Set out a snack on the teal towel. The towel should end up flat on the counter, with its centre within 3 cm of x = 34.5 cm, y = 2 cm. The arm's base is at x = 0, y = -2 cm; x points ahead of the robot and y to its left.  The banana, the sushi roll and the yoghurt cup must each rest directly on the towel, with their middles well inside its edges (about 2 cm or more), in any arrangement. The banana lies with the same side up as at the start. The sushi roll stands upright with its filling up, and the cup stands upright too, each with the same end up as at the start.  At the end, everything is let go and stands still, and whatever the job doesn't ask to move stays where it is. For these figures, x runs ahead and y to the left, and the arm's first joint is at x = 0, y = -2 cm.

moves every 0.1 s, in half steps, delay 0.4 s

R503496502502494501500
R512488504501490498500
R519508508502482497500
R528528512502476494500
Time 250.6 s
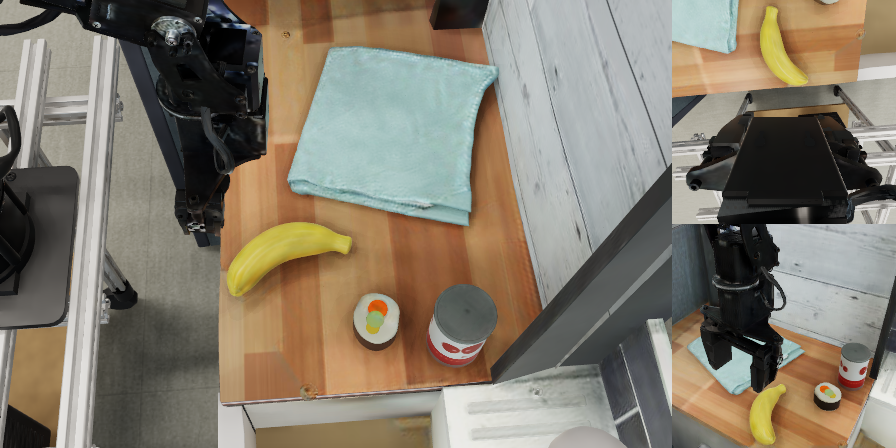C563 R479605307494600499502501600050

R534542511500472493500
R534550511500468493500
R530550509500470493500
R518548505501476496500
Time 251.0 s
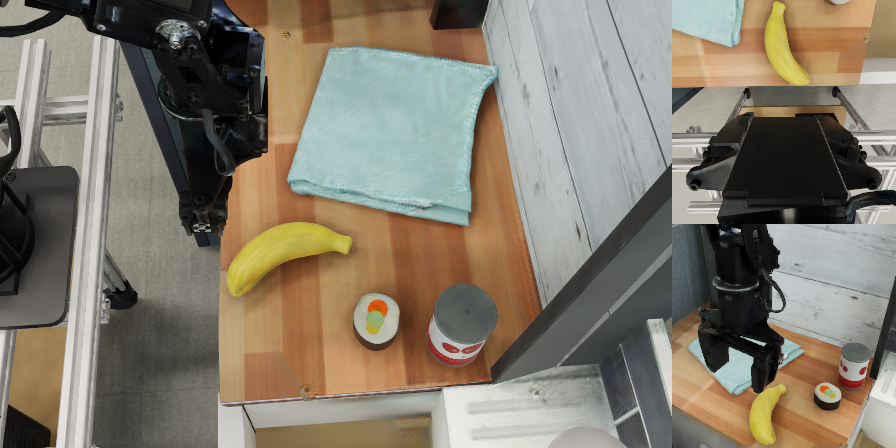C563 R481607307494600500491500600050

R514538505501480498500
R511530505501486498500
R508526506500490497500
R507522505500490497500
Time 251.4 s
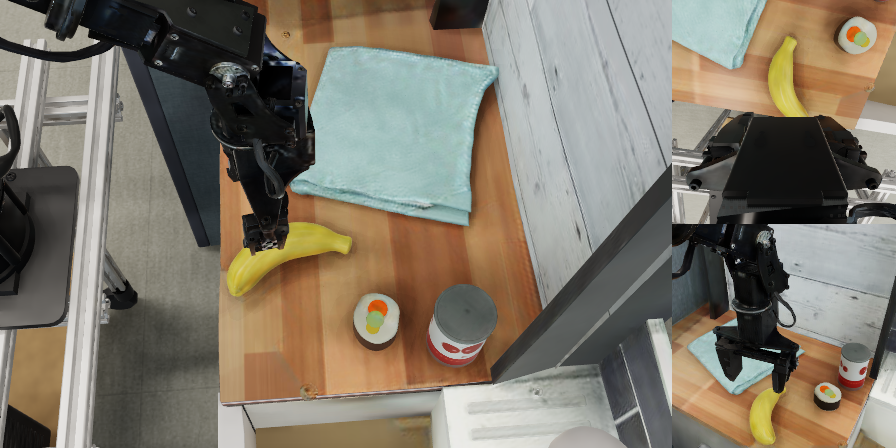C563 R487616308499600499471500596050

R507518505500490497500
R507514505500492497500
R507510505500494497500
R507512505
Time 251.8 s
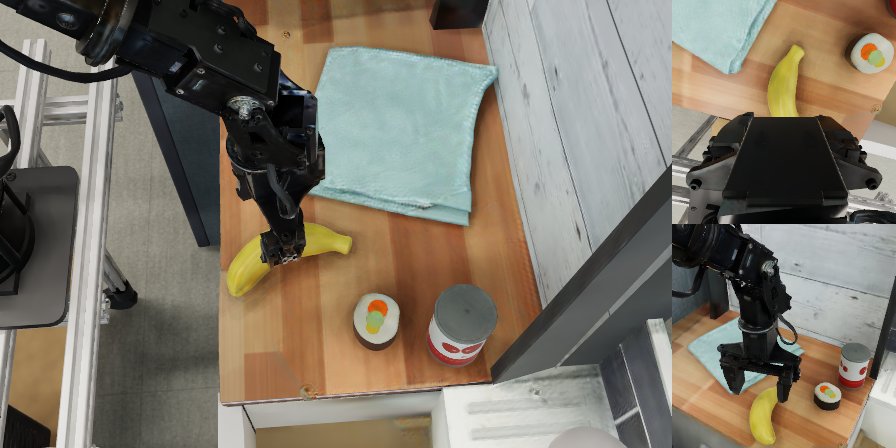C563 R488621308499600500463500593050

R504514505
R504512505
R505506506
R507502505
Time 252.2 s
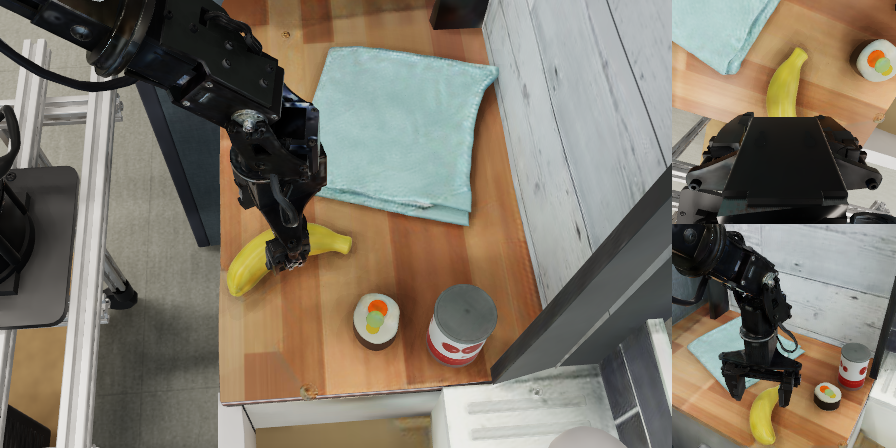C563 R488624308500600500460500592050

R507500505
R507500505
R507500505
R505500503
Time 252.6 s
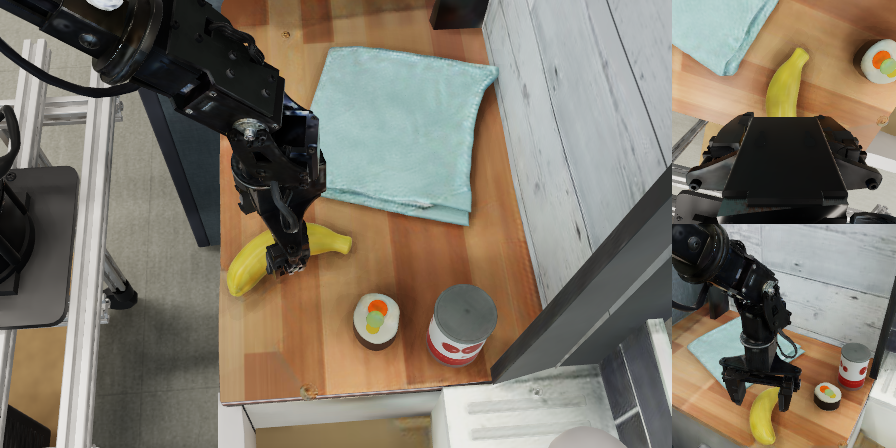C563 R488625308499600500460500592050

R503500502
hold
hold
hold
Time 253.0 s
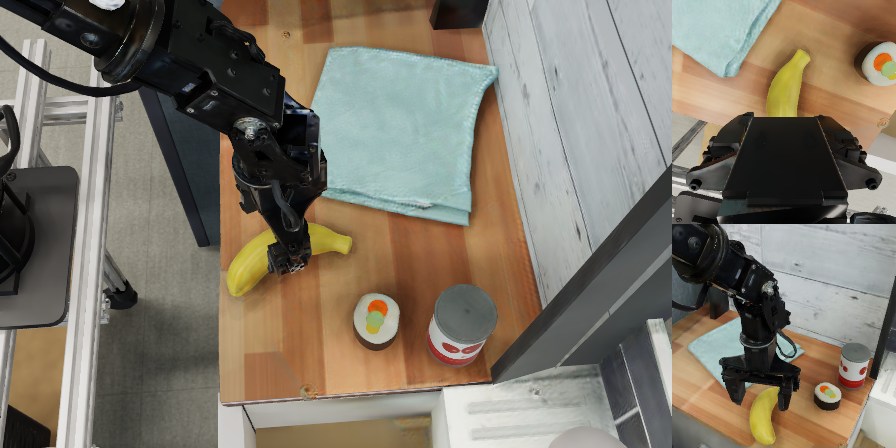C563 R488626309500600500459500591050

R500510500500502500500
R500522500500504500500
R497532500
R494538501
R494530501
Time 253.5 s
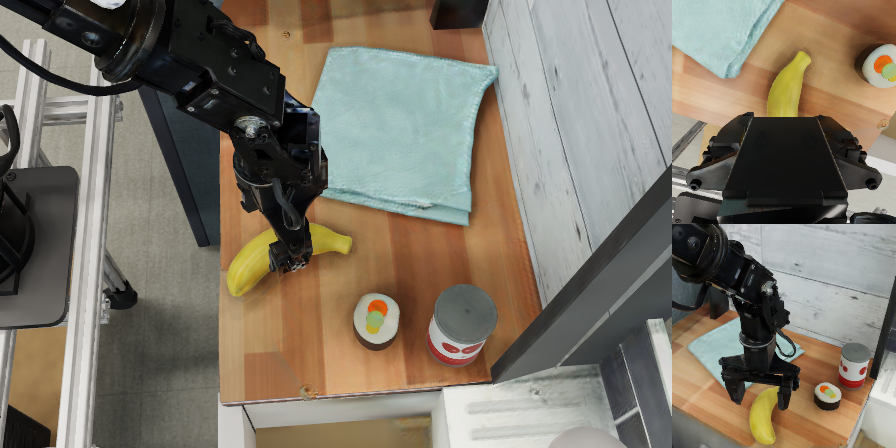C563 R489626309501600500459501591050

R494518501
R496508499502502501471
R496504499502500501471
R497502500500500500482
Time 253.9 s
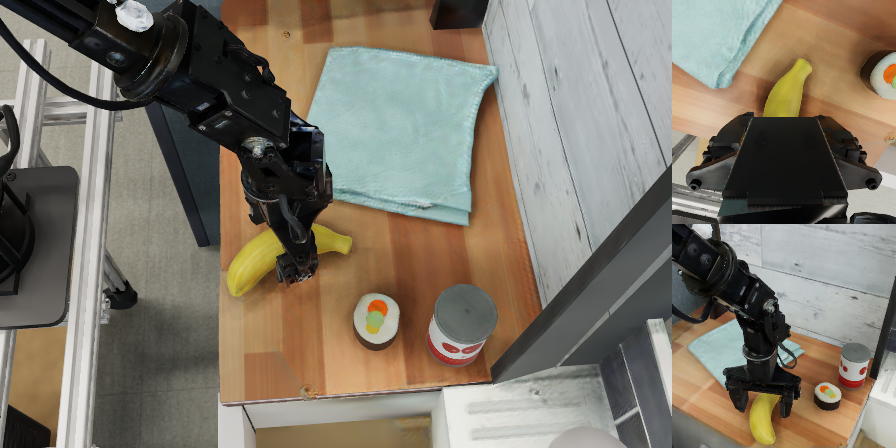C563 R489632309501600500459501591050

R498502499500502500492
R497502500500500500492
R496502499500500500492
R500488500
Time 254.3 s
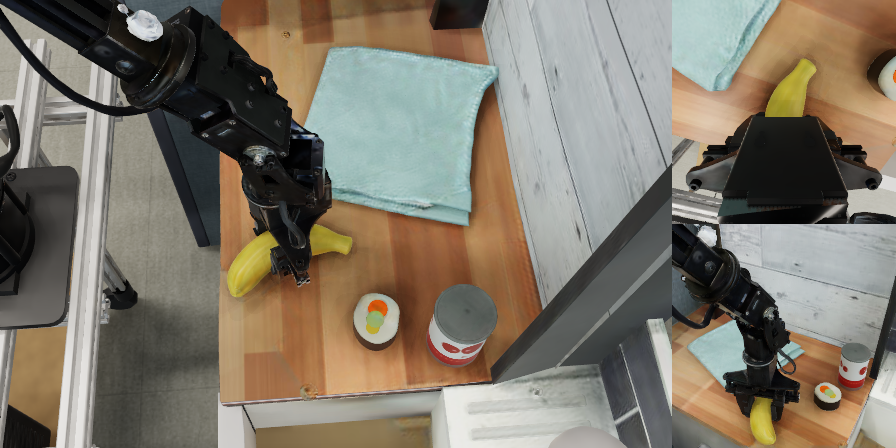C563 R489633309501600500460500592029

R504472501501502498490
R503460500
R503450500
R503464500
R506482499
R506490499
R506490499
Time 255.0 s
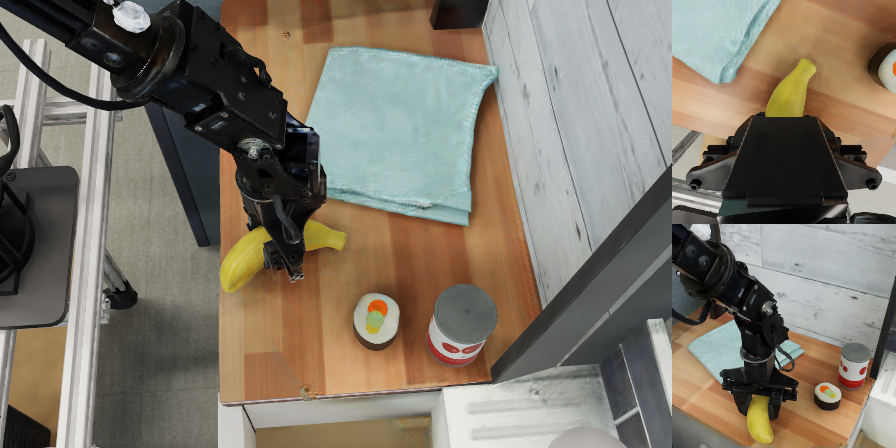C563 R487629309499600501460499592028

R506490499
R506490499
R506494499
hold
hold
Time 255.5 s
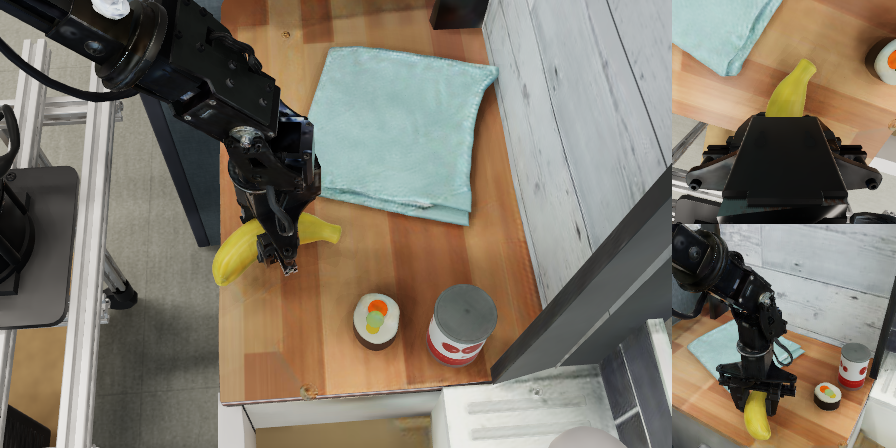C563 R487628309499600501460499592028

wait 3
R506490512500506500490
R511478522500512500490
R524480546500518500490
R531488563500522503490
R528496551500514503490
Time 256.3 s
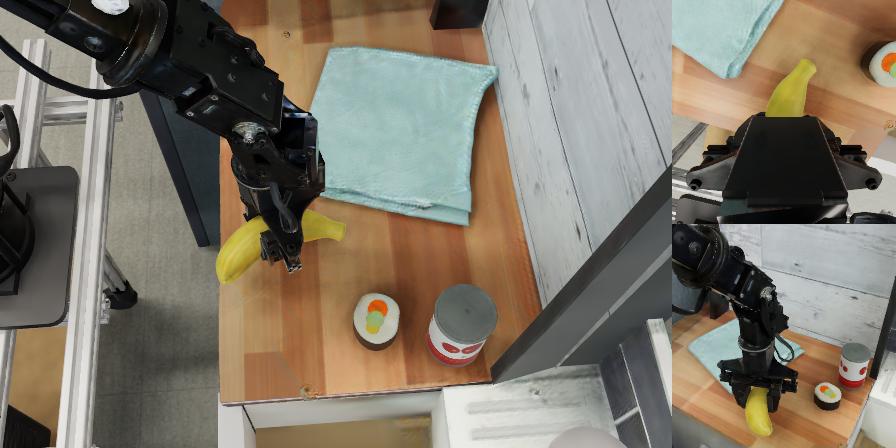C563 R488626310499600501462499593028

R525502552500514503490
R528502558499524504490
R527502556500518503490
R529504557500516503490
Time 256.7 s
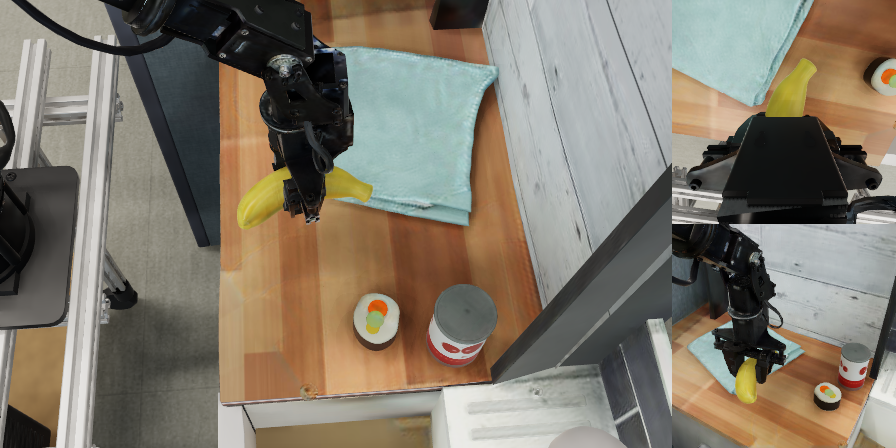C563 R494622319501600501475499597028

R532506559499522502490
R527508553499516502490
R525510554500516503490
R529514557499520502490
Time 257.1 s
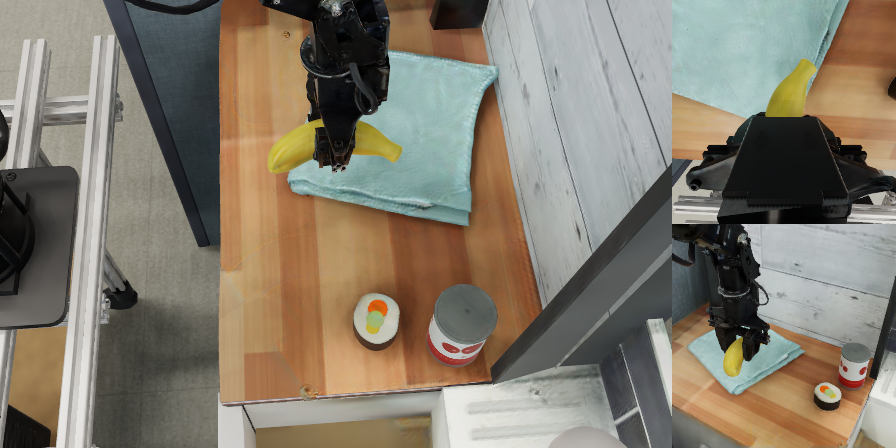C563 R500621328500600501492499600028

R527516553499518502490
R519524543500512503490
R516528533502510501490
R512530525499510502490
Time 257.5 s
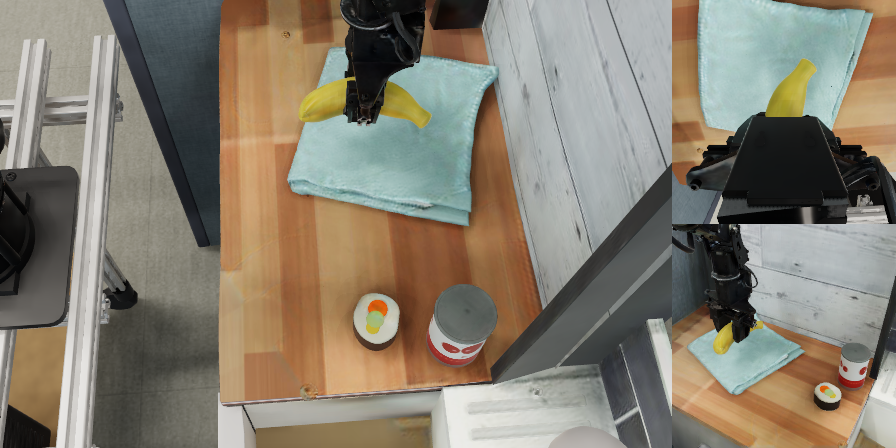C563 R507621339501600501508499600028

R508524523500508500490
R506516516
R501518506
R497520500
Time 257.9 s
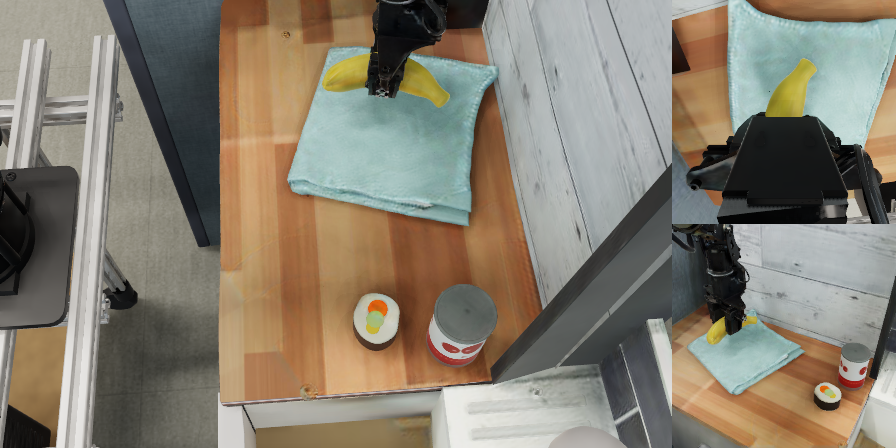C563 R510625346500600500516500599028

R496522502499500502490
R494524501
R494526501
R494522501
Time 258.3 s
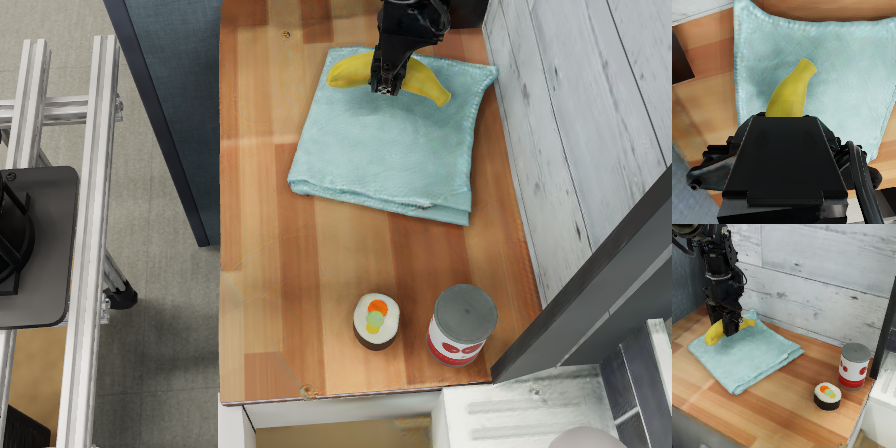C563 R511626347500600501518499598028

R494514501499500502514
R494514501499500502512
R497512500499500502508
R496512499
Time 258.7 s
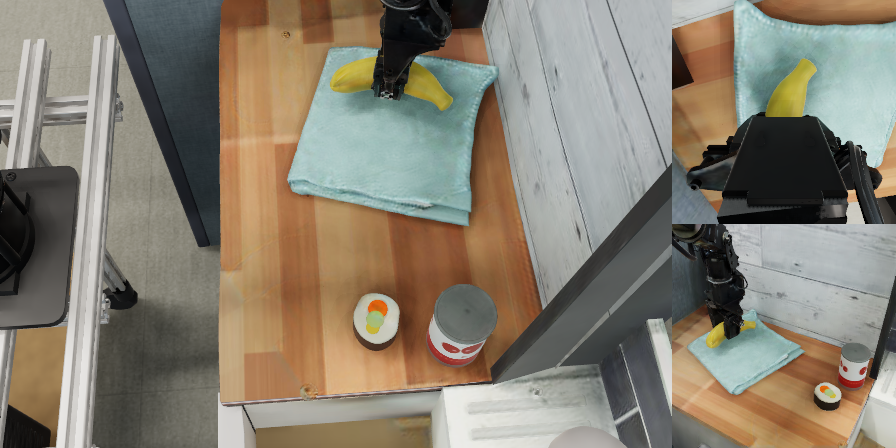C563 R511628347501600501518499598028

R496512502
R496510502
R497510500
R497506500
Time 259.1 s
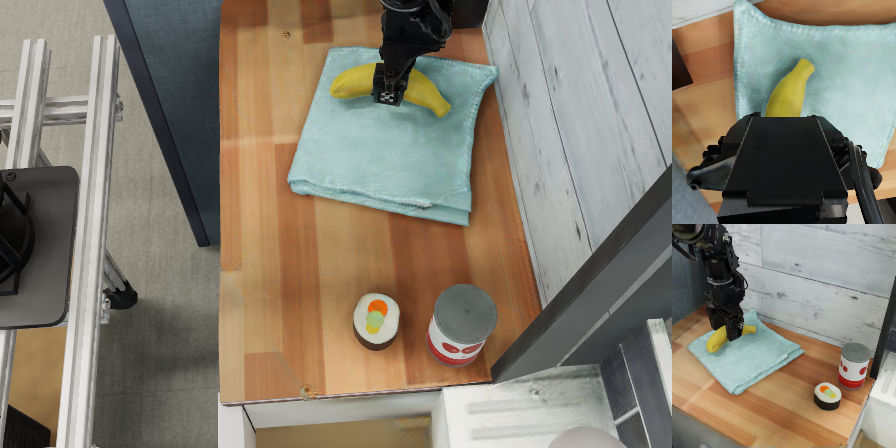C563 R511629347500600501518499598039

hold
hold
hold
hold
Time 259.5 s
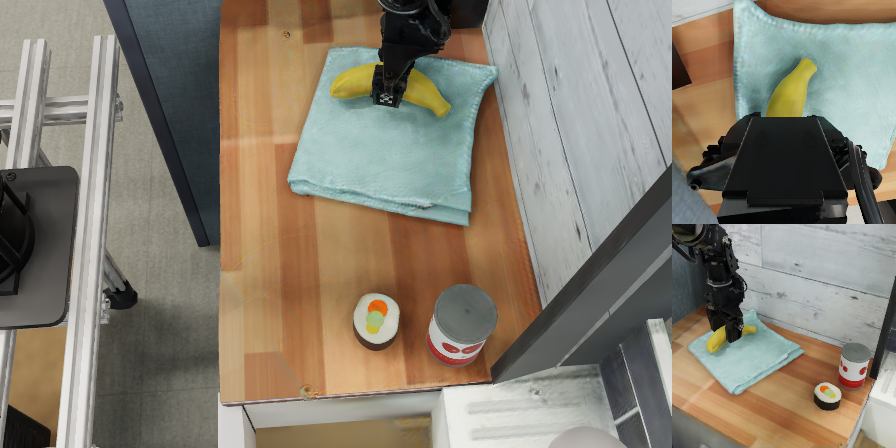C563 R511629348500600500517500598039

R503468502
R508438503501500498500
R498436482501502498489
R494442464501504496489
R485470441500506497493
R480494427501508498500
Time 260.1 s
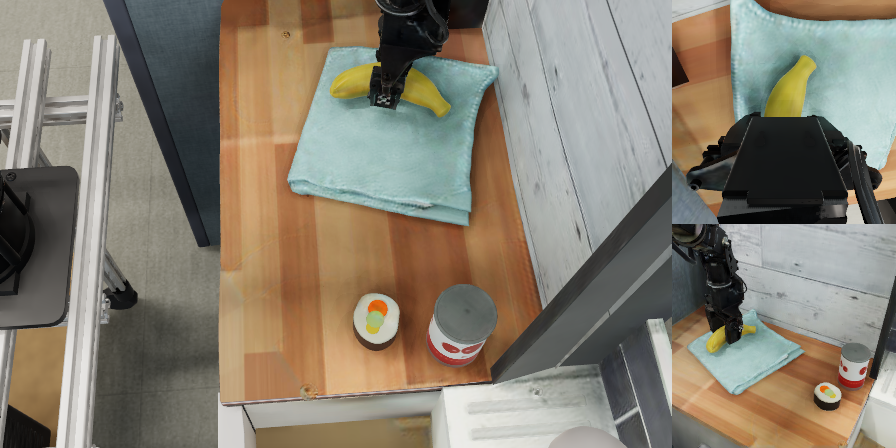C563 R509629347496600499518502598039

R481506426500508500500
R490514449500506497500
R493522468
R491524474500502500500
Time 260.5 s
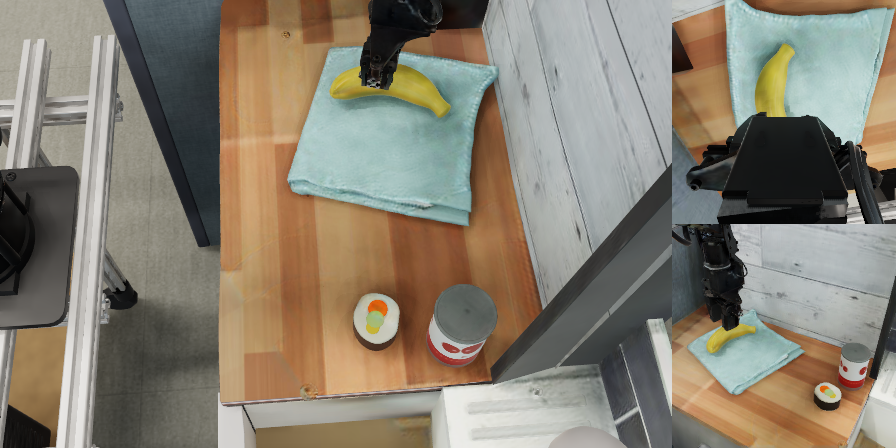C563 R507622340499600500521500598028

R494518477
R498516479
R499512484499502502500
R499510484
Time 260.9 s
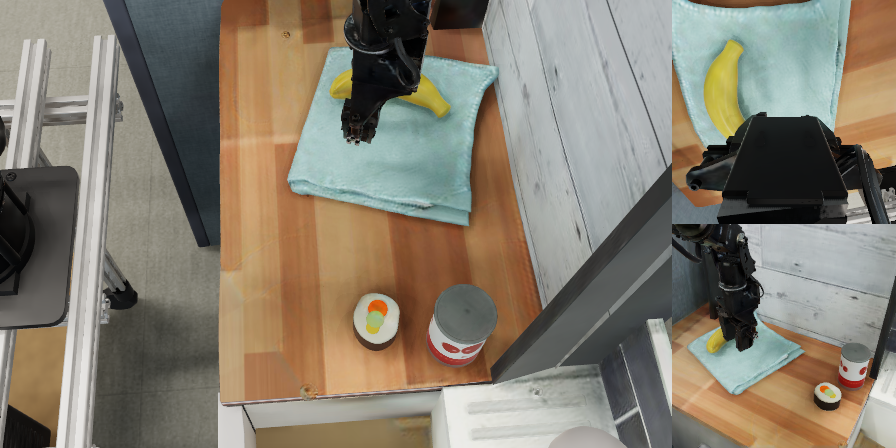C563 R505625333500600501524499597028

R498510486
R498514489
R500516493
R502512494
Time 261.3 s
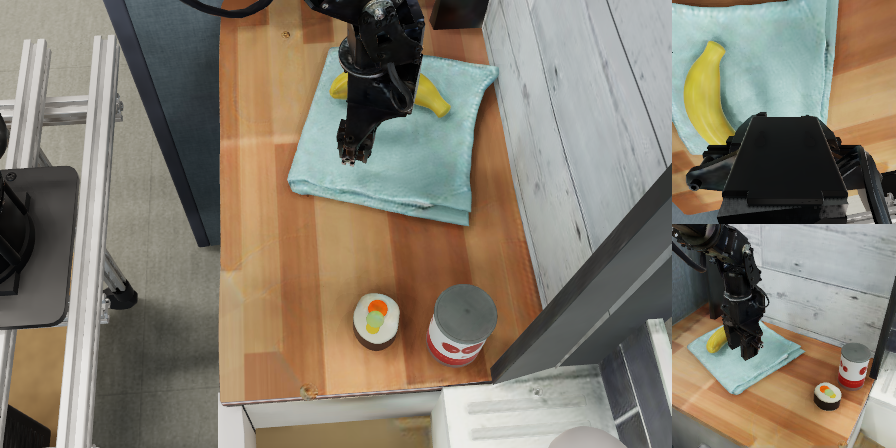C563 R504627331501600501524499597028

R500506493
R500502493
R502500494
R502500494
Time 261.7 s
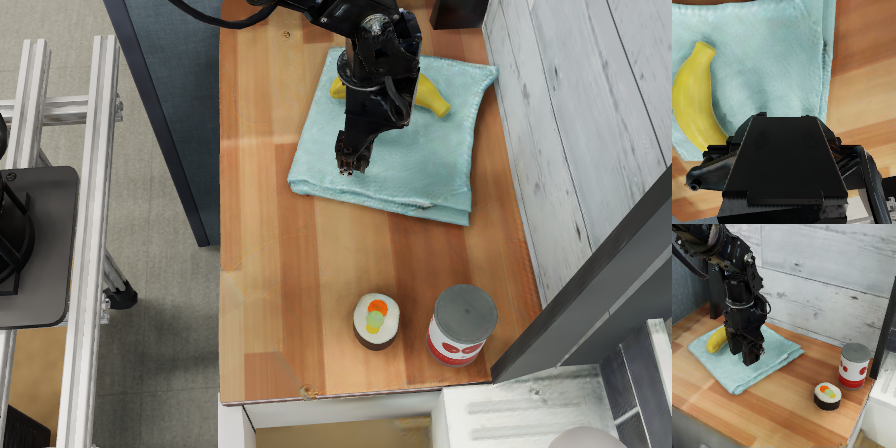C563 R504630330500600501525499597028

R502500494
hold
hold
hold
R500508497
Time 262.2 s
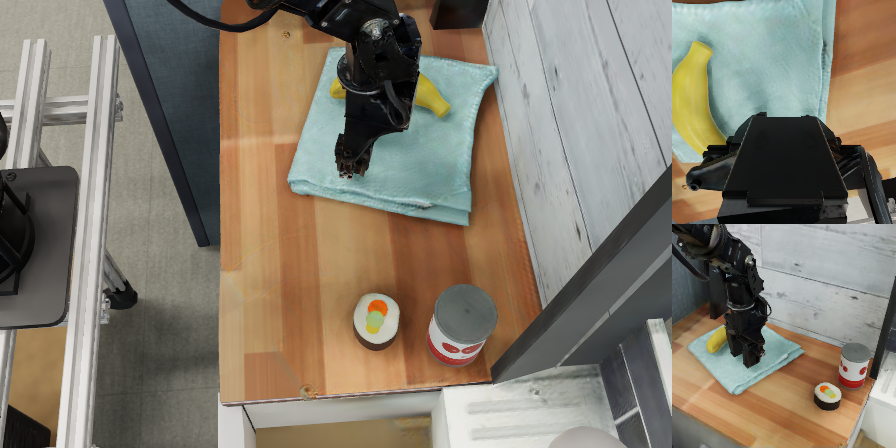C563 R504630330500600501525499597028

R501518496500502500500
R498522496
R497522498
R500510490499496502500
R500506483498492503500
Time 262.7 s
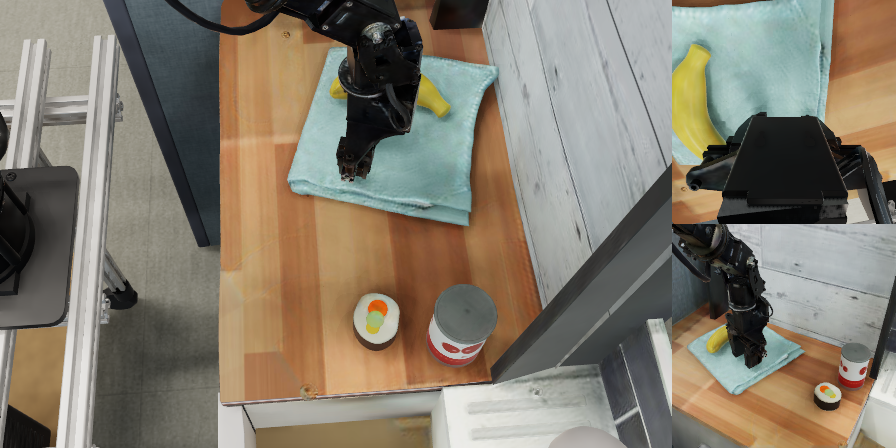C563 R504631329501600501525499597028

R505506472500488503500
R510506461500484503500
R512506455500484503500
R515504457500484503500
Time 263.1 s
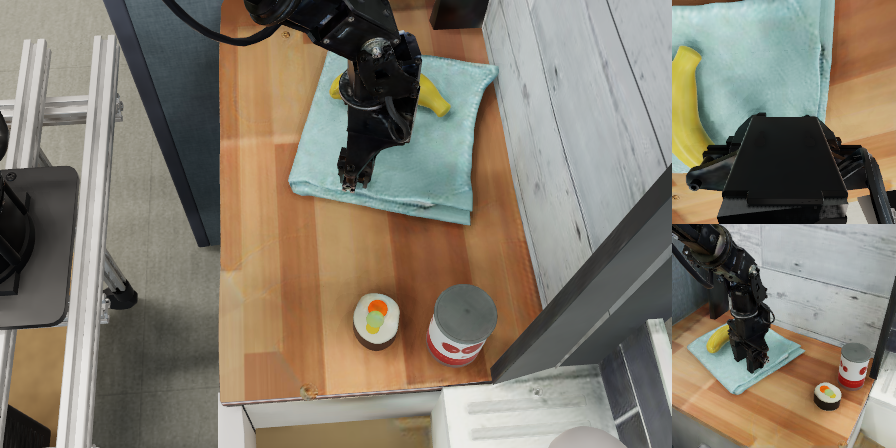C563 R505633329501600500522499598028

R514504459500484503500
R514506456500486503500
R510506461500490503500
R507506469499492504500
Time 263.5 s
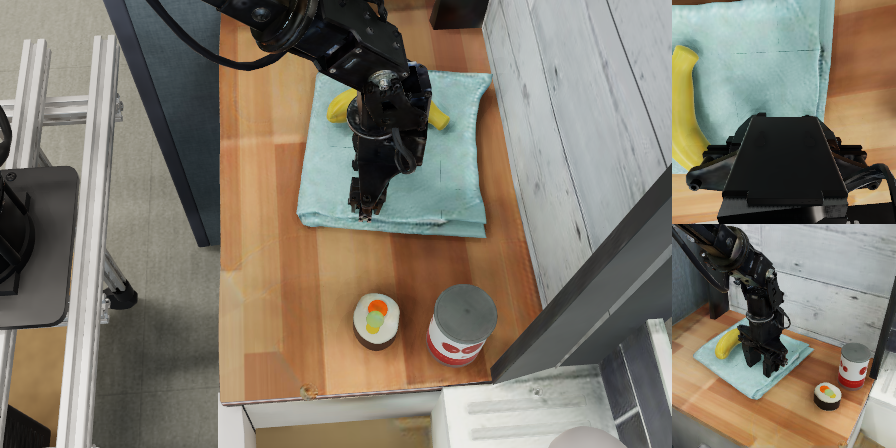C563 R507633321501600500506500600028

R507490483499496502500
R513470495501502496500
R511460498
R507454500
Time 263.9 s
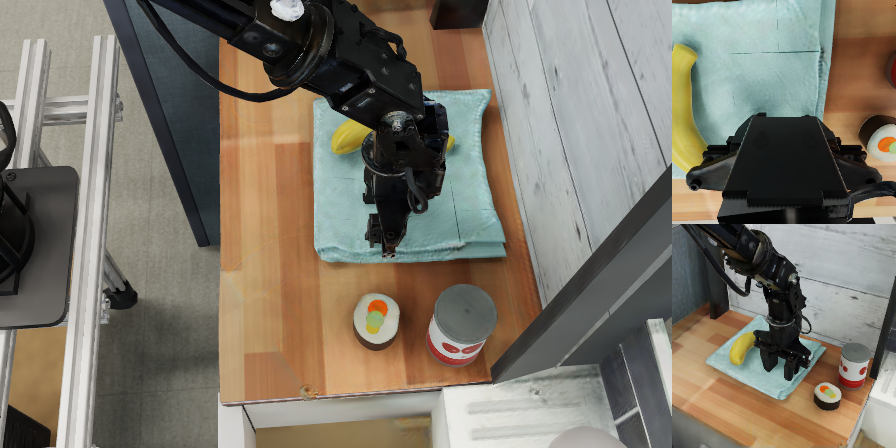C563 R509633315502600500495500600028

R507466500
R506482502
R504490501
R504490501
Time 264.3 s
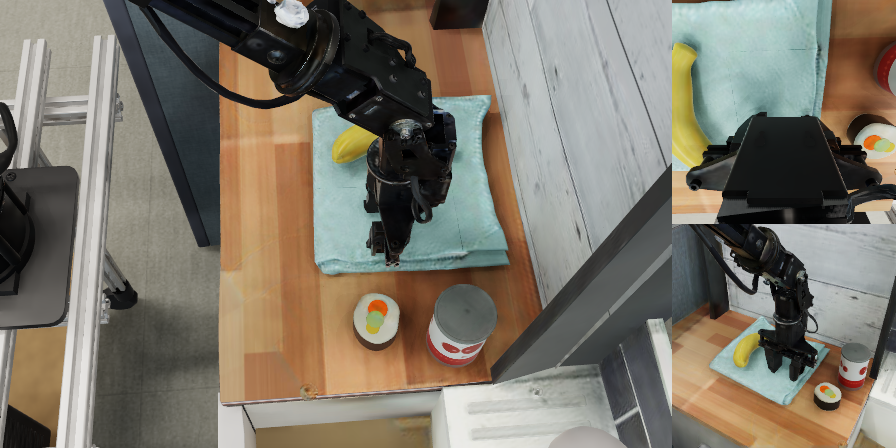C563 R509630313500600500496500600028

R504490501
R504490501
R504494501
R502496501
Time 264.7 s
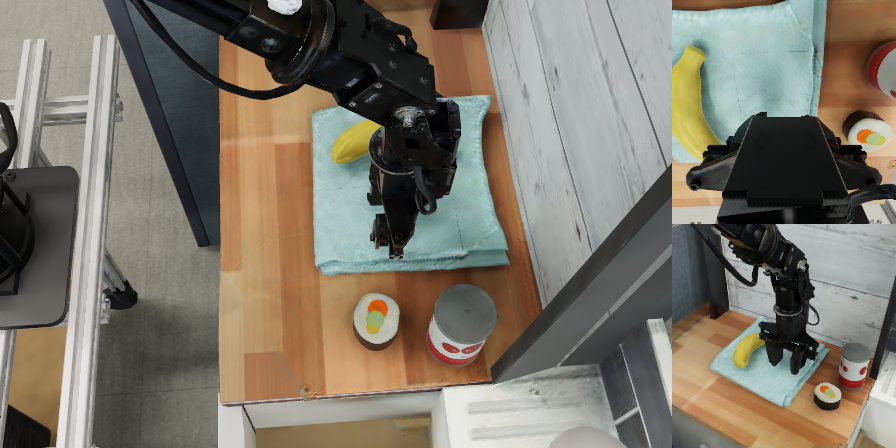C563 R509629313501600500496500600028

hold
hold
hold
hold
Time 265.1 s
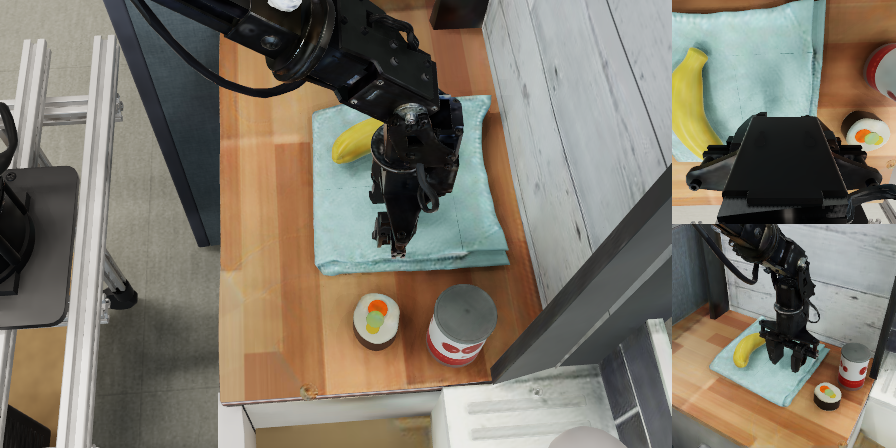C563 R510628313501600500496500600028

R490486486500504500522
R483472471501508496522
R484470450500512490513
R486480436498512489500
R483490437498512489500
R489494453500510490500
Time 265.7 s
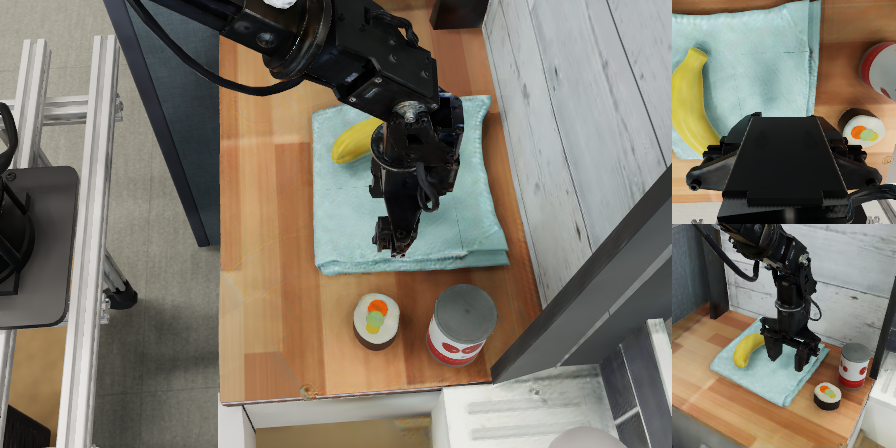C563 R510624311504600501499499600048

R490510469499506494500
R492524477500504497500
R491528481501504498500
R491526484
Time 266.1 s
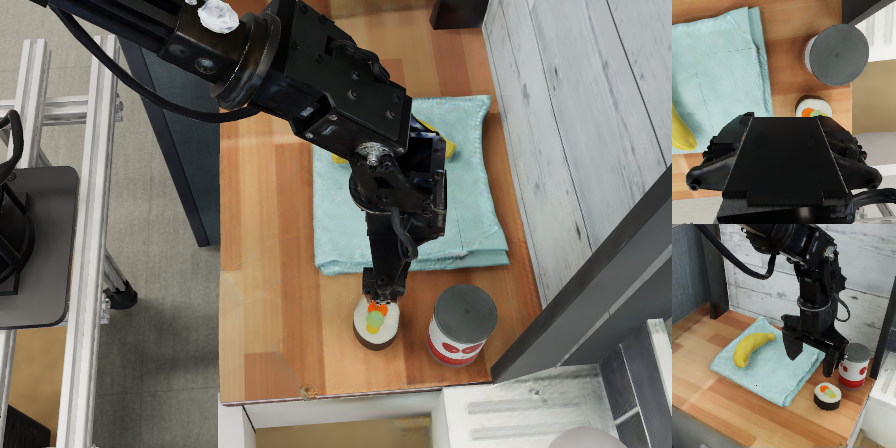C563 R508620299511599499507500600049

R494524488502504501500
R494522491
R492522490502504501500
R493524495
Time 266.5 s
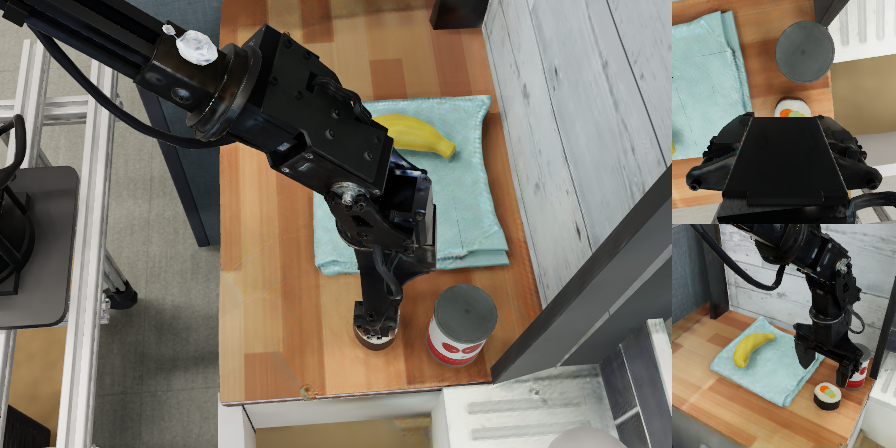C563 R508622295515599498509501600049

R494526501
R496522502
R496516502
R496512502
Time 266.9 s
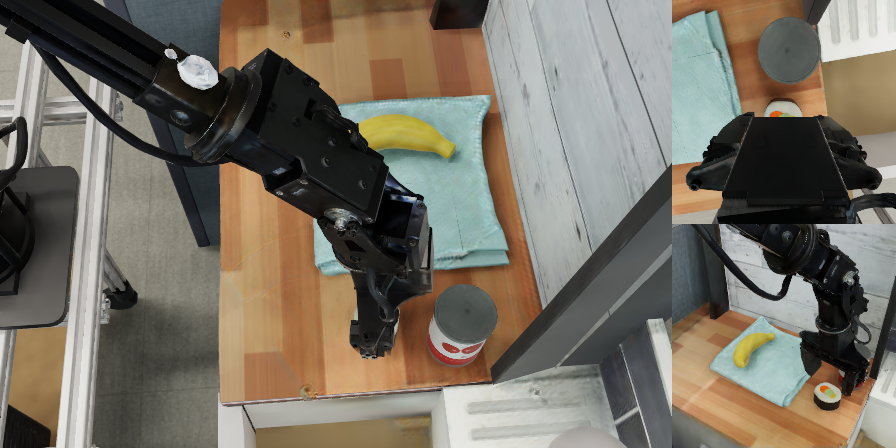C563 R507624293515599498512500599049

R496510502
R495512504
R496510502
R496508502
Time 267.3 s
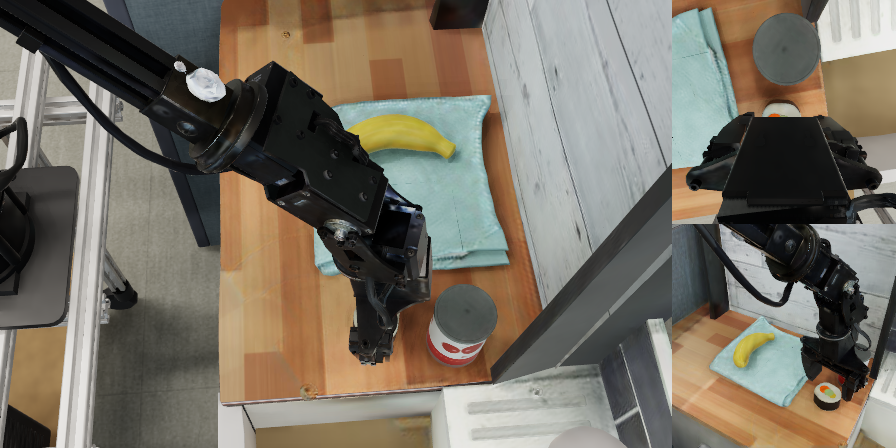C563 R507625293515599498512500599049

R499504502
hold
hold
hold
R500510507500498500500
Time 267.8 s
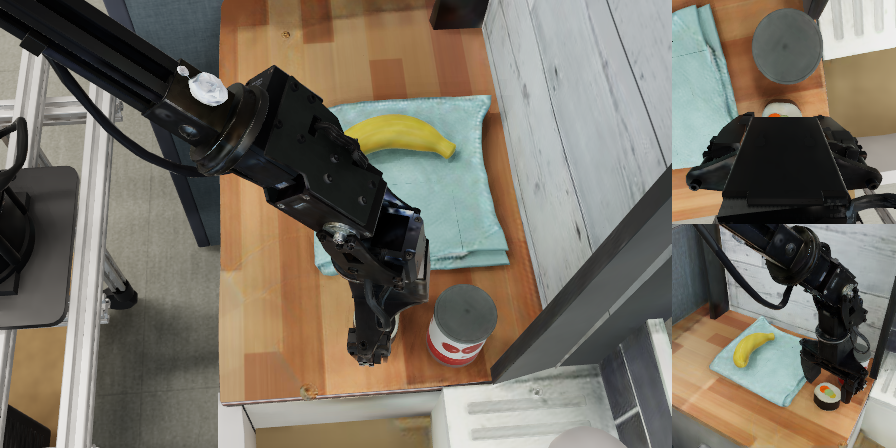C563 R507627293514599498512500599049

R499520512500496500500
R498524510
R499526504
R500522503
R500516503
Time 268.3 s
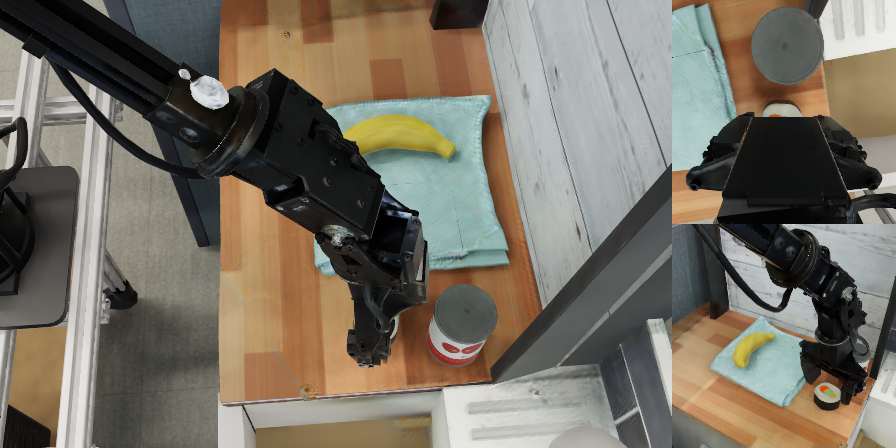C563 R507628293515599498512500599049

R500508503500498500476
R500502503500498500476
R499500502499500502486
R500500503500500500488
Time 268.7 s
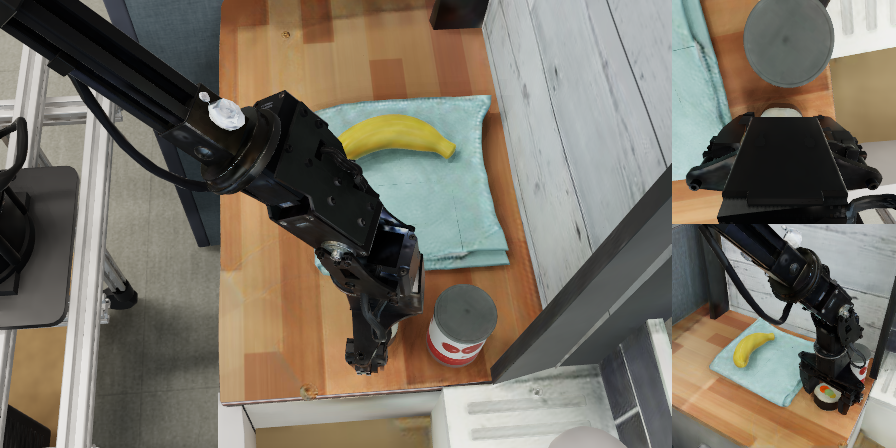C563 R507633293514599499512500599049

R500500503500498500488
R500500503500498500488
R503482502500498497490
R510464500499500494490
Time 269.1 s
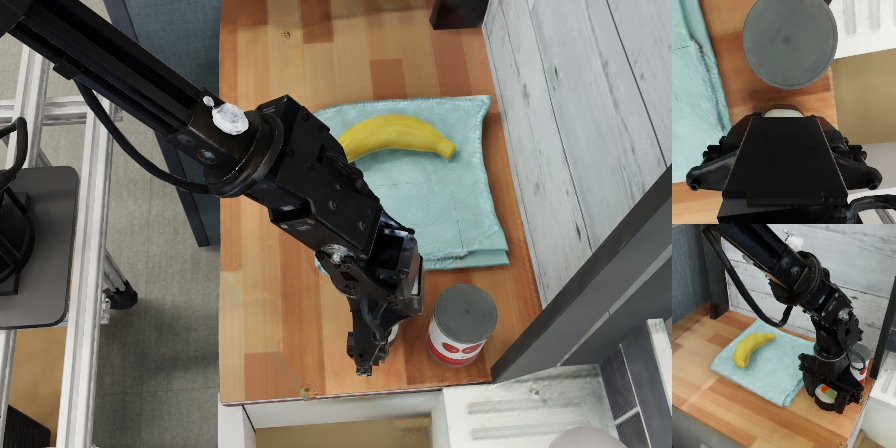C563 R507633293515599499511500599037

R507454500
R503446500
R502464501
R504482501
R506490499
R506490499
R506490499
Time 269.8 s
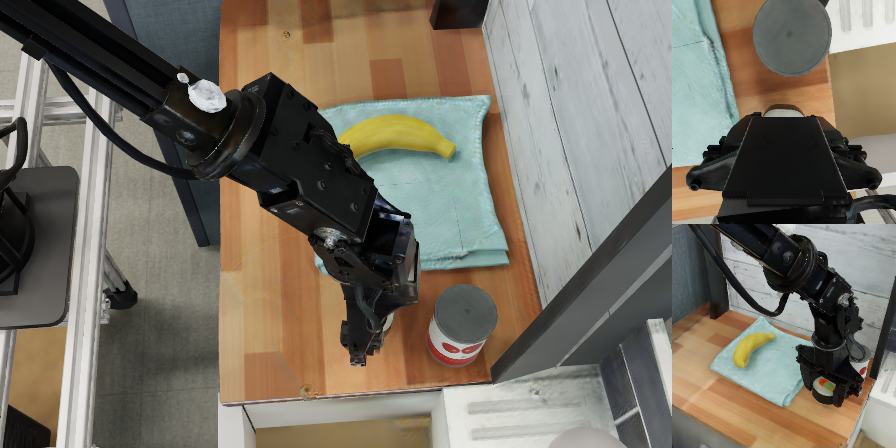C563 R506627294514599499511499599037

R504492501
R504492501
R503494500
hold
hold
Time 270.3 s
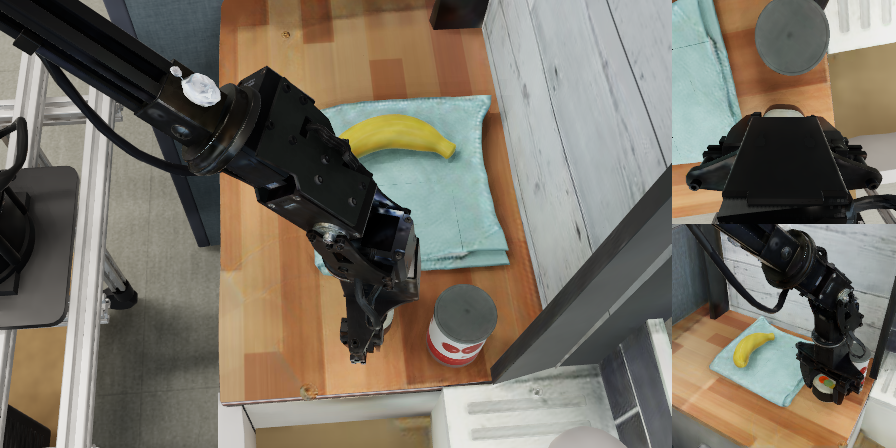C563 R506627294514599499511499599037

hold
R504494515
R510492531
R523494550502500501490
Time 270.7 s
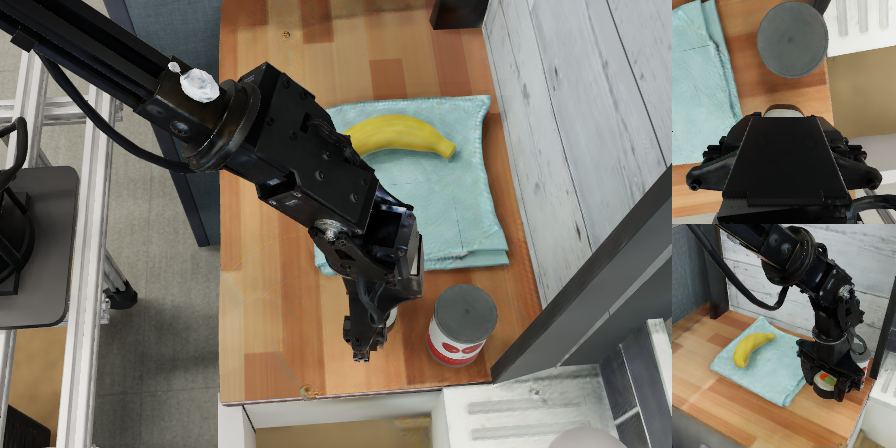C563 R506626294515599499511499599037

R532498562
R524504546500500503490
R524508546
R533506550
R534506546
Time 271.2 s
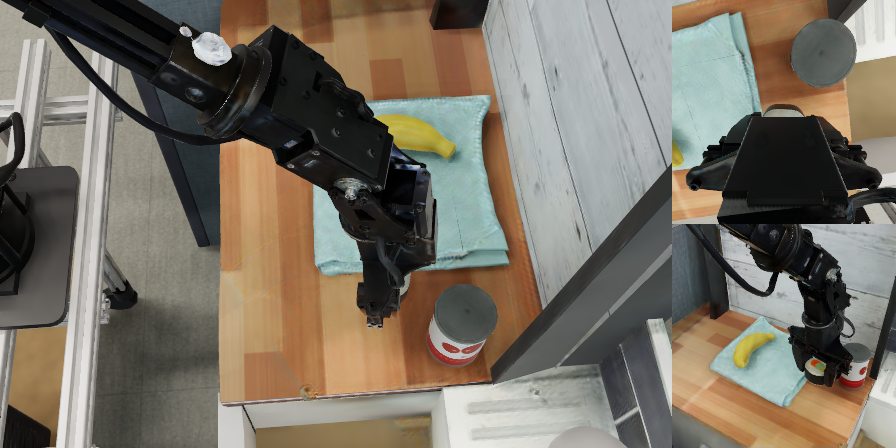C563 R511623302517599499512498599037

R526516536
R524524524500502500490
R521526519
R517522517
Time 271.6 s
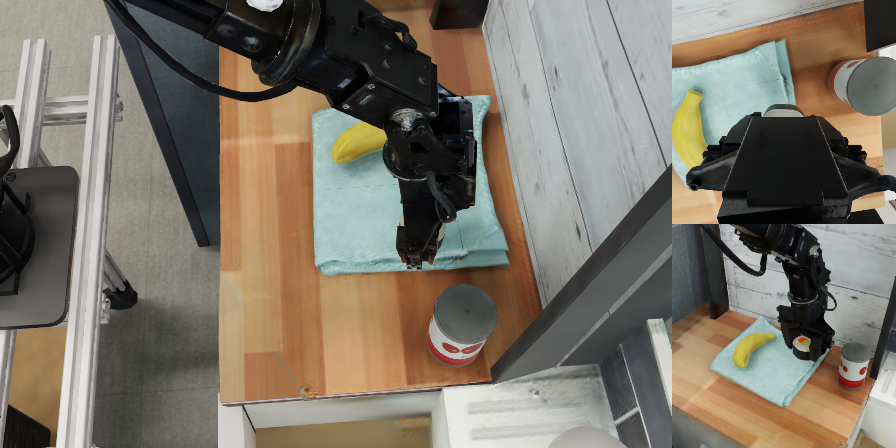C563 R517623311516599500511498599037

R509522509
R499522502
R497522500
R496524499500500503490
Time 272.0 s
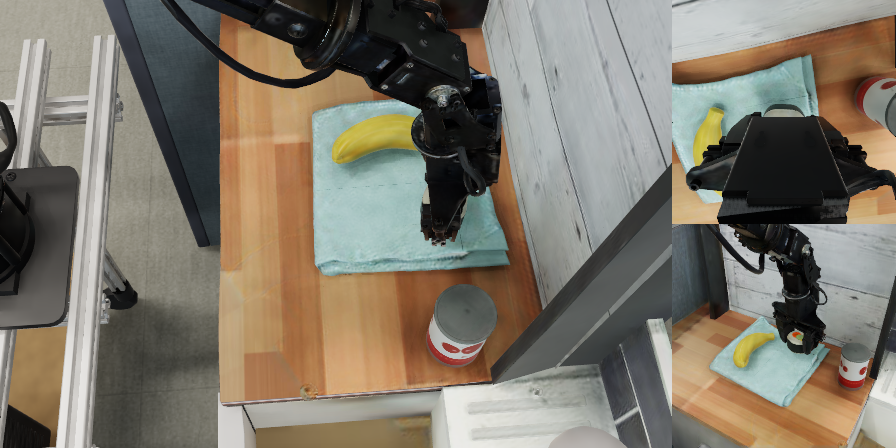C563 R521626315515599500512499599037

R494526498
R494524498
R497516498500502503514
R496514499500500503514
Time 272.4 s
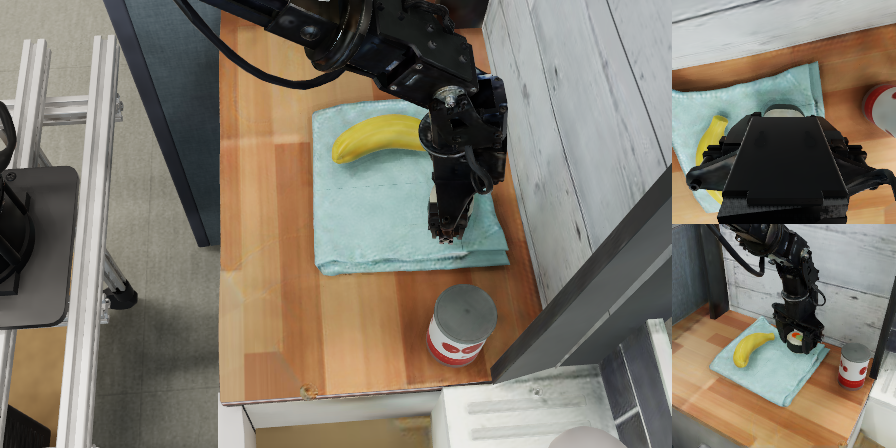C563 R521628316515599500512498599037

R496514499499500502510
R495512497
R497510498
R497510498
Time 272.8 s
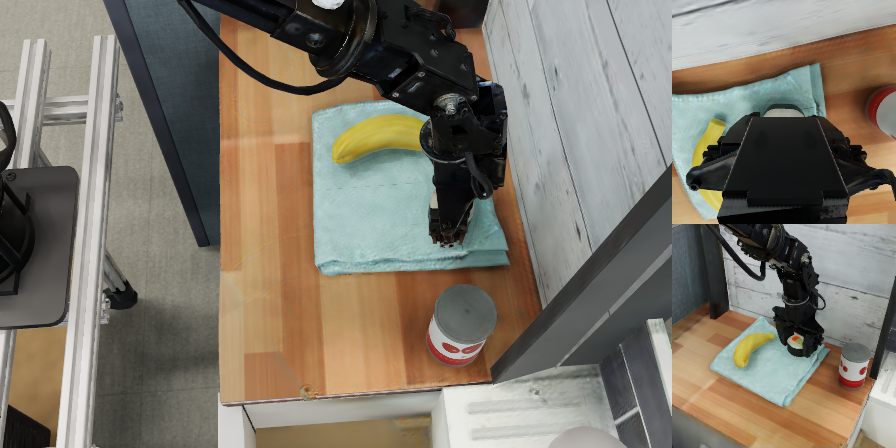C563 R522629316515599500511499599048

R496510499
R496510499
R497506498
hold
hold
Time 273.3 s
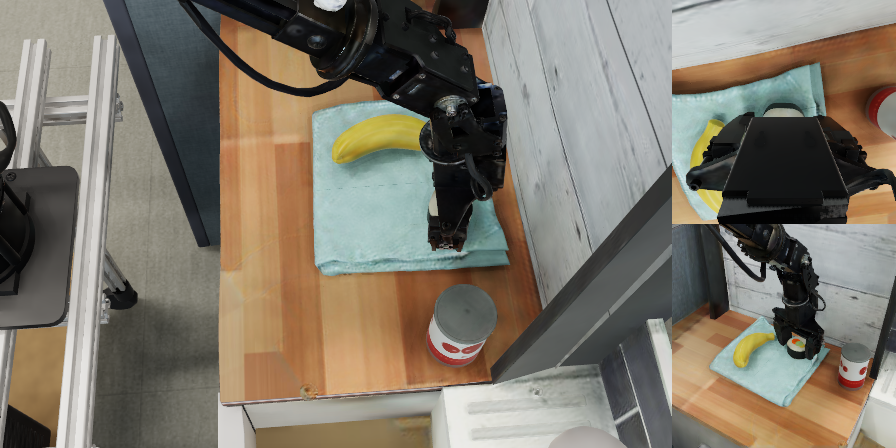C563 R522630316515599500511499599049

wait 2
R503466500501500498500
R508430503499496494500
R505412472499498492500
R502402441499502487500
R506424429499502484500
R507450420499504484500
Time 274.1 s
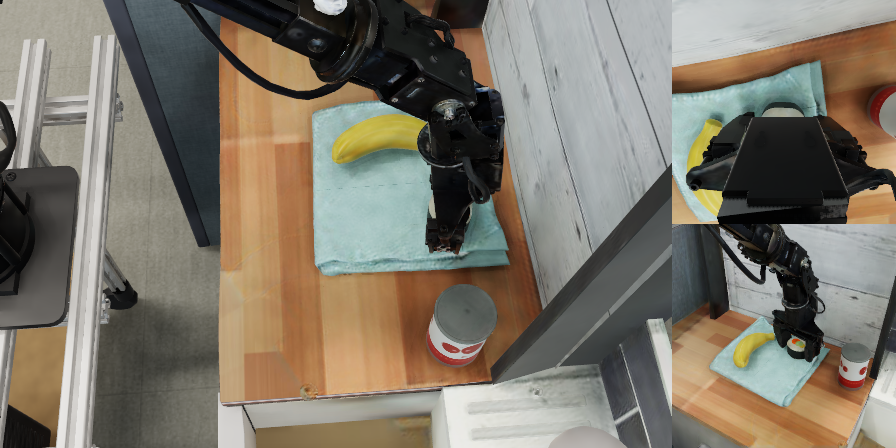C563 R520628315513599499511499599049

R508464430499504487500
R506474453501502491500
R504492463500502493500
R500506468
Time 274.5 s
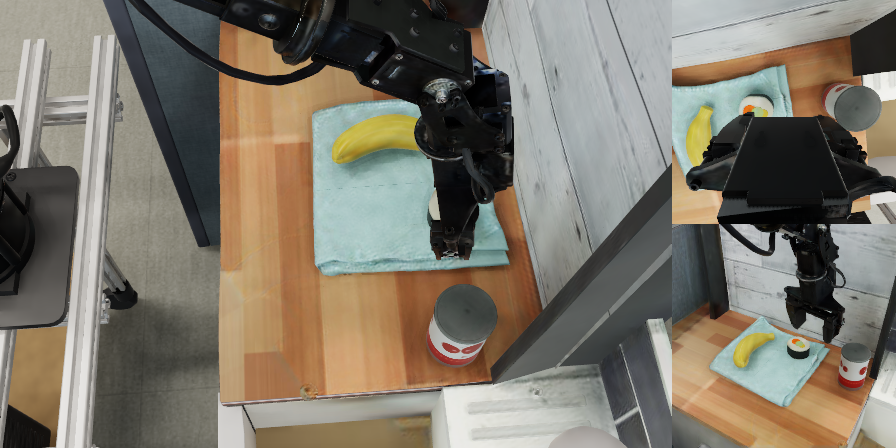C563 R521615304521598497510501600049

R498510472
R499510477
R498510482
R497510483
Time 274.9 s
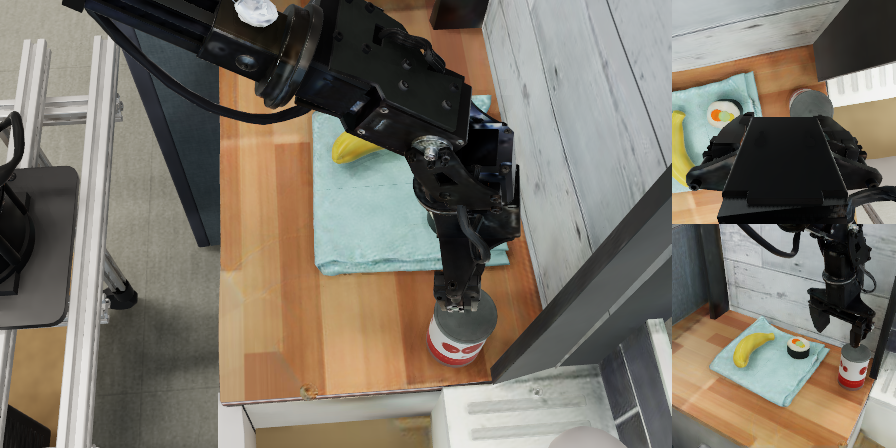C563 R521614297525597497511500599049

R498510486
R498508489
R499510492
R501512496
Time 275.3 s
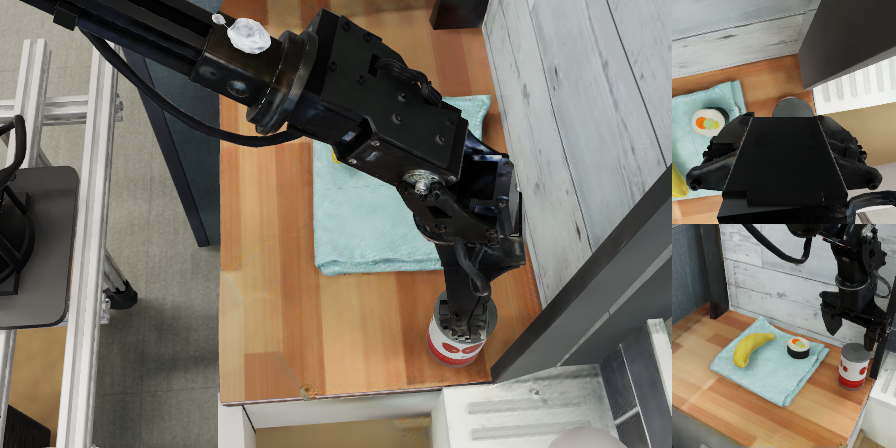C563 R522614293528596496511501599049

R500512497
R500506500
hold
hold
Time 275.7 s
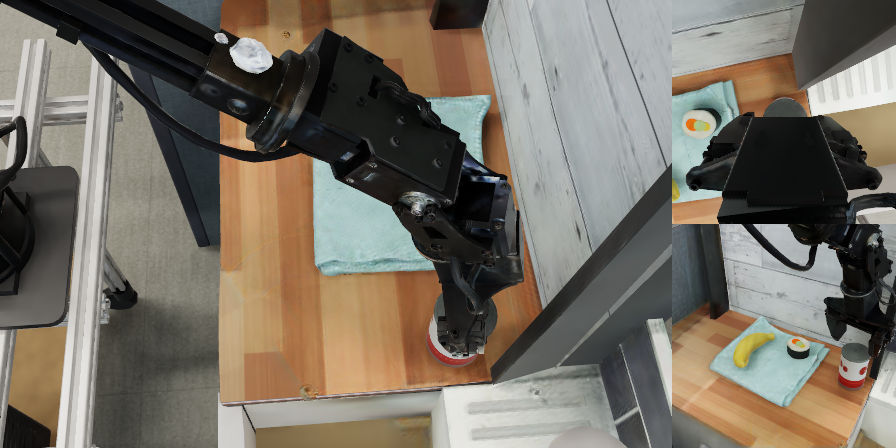C563 R522616291528596496511501599049

hold
R503504500
R502510497
R502520497
R504528498
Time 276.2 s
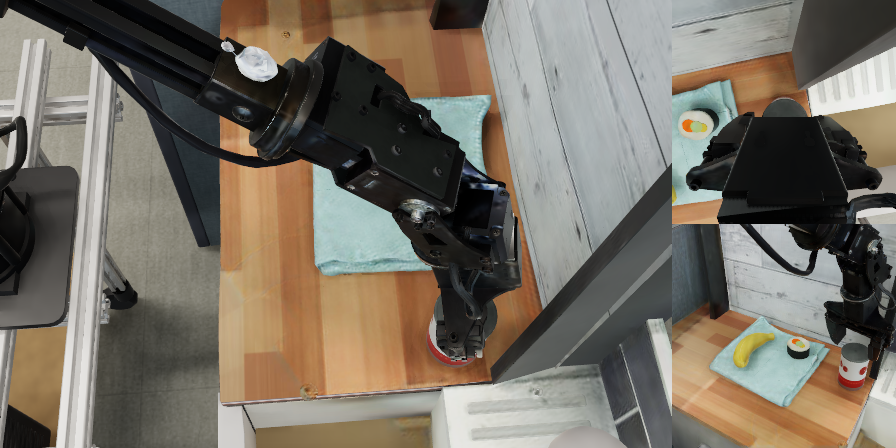C563 R522617291528596497511500599049

R502534497
R502534497
R501526498
R501518498
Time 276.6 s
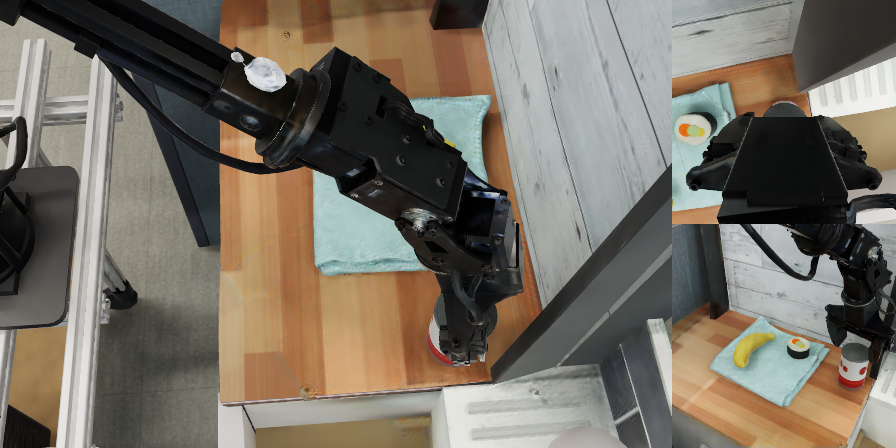C563 R523620291528596497511500599049

R498510499500500500484
R500502500500500500484
R500500500500500500491
R498500499502500501492
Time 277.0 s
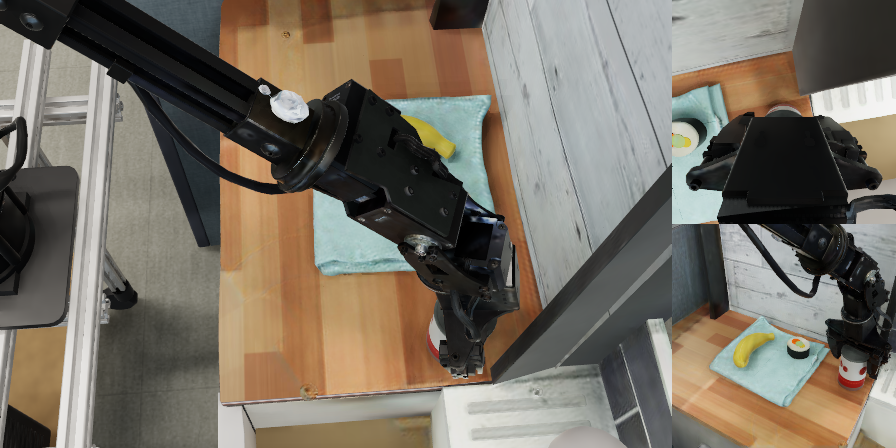C563 R523626291528596497511500599049

R500498500500500500492
R498500499500500500492
R503480500
R508458499499500494490
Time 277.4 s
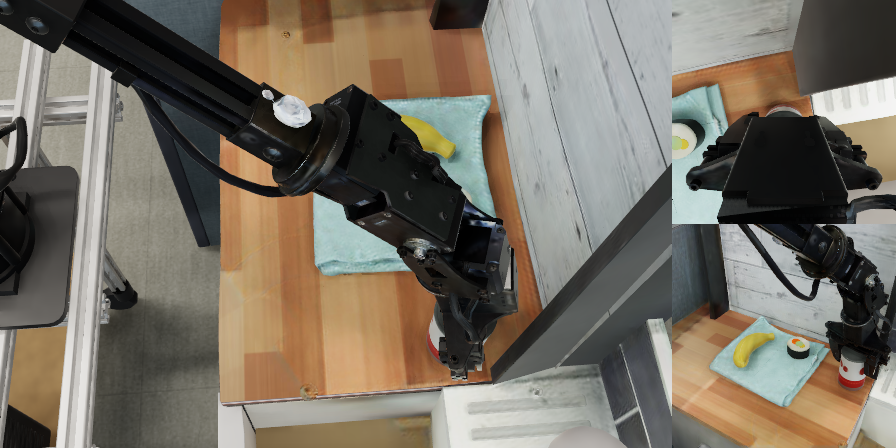C563 R523626291528596497511500599042

R506448499
R498446499
R498462499
R503478500
R503488500
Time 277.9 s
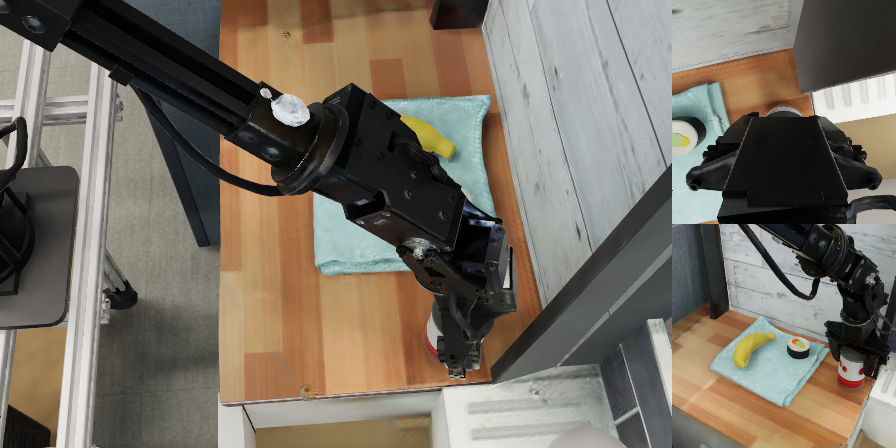C563 R522624291527596498511499599042

R504488498
R504488498
R504488498
R503490500
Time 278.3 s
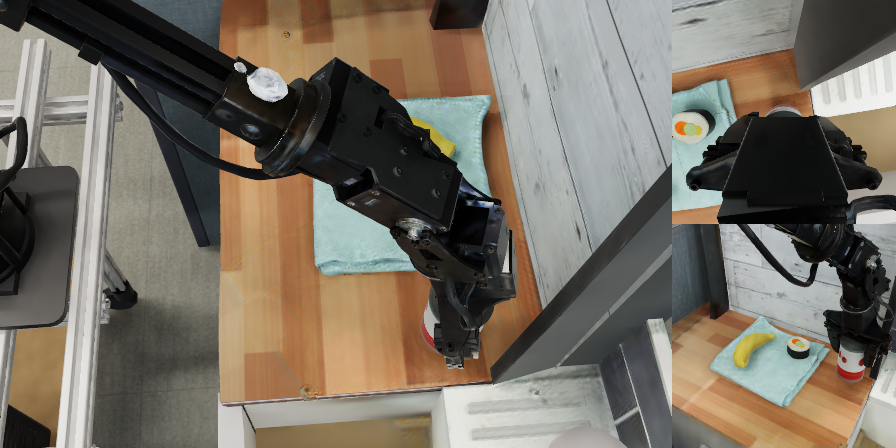C563 R522620291528596498511499599042

R503494500
R502496501
hold
hold
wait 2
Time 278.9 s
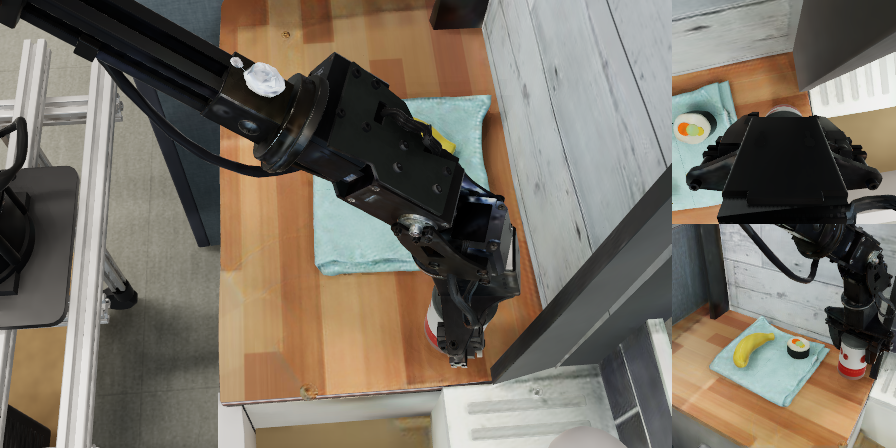C563 R522619291529596498511499599042

R486500517
R472498537502496501490
R465492554
R459496566
R466496559
R470496560
R471500563
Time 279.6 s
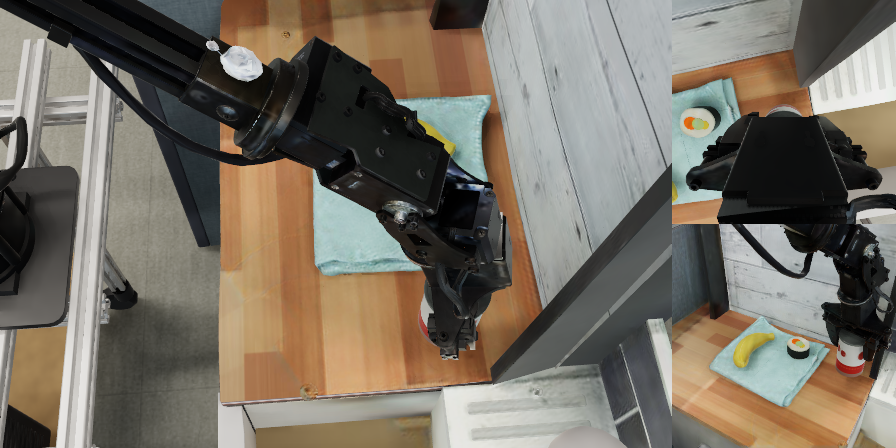C563 R518617294529596498512499599042

R474502562
R480514549
R486524534500496500490
R489526526
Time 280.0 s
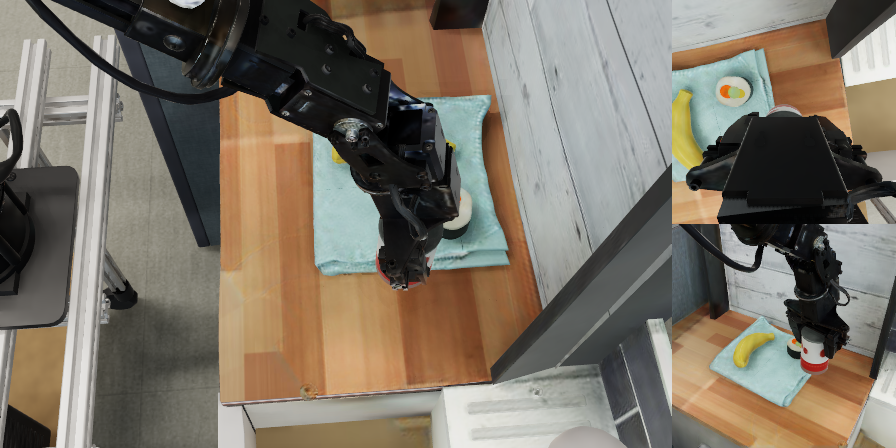C563 R512616306528596498512499599042

R490524522500498503490
R491522520
R494522513
R495526507
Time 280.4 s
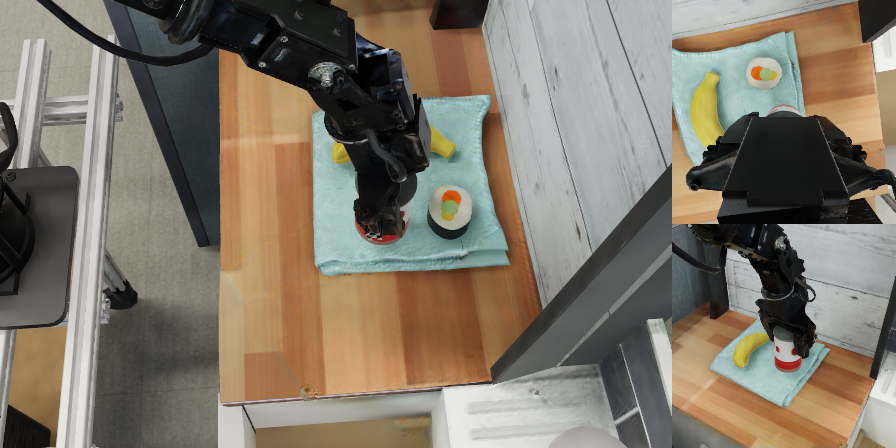C563 R510618312529596498511499599042

R495526504
R495526504
R495520504
R495514504499498502514
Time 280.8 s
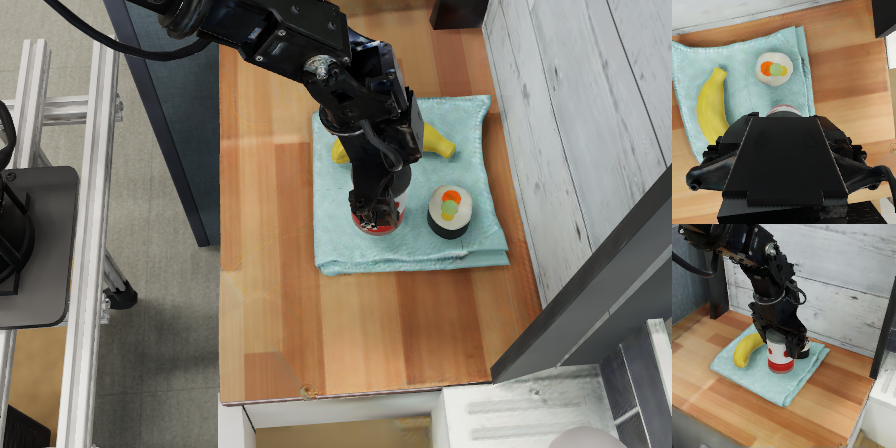C563 R509620314529596498511499599042

R497512505499498502509
R497512505499500502507
R497512505
R495510507
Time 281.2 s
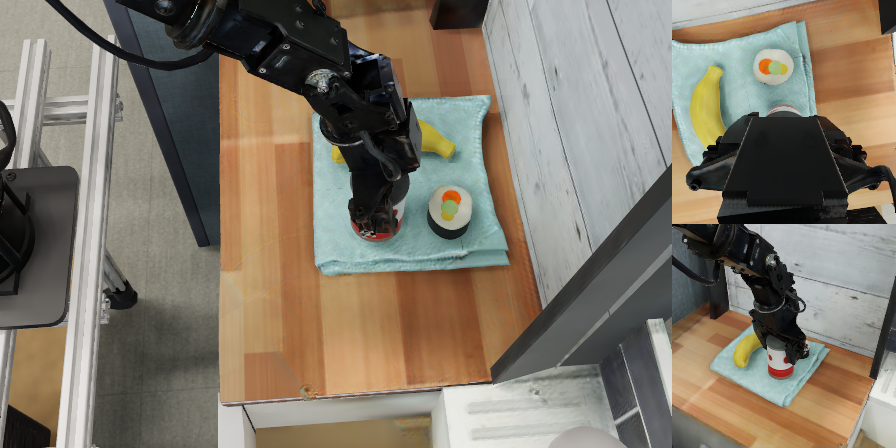C563 R509622314529596498511499599043

R497510505
R496508502
R497506500
hold
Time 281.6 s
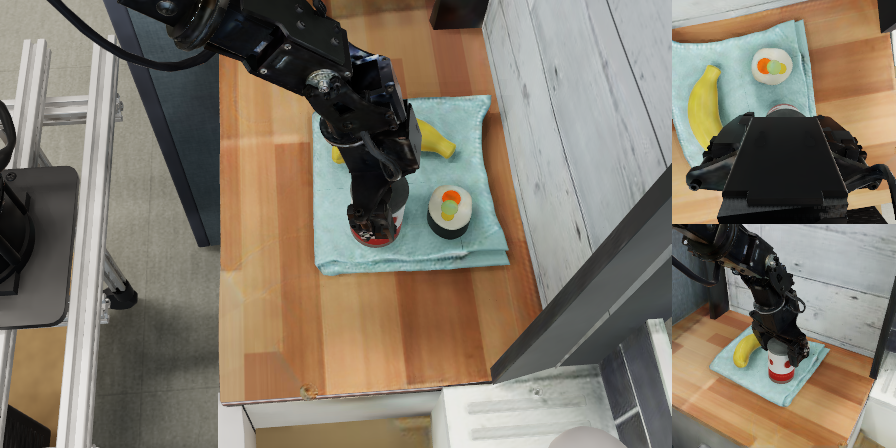C563 R509623314529596497511499599049

hold
hold
R502468494501500496500
R504438488
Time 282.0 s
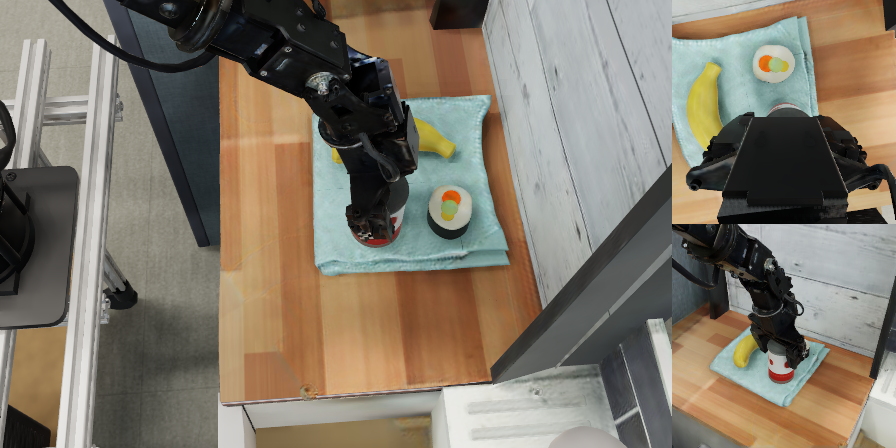C563 R509623315528596497511499599049

R491410496501500496500
R474396506501496496500
R454402507501498496500
R434418503501502498500
R456452503
R484480501
R494496501
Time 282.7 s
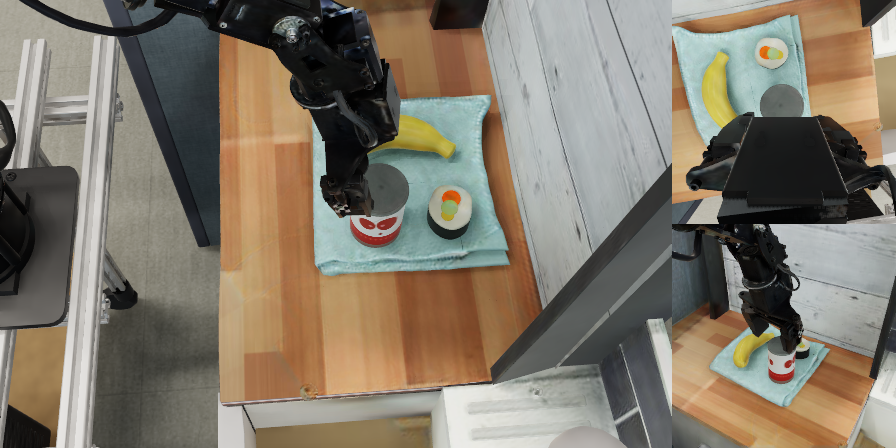C563 R502608314527596497510500599049

R494498501
R496500499
R494500501
hold
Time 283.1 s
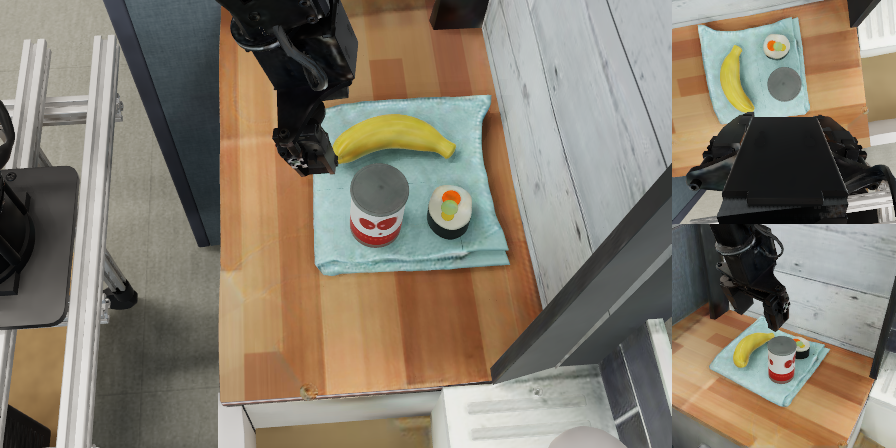C563 R498600315531595498509499600049

hold
hold
hold
hold
hold
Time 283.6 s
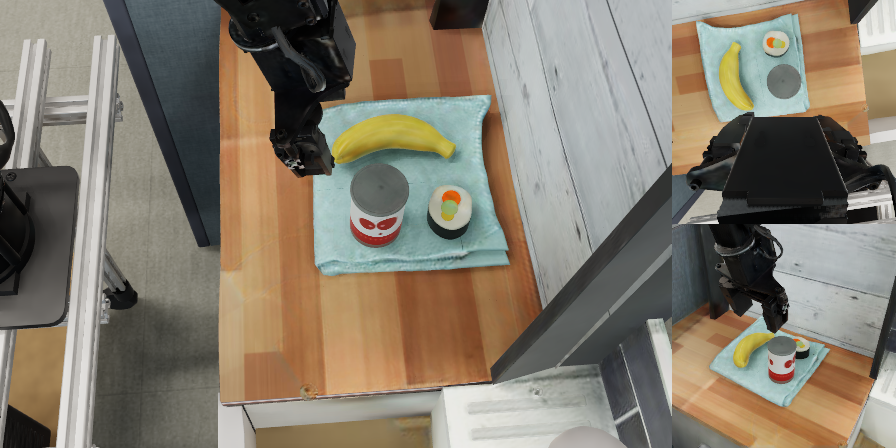C563 R498600315530596498509500600049

hold
hold
hold
hold
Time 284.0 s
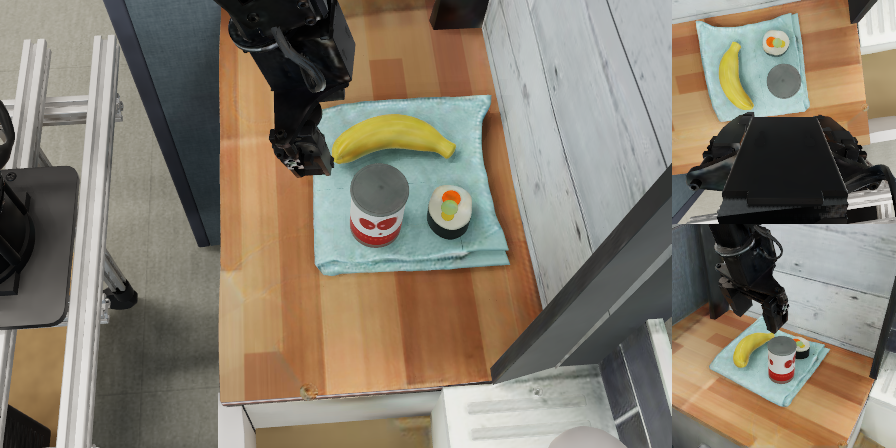C563 R497600315529596498509500600049

hold
hold
hold
hold
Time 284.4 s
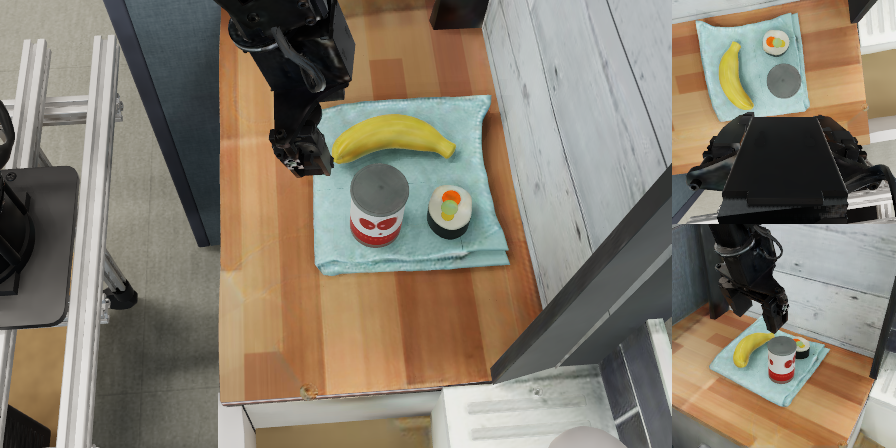C563 R497600315529596498509500600049

done
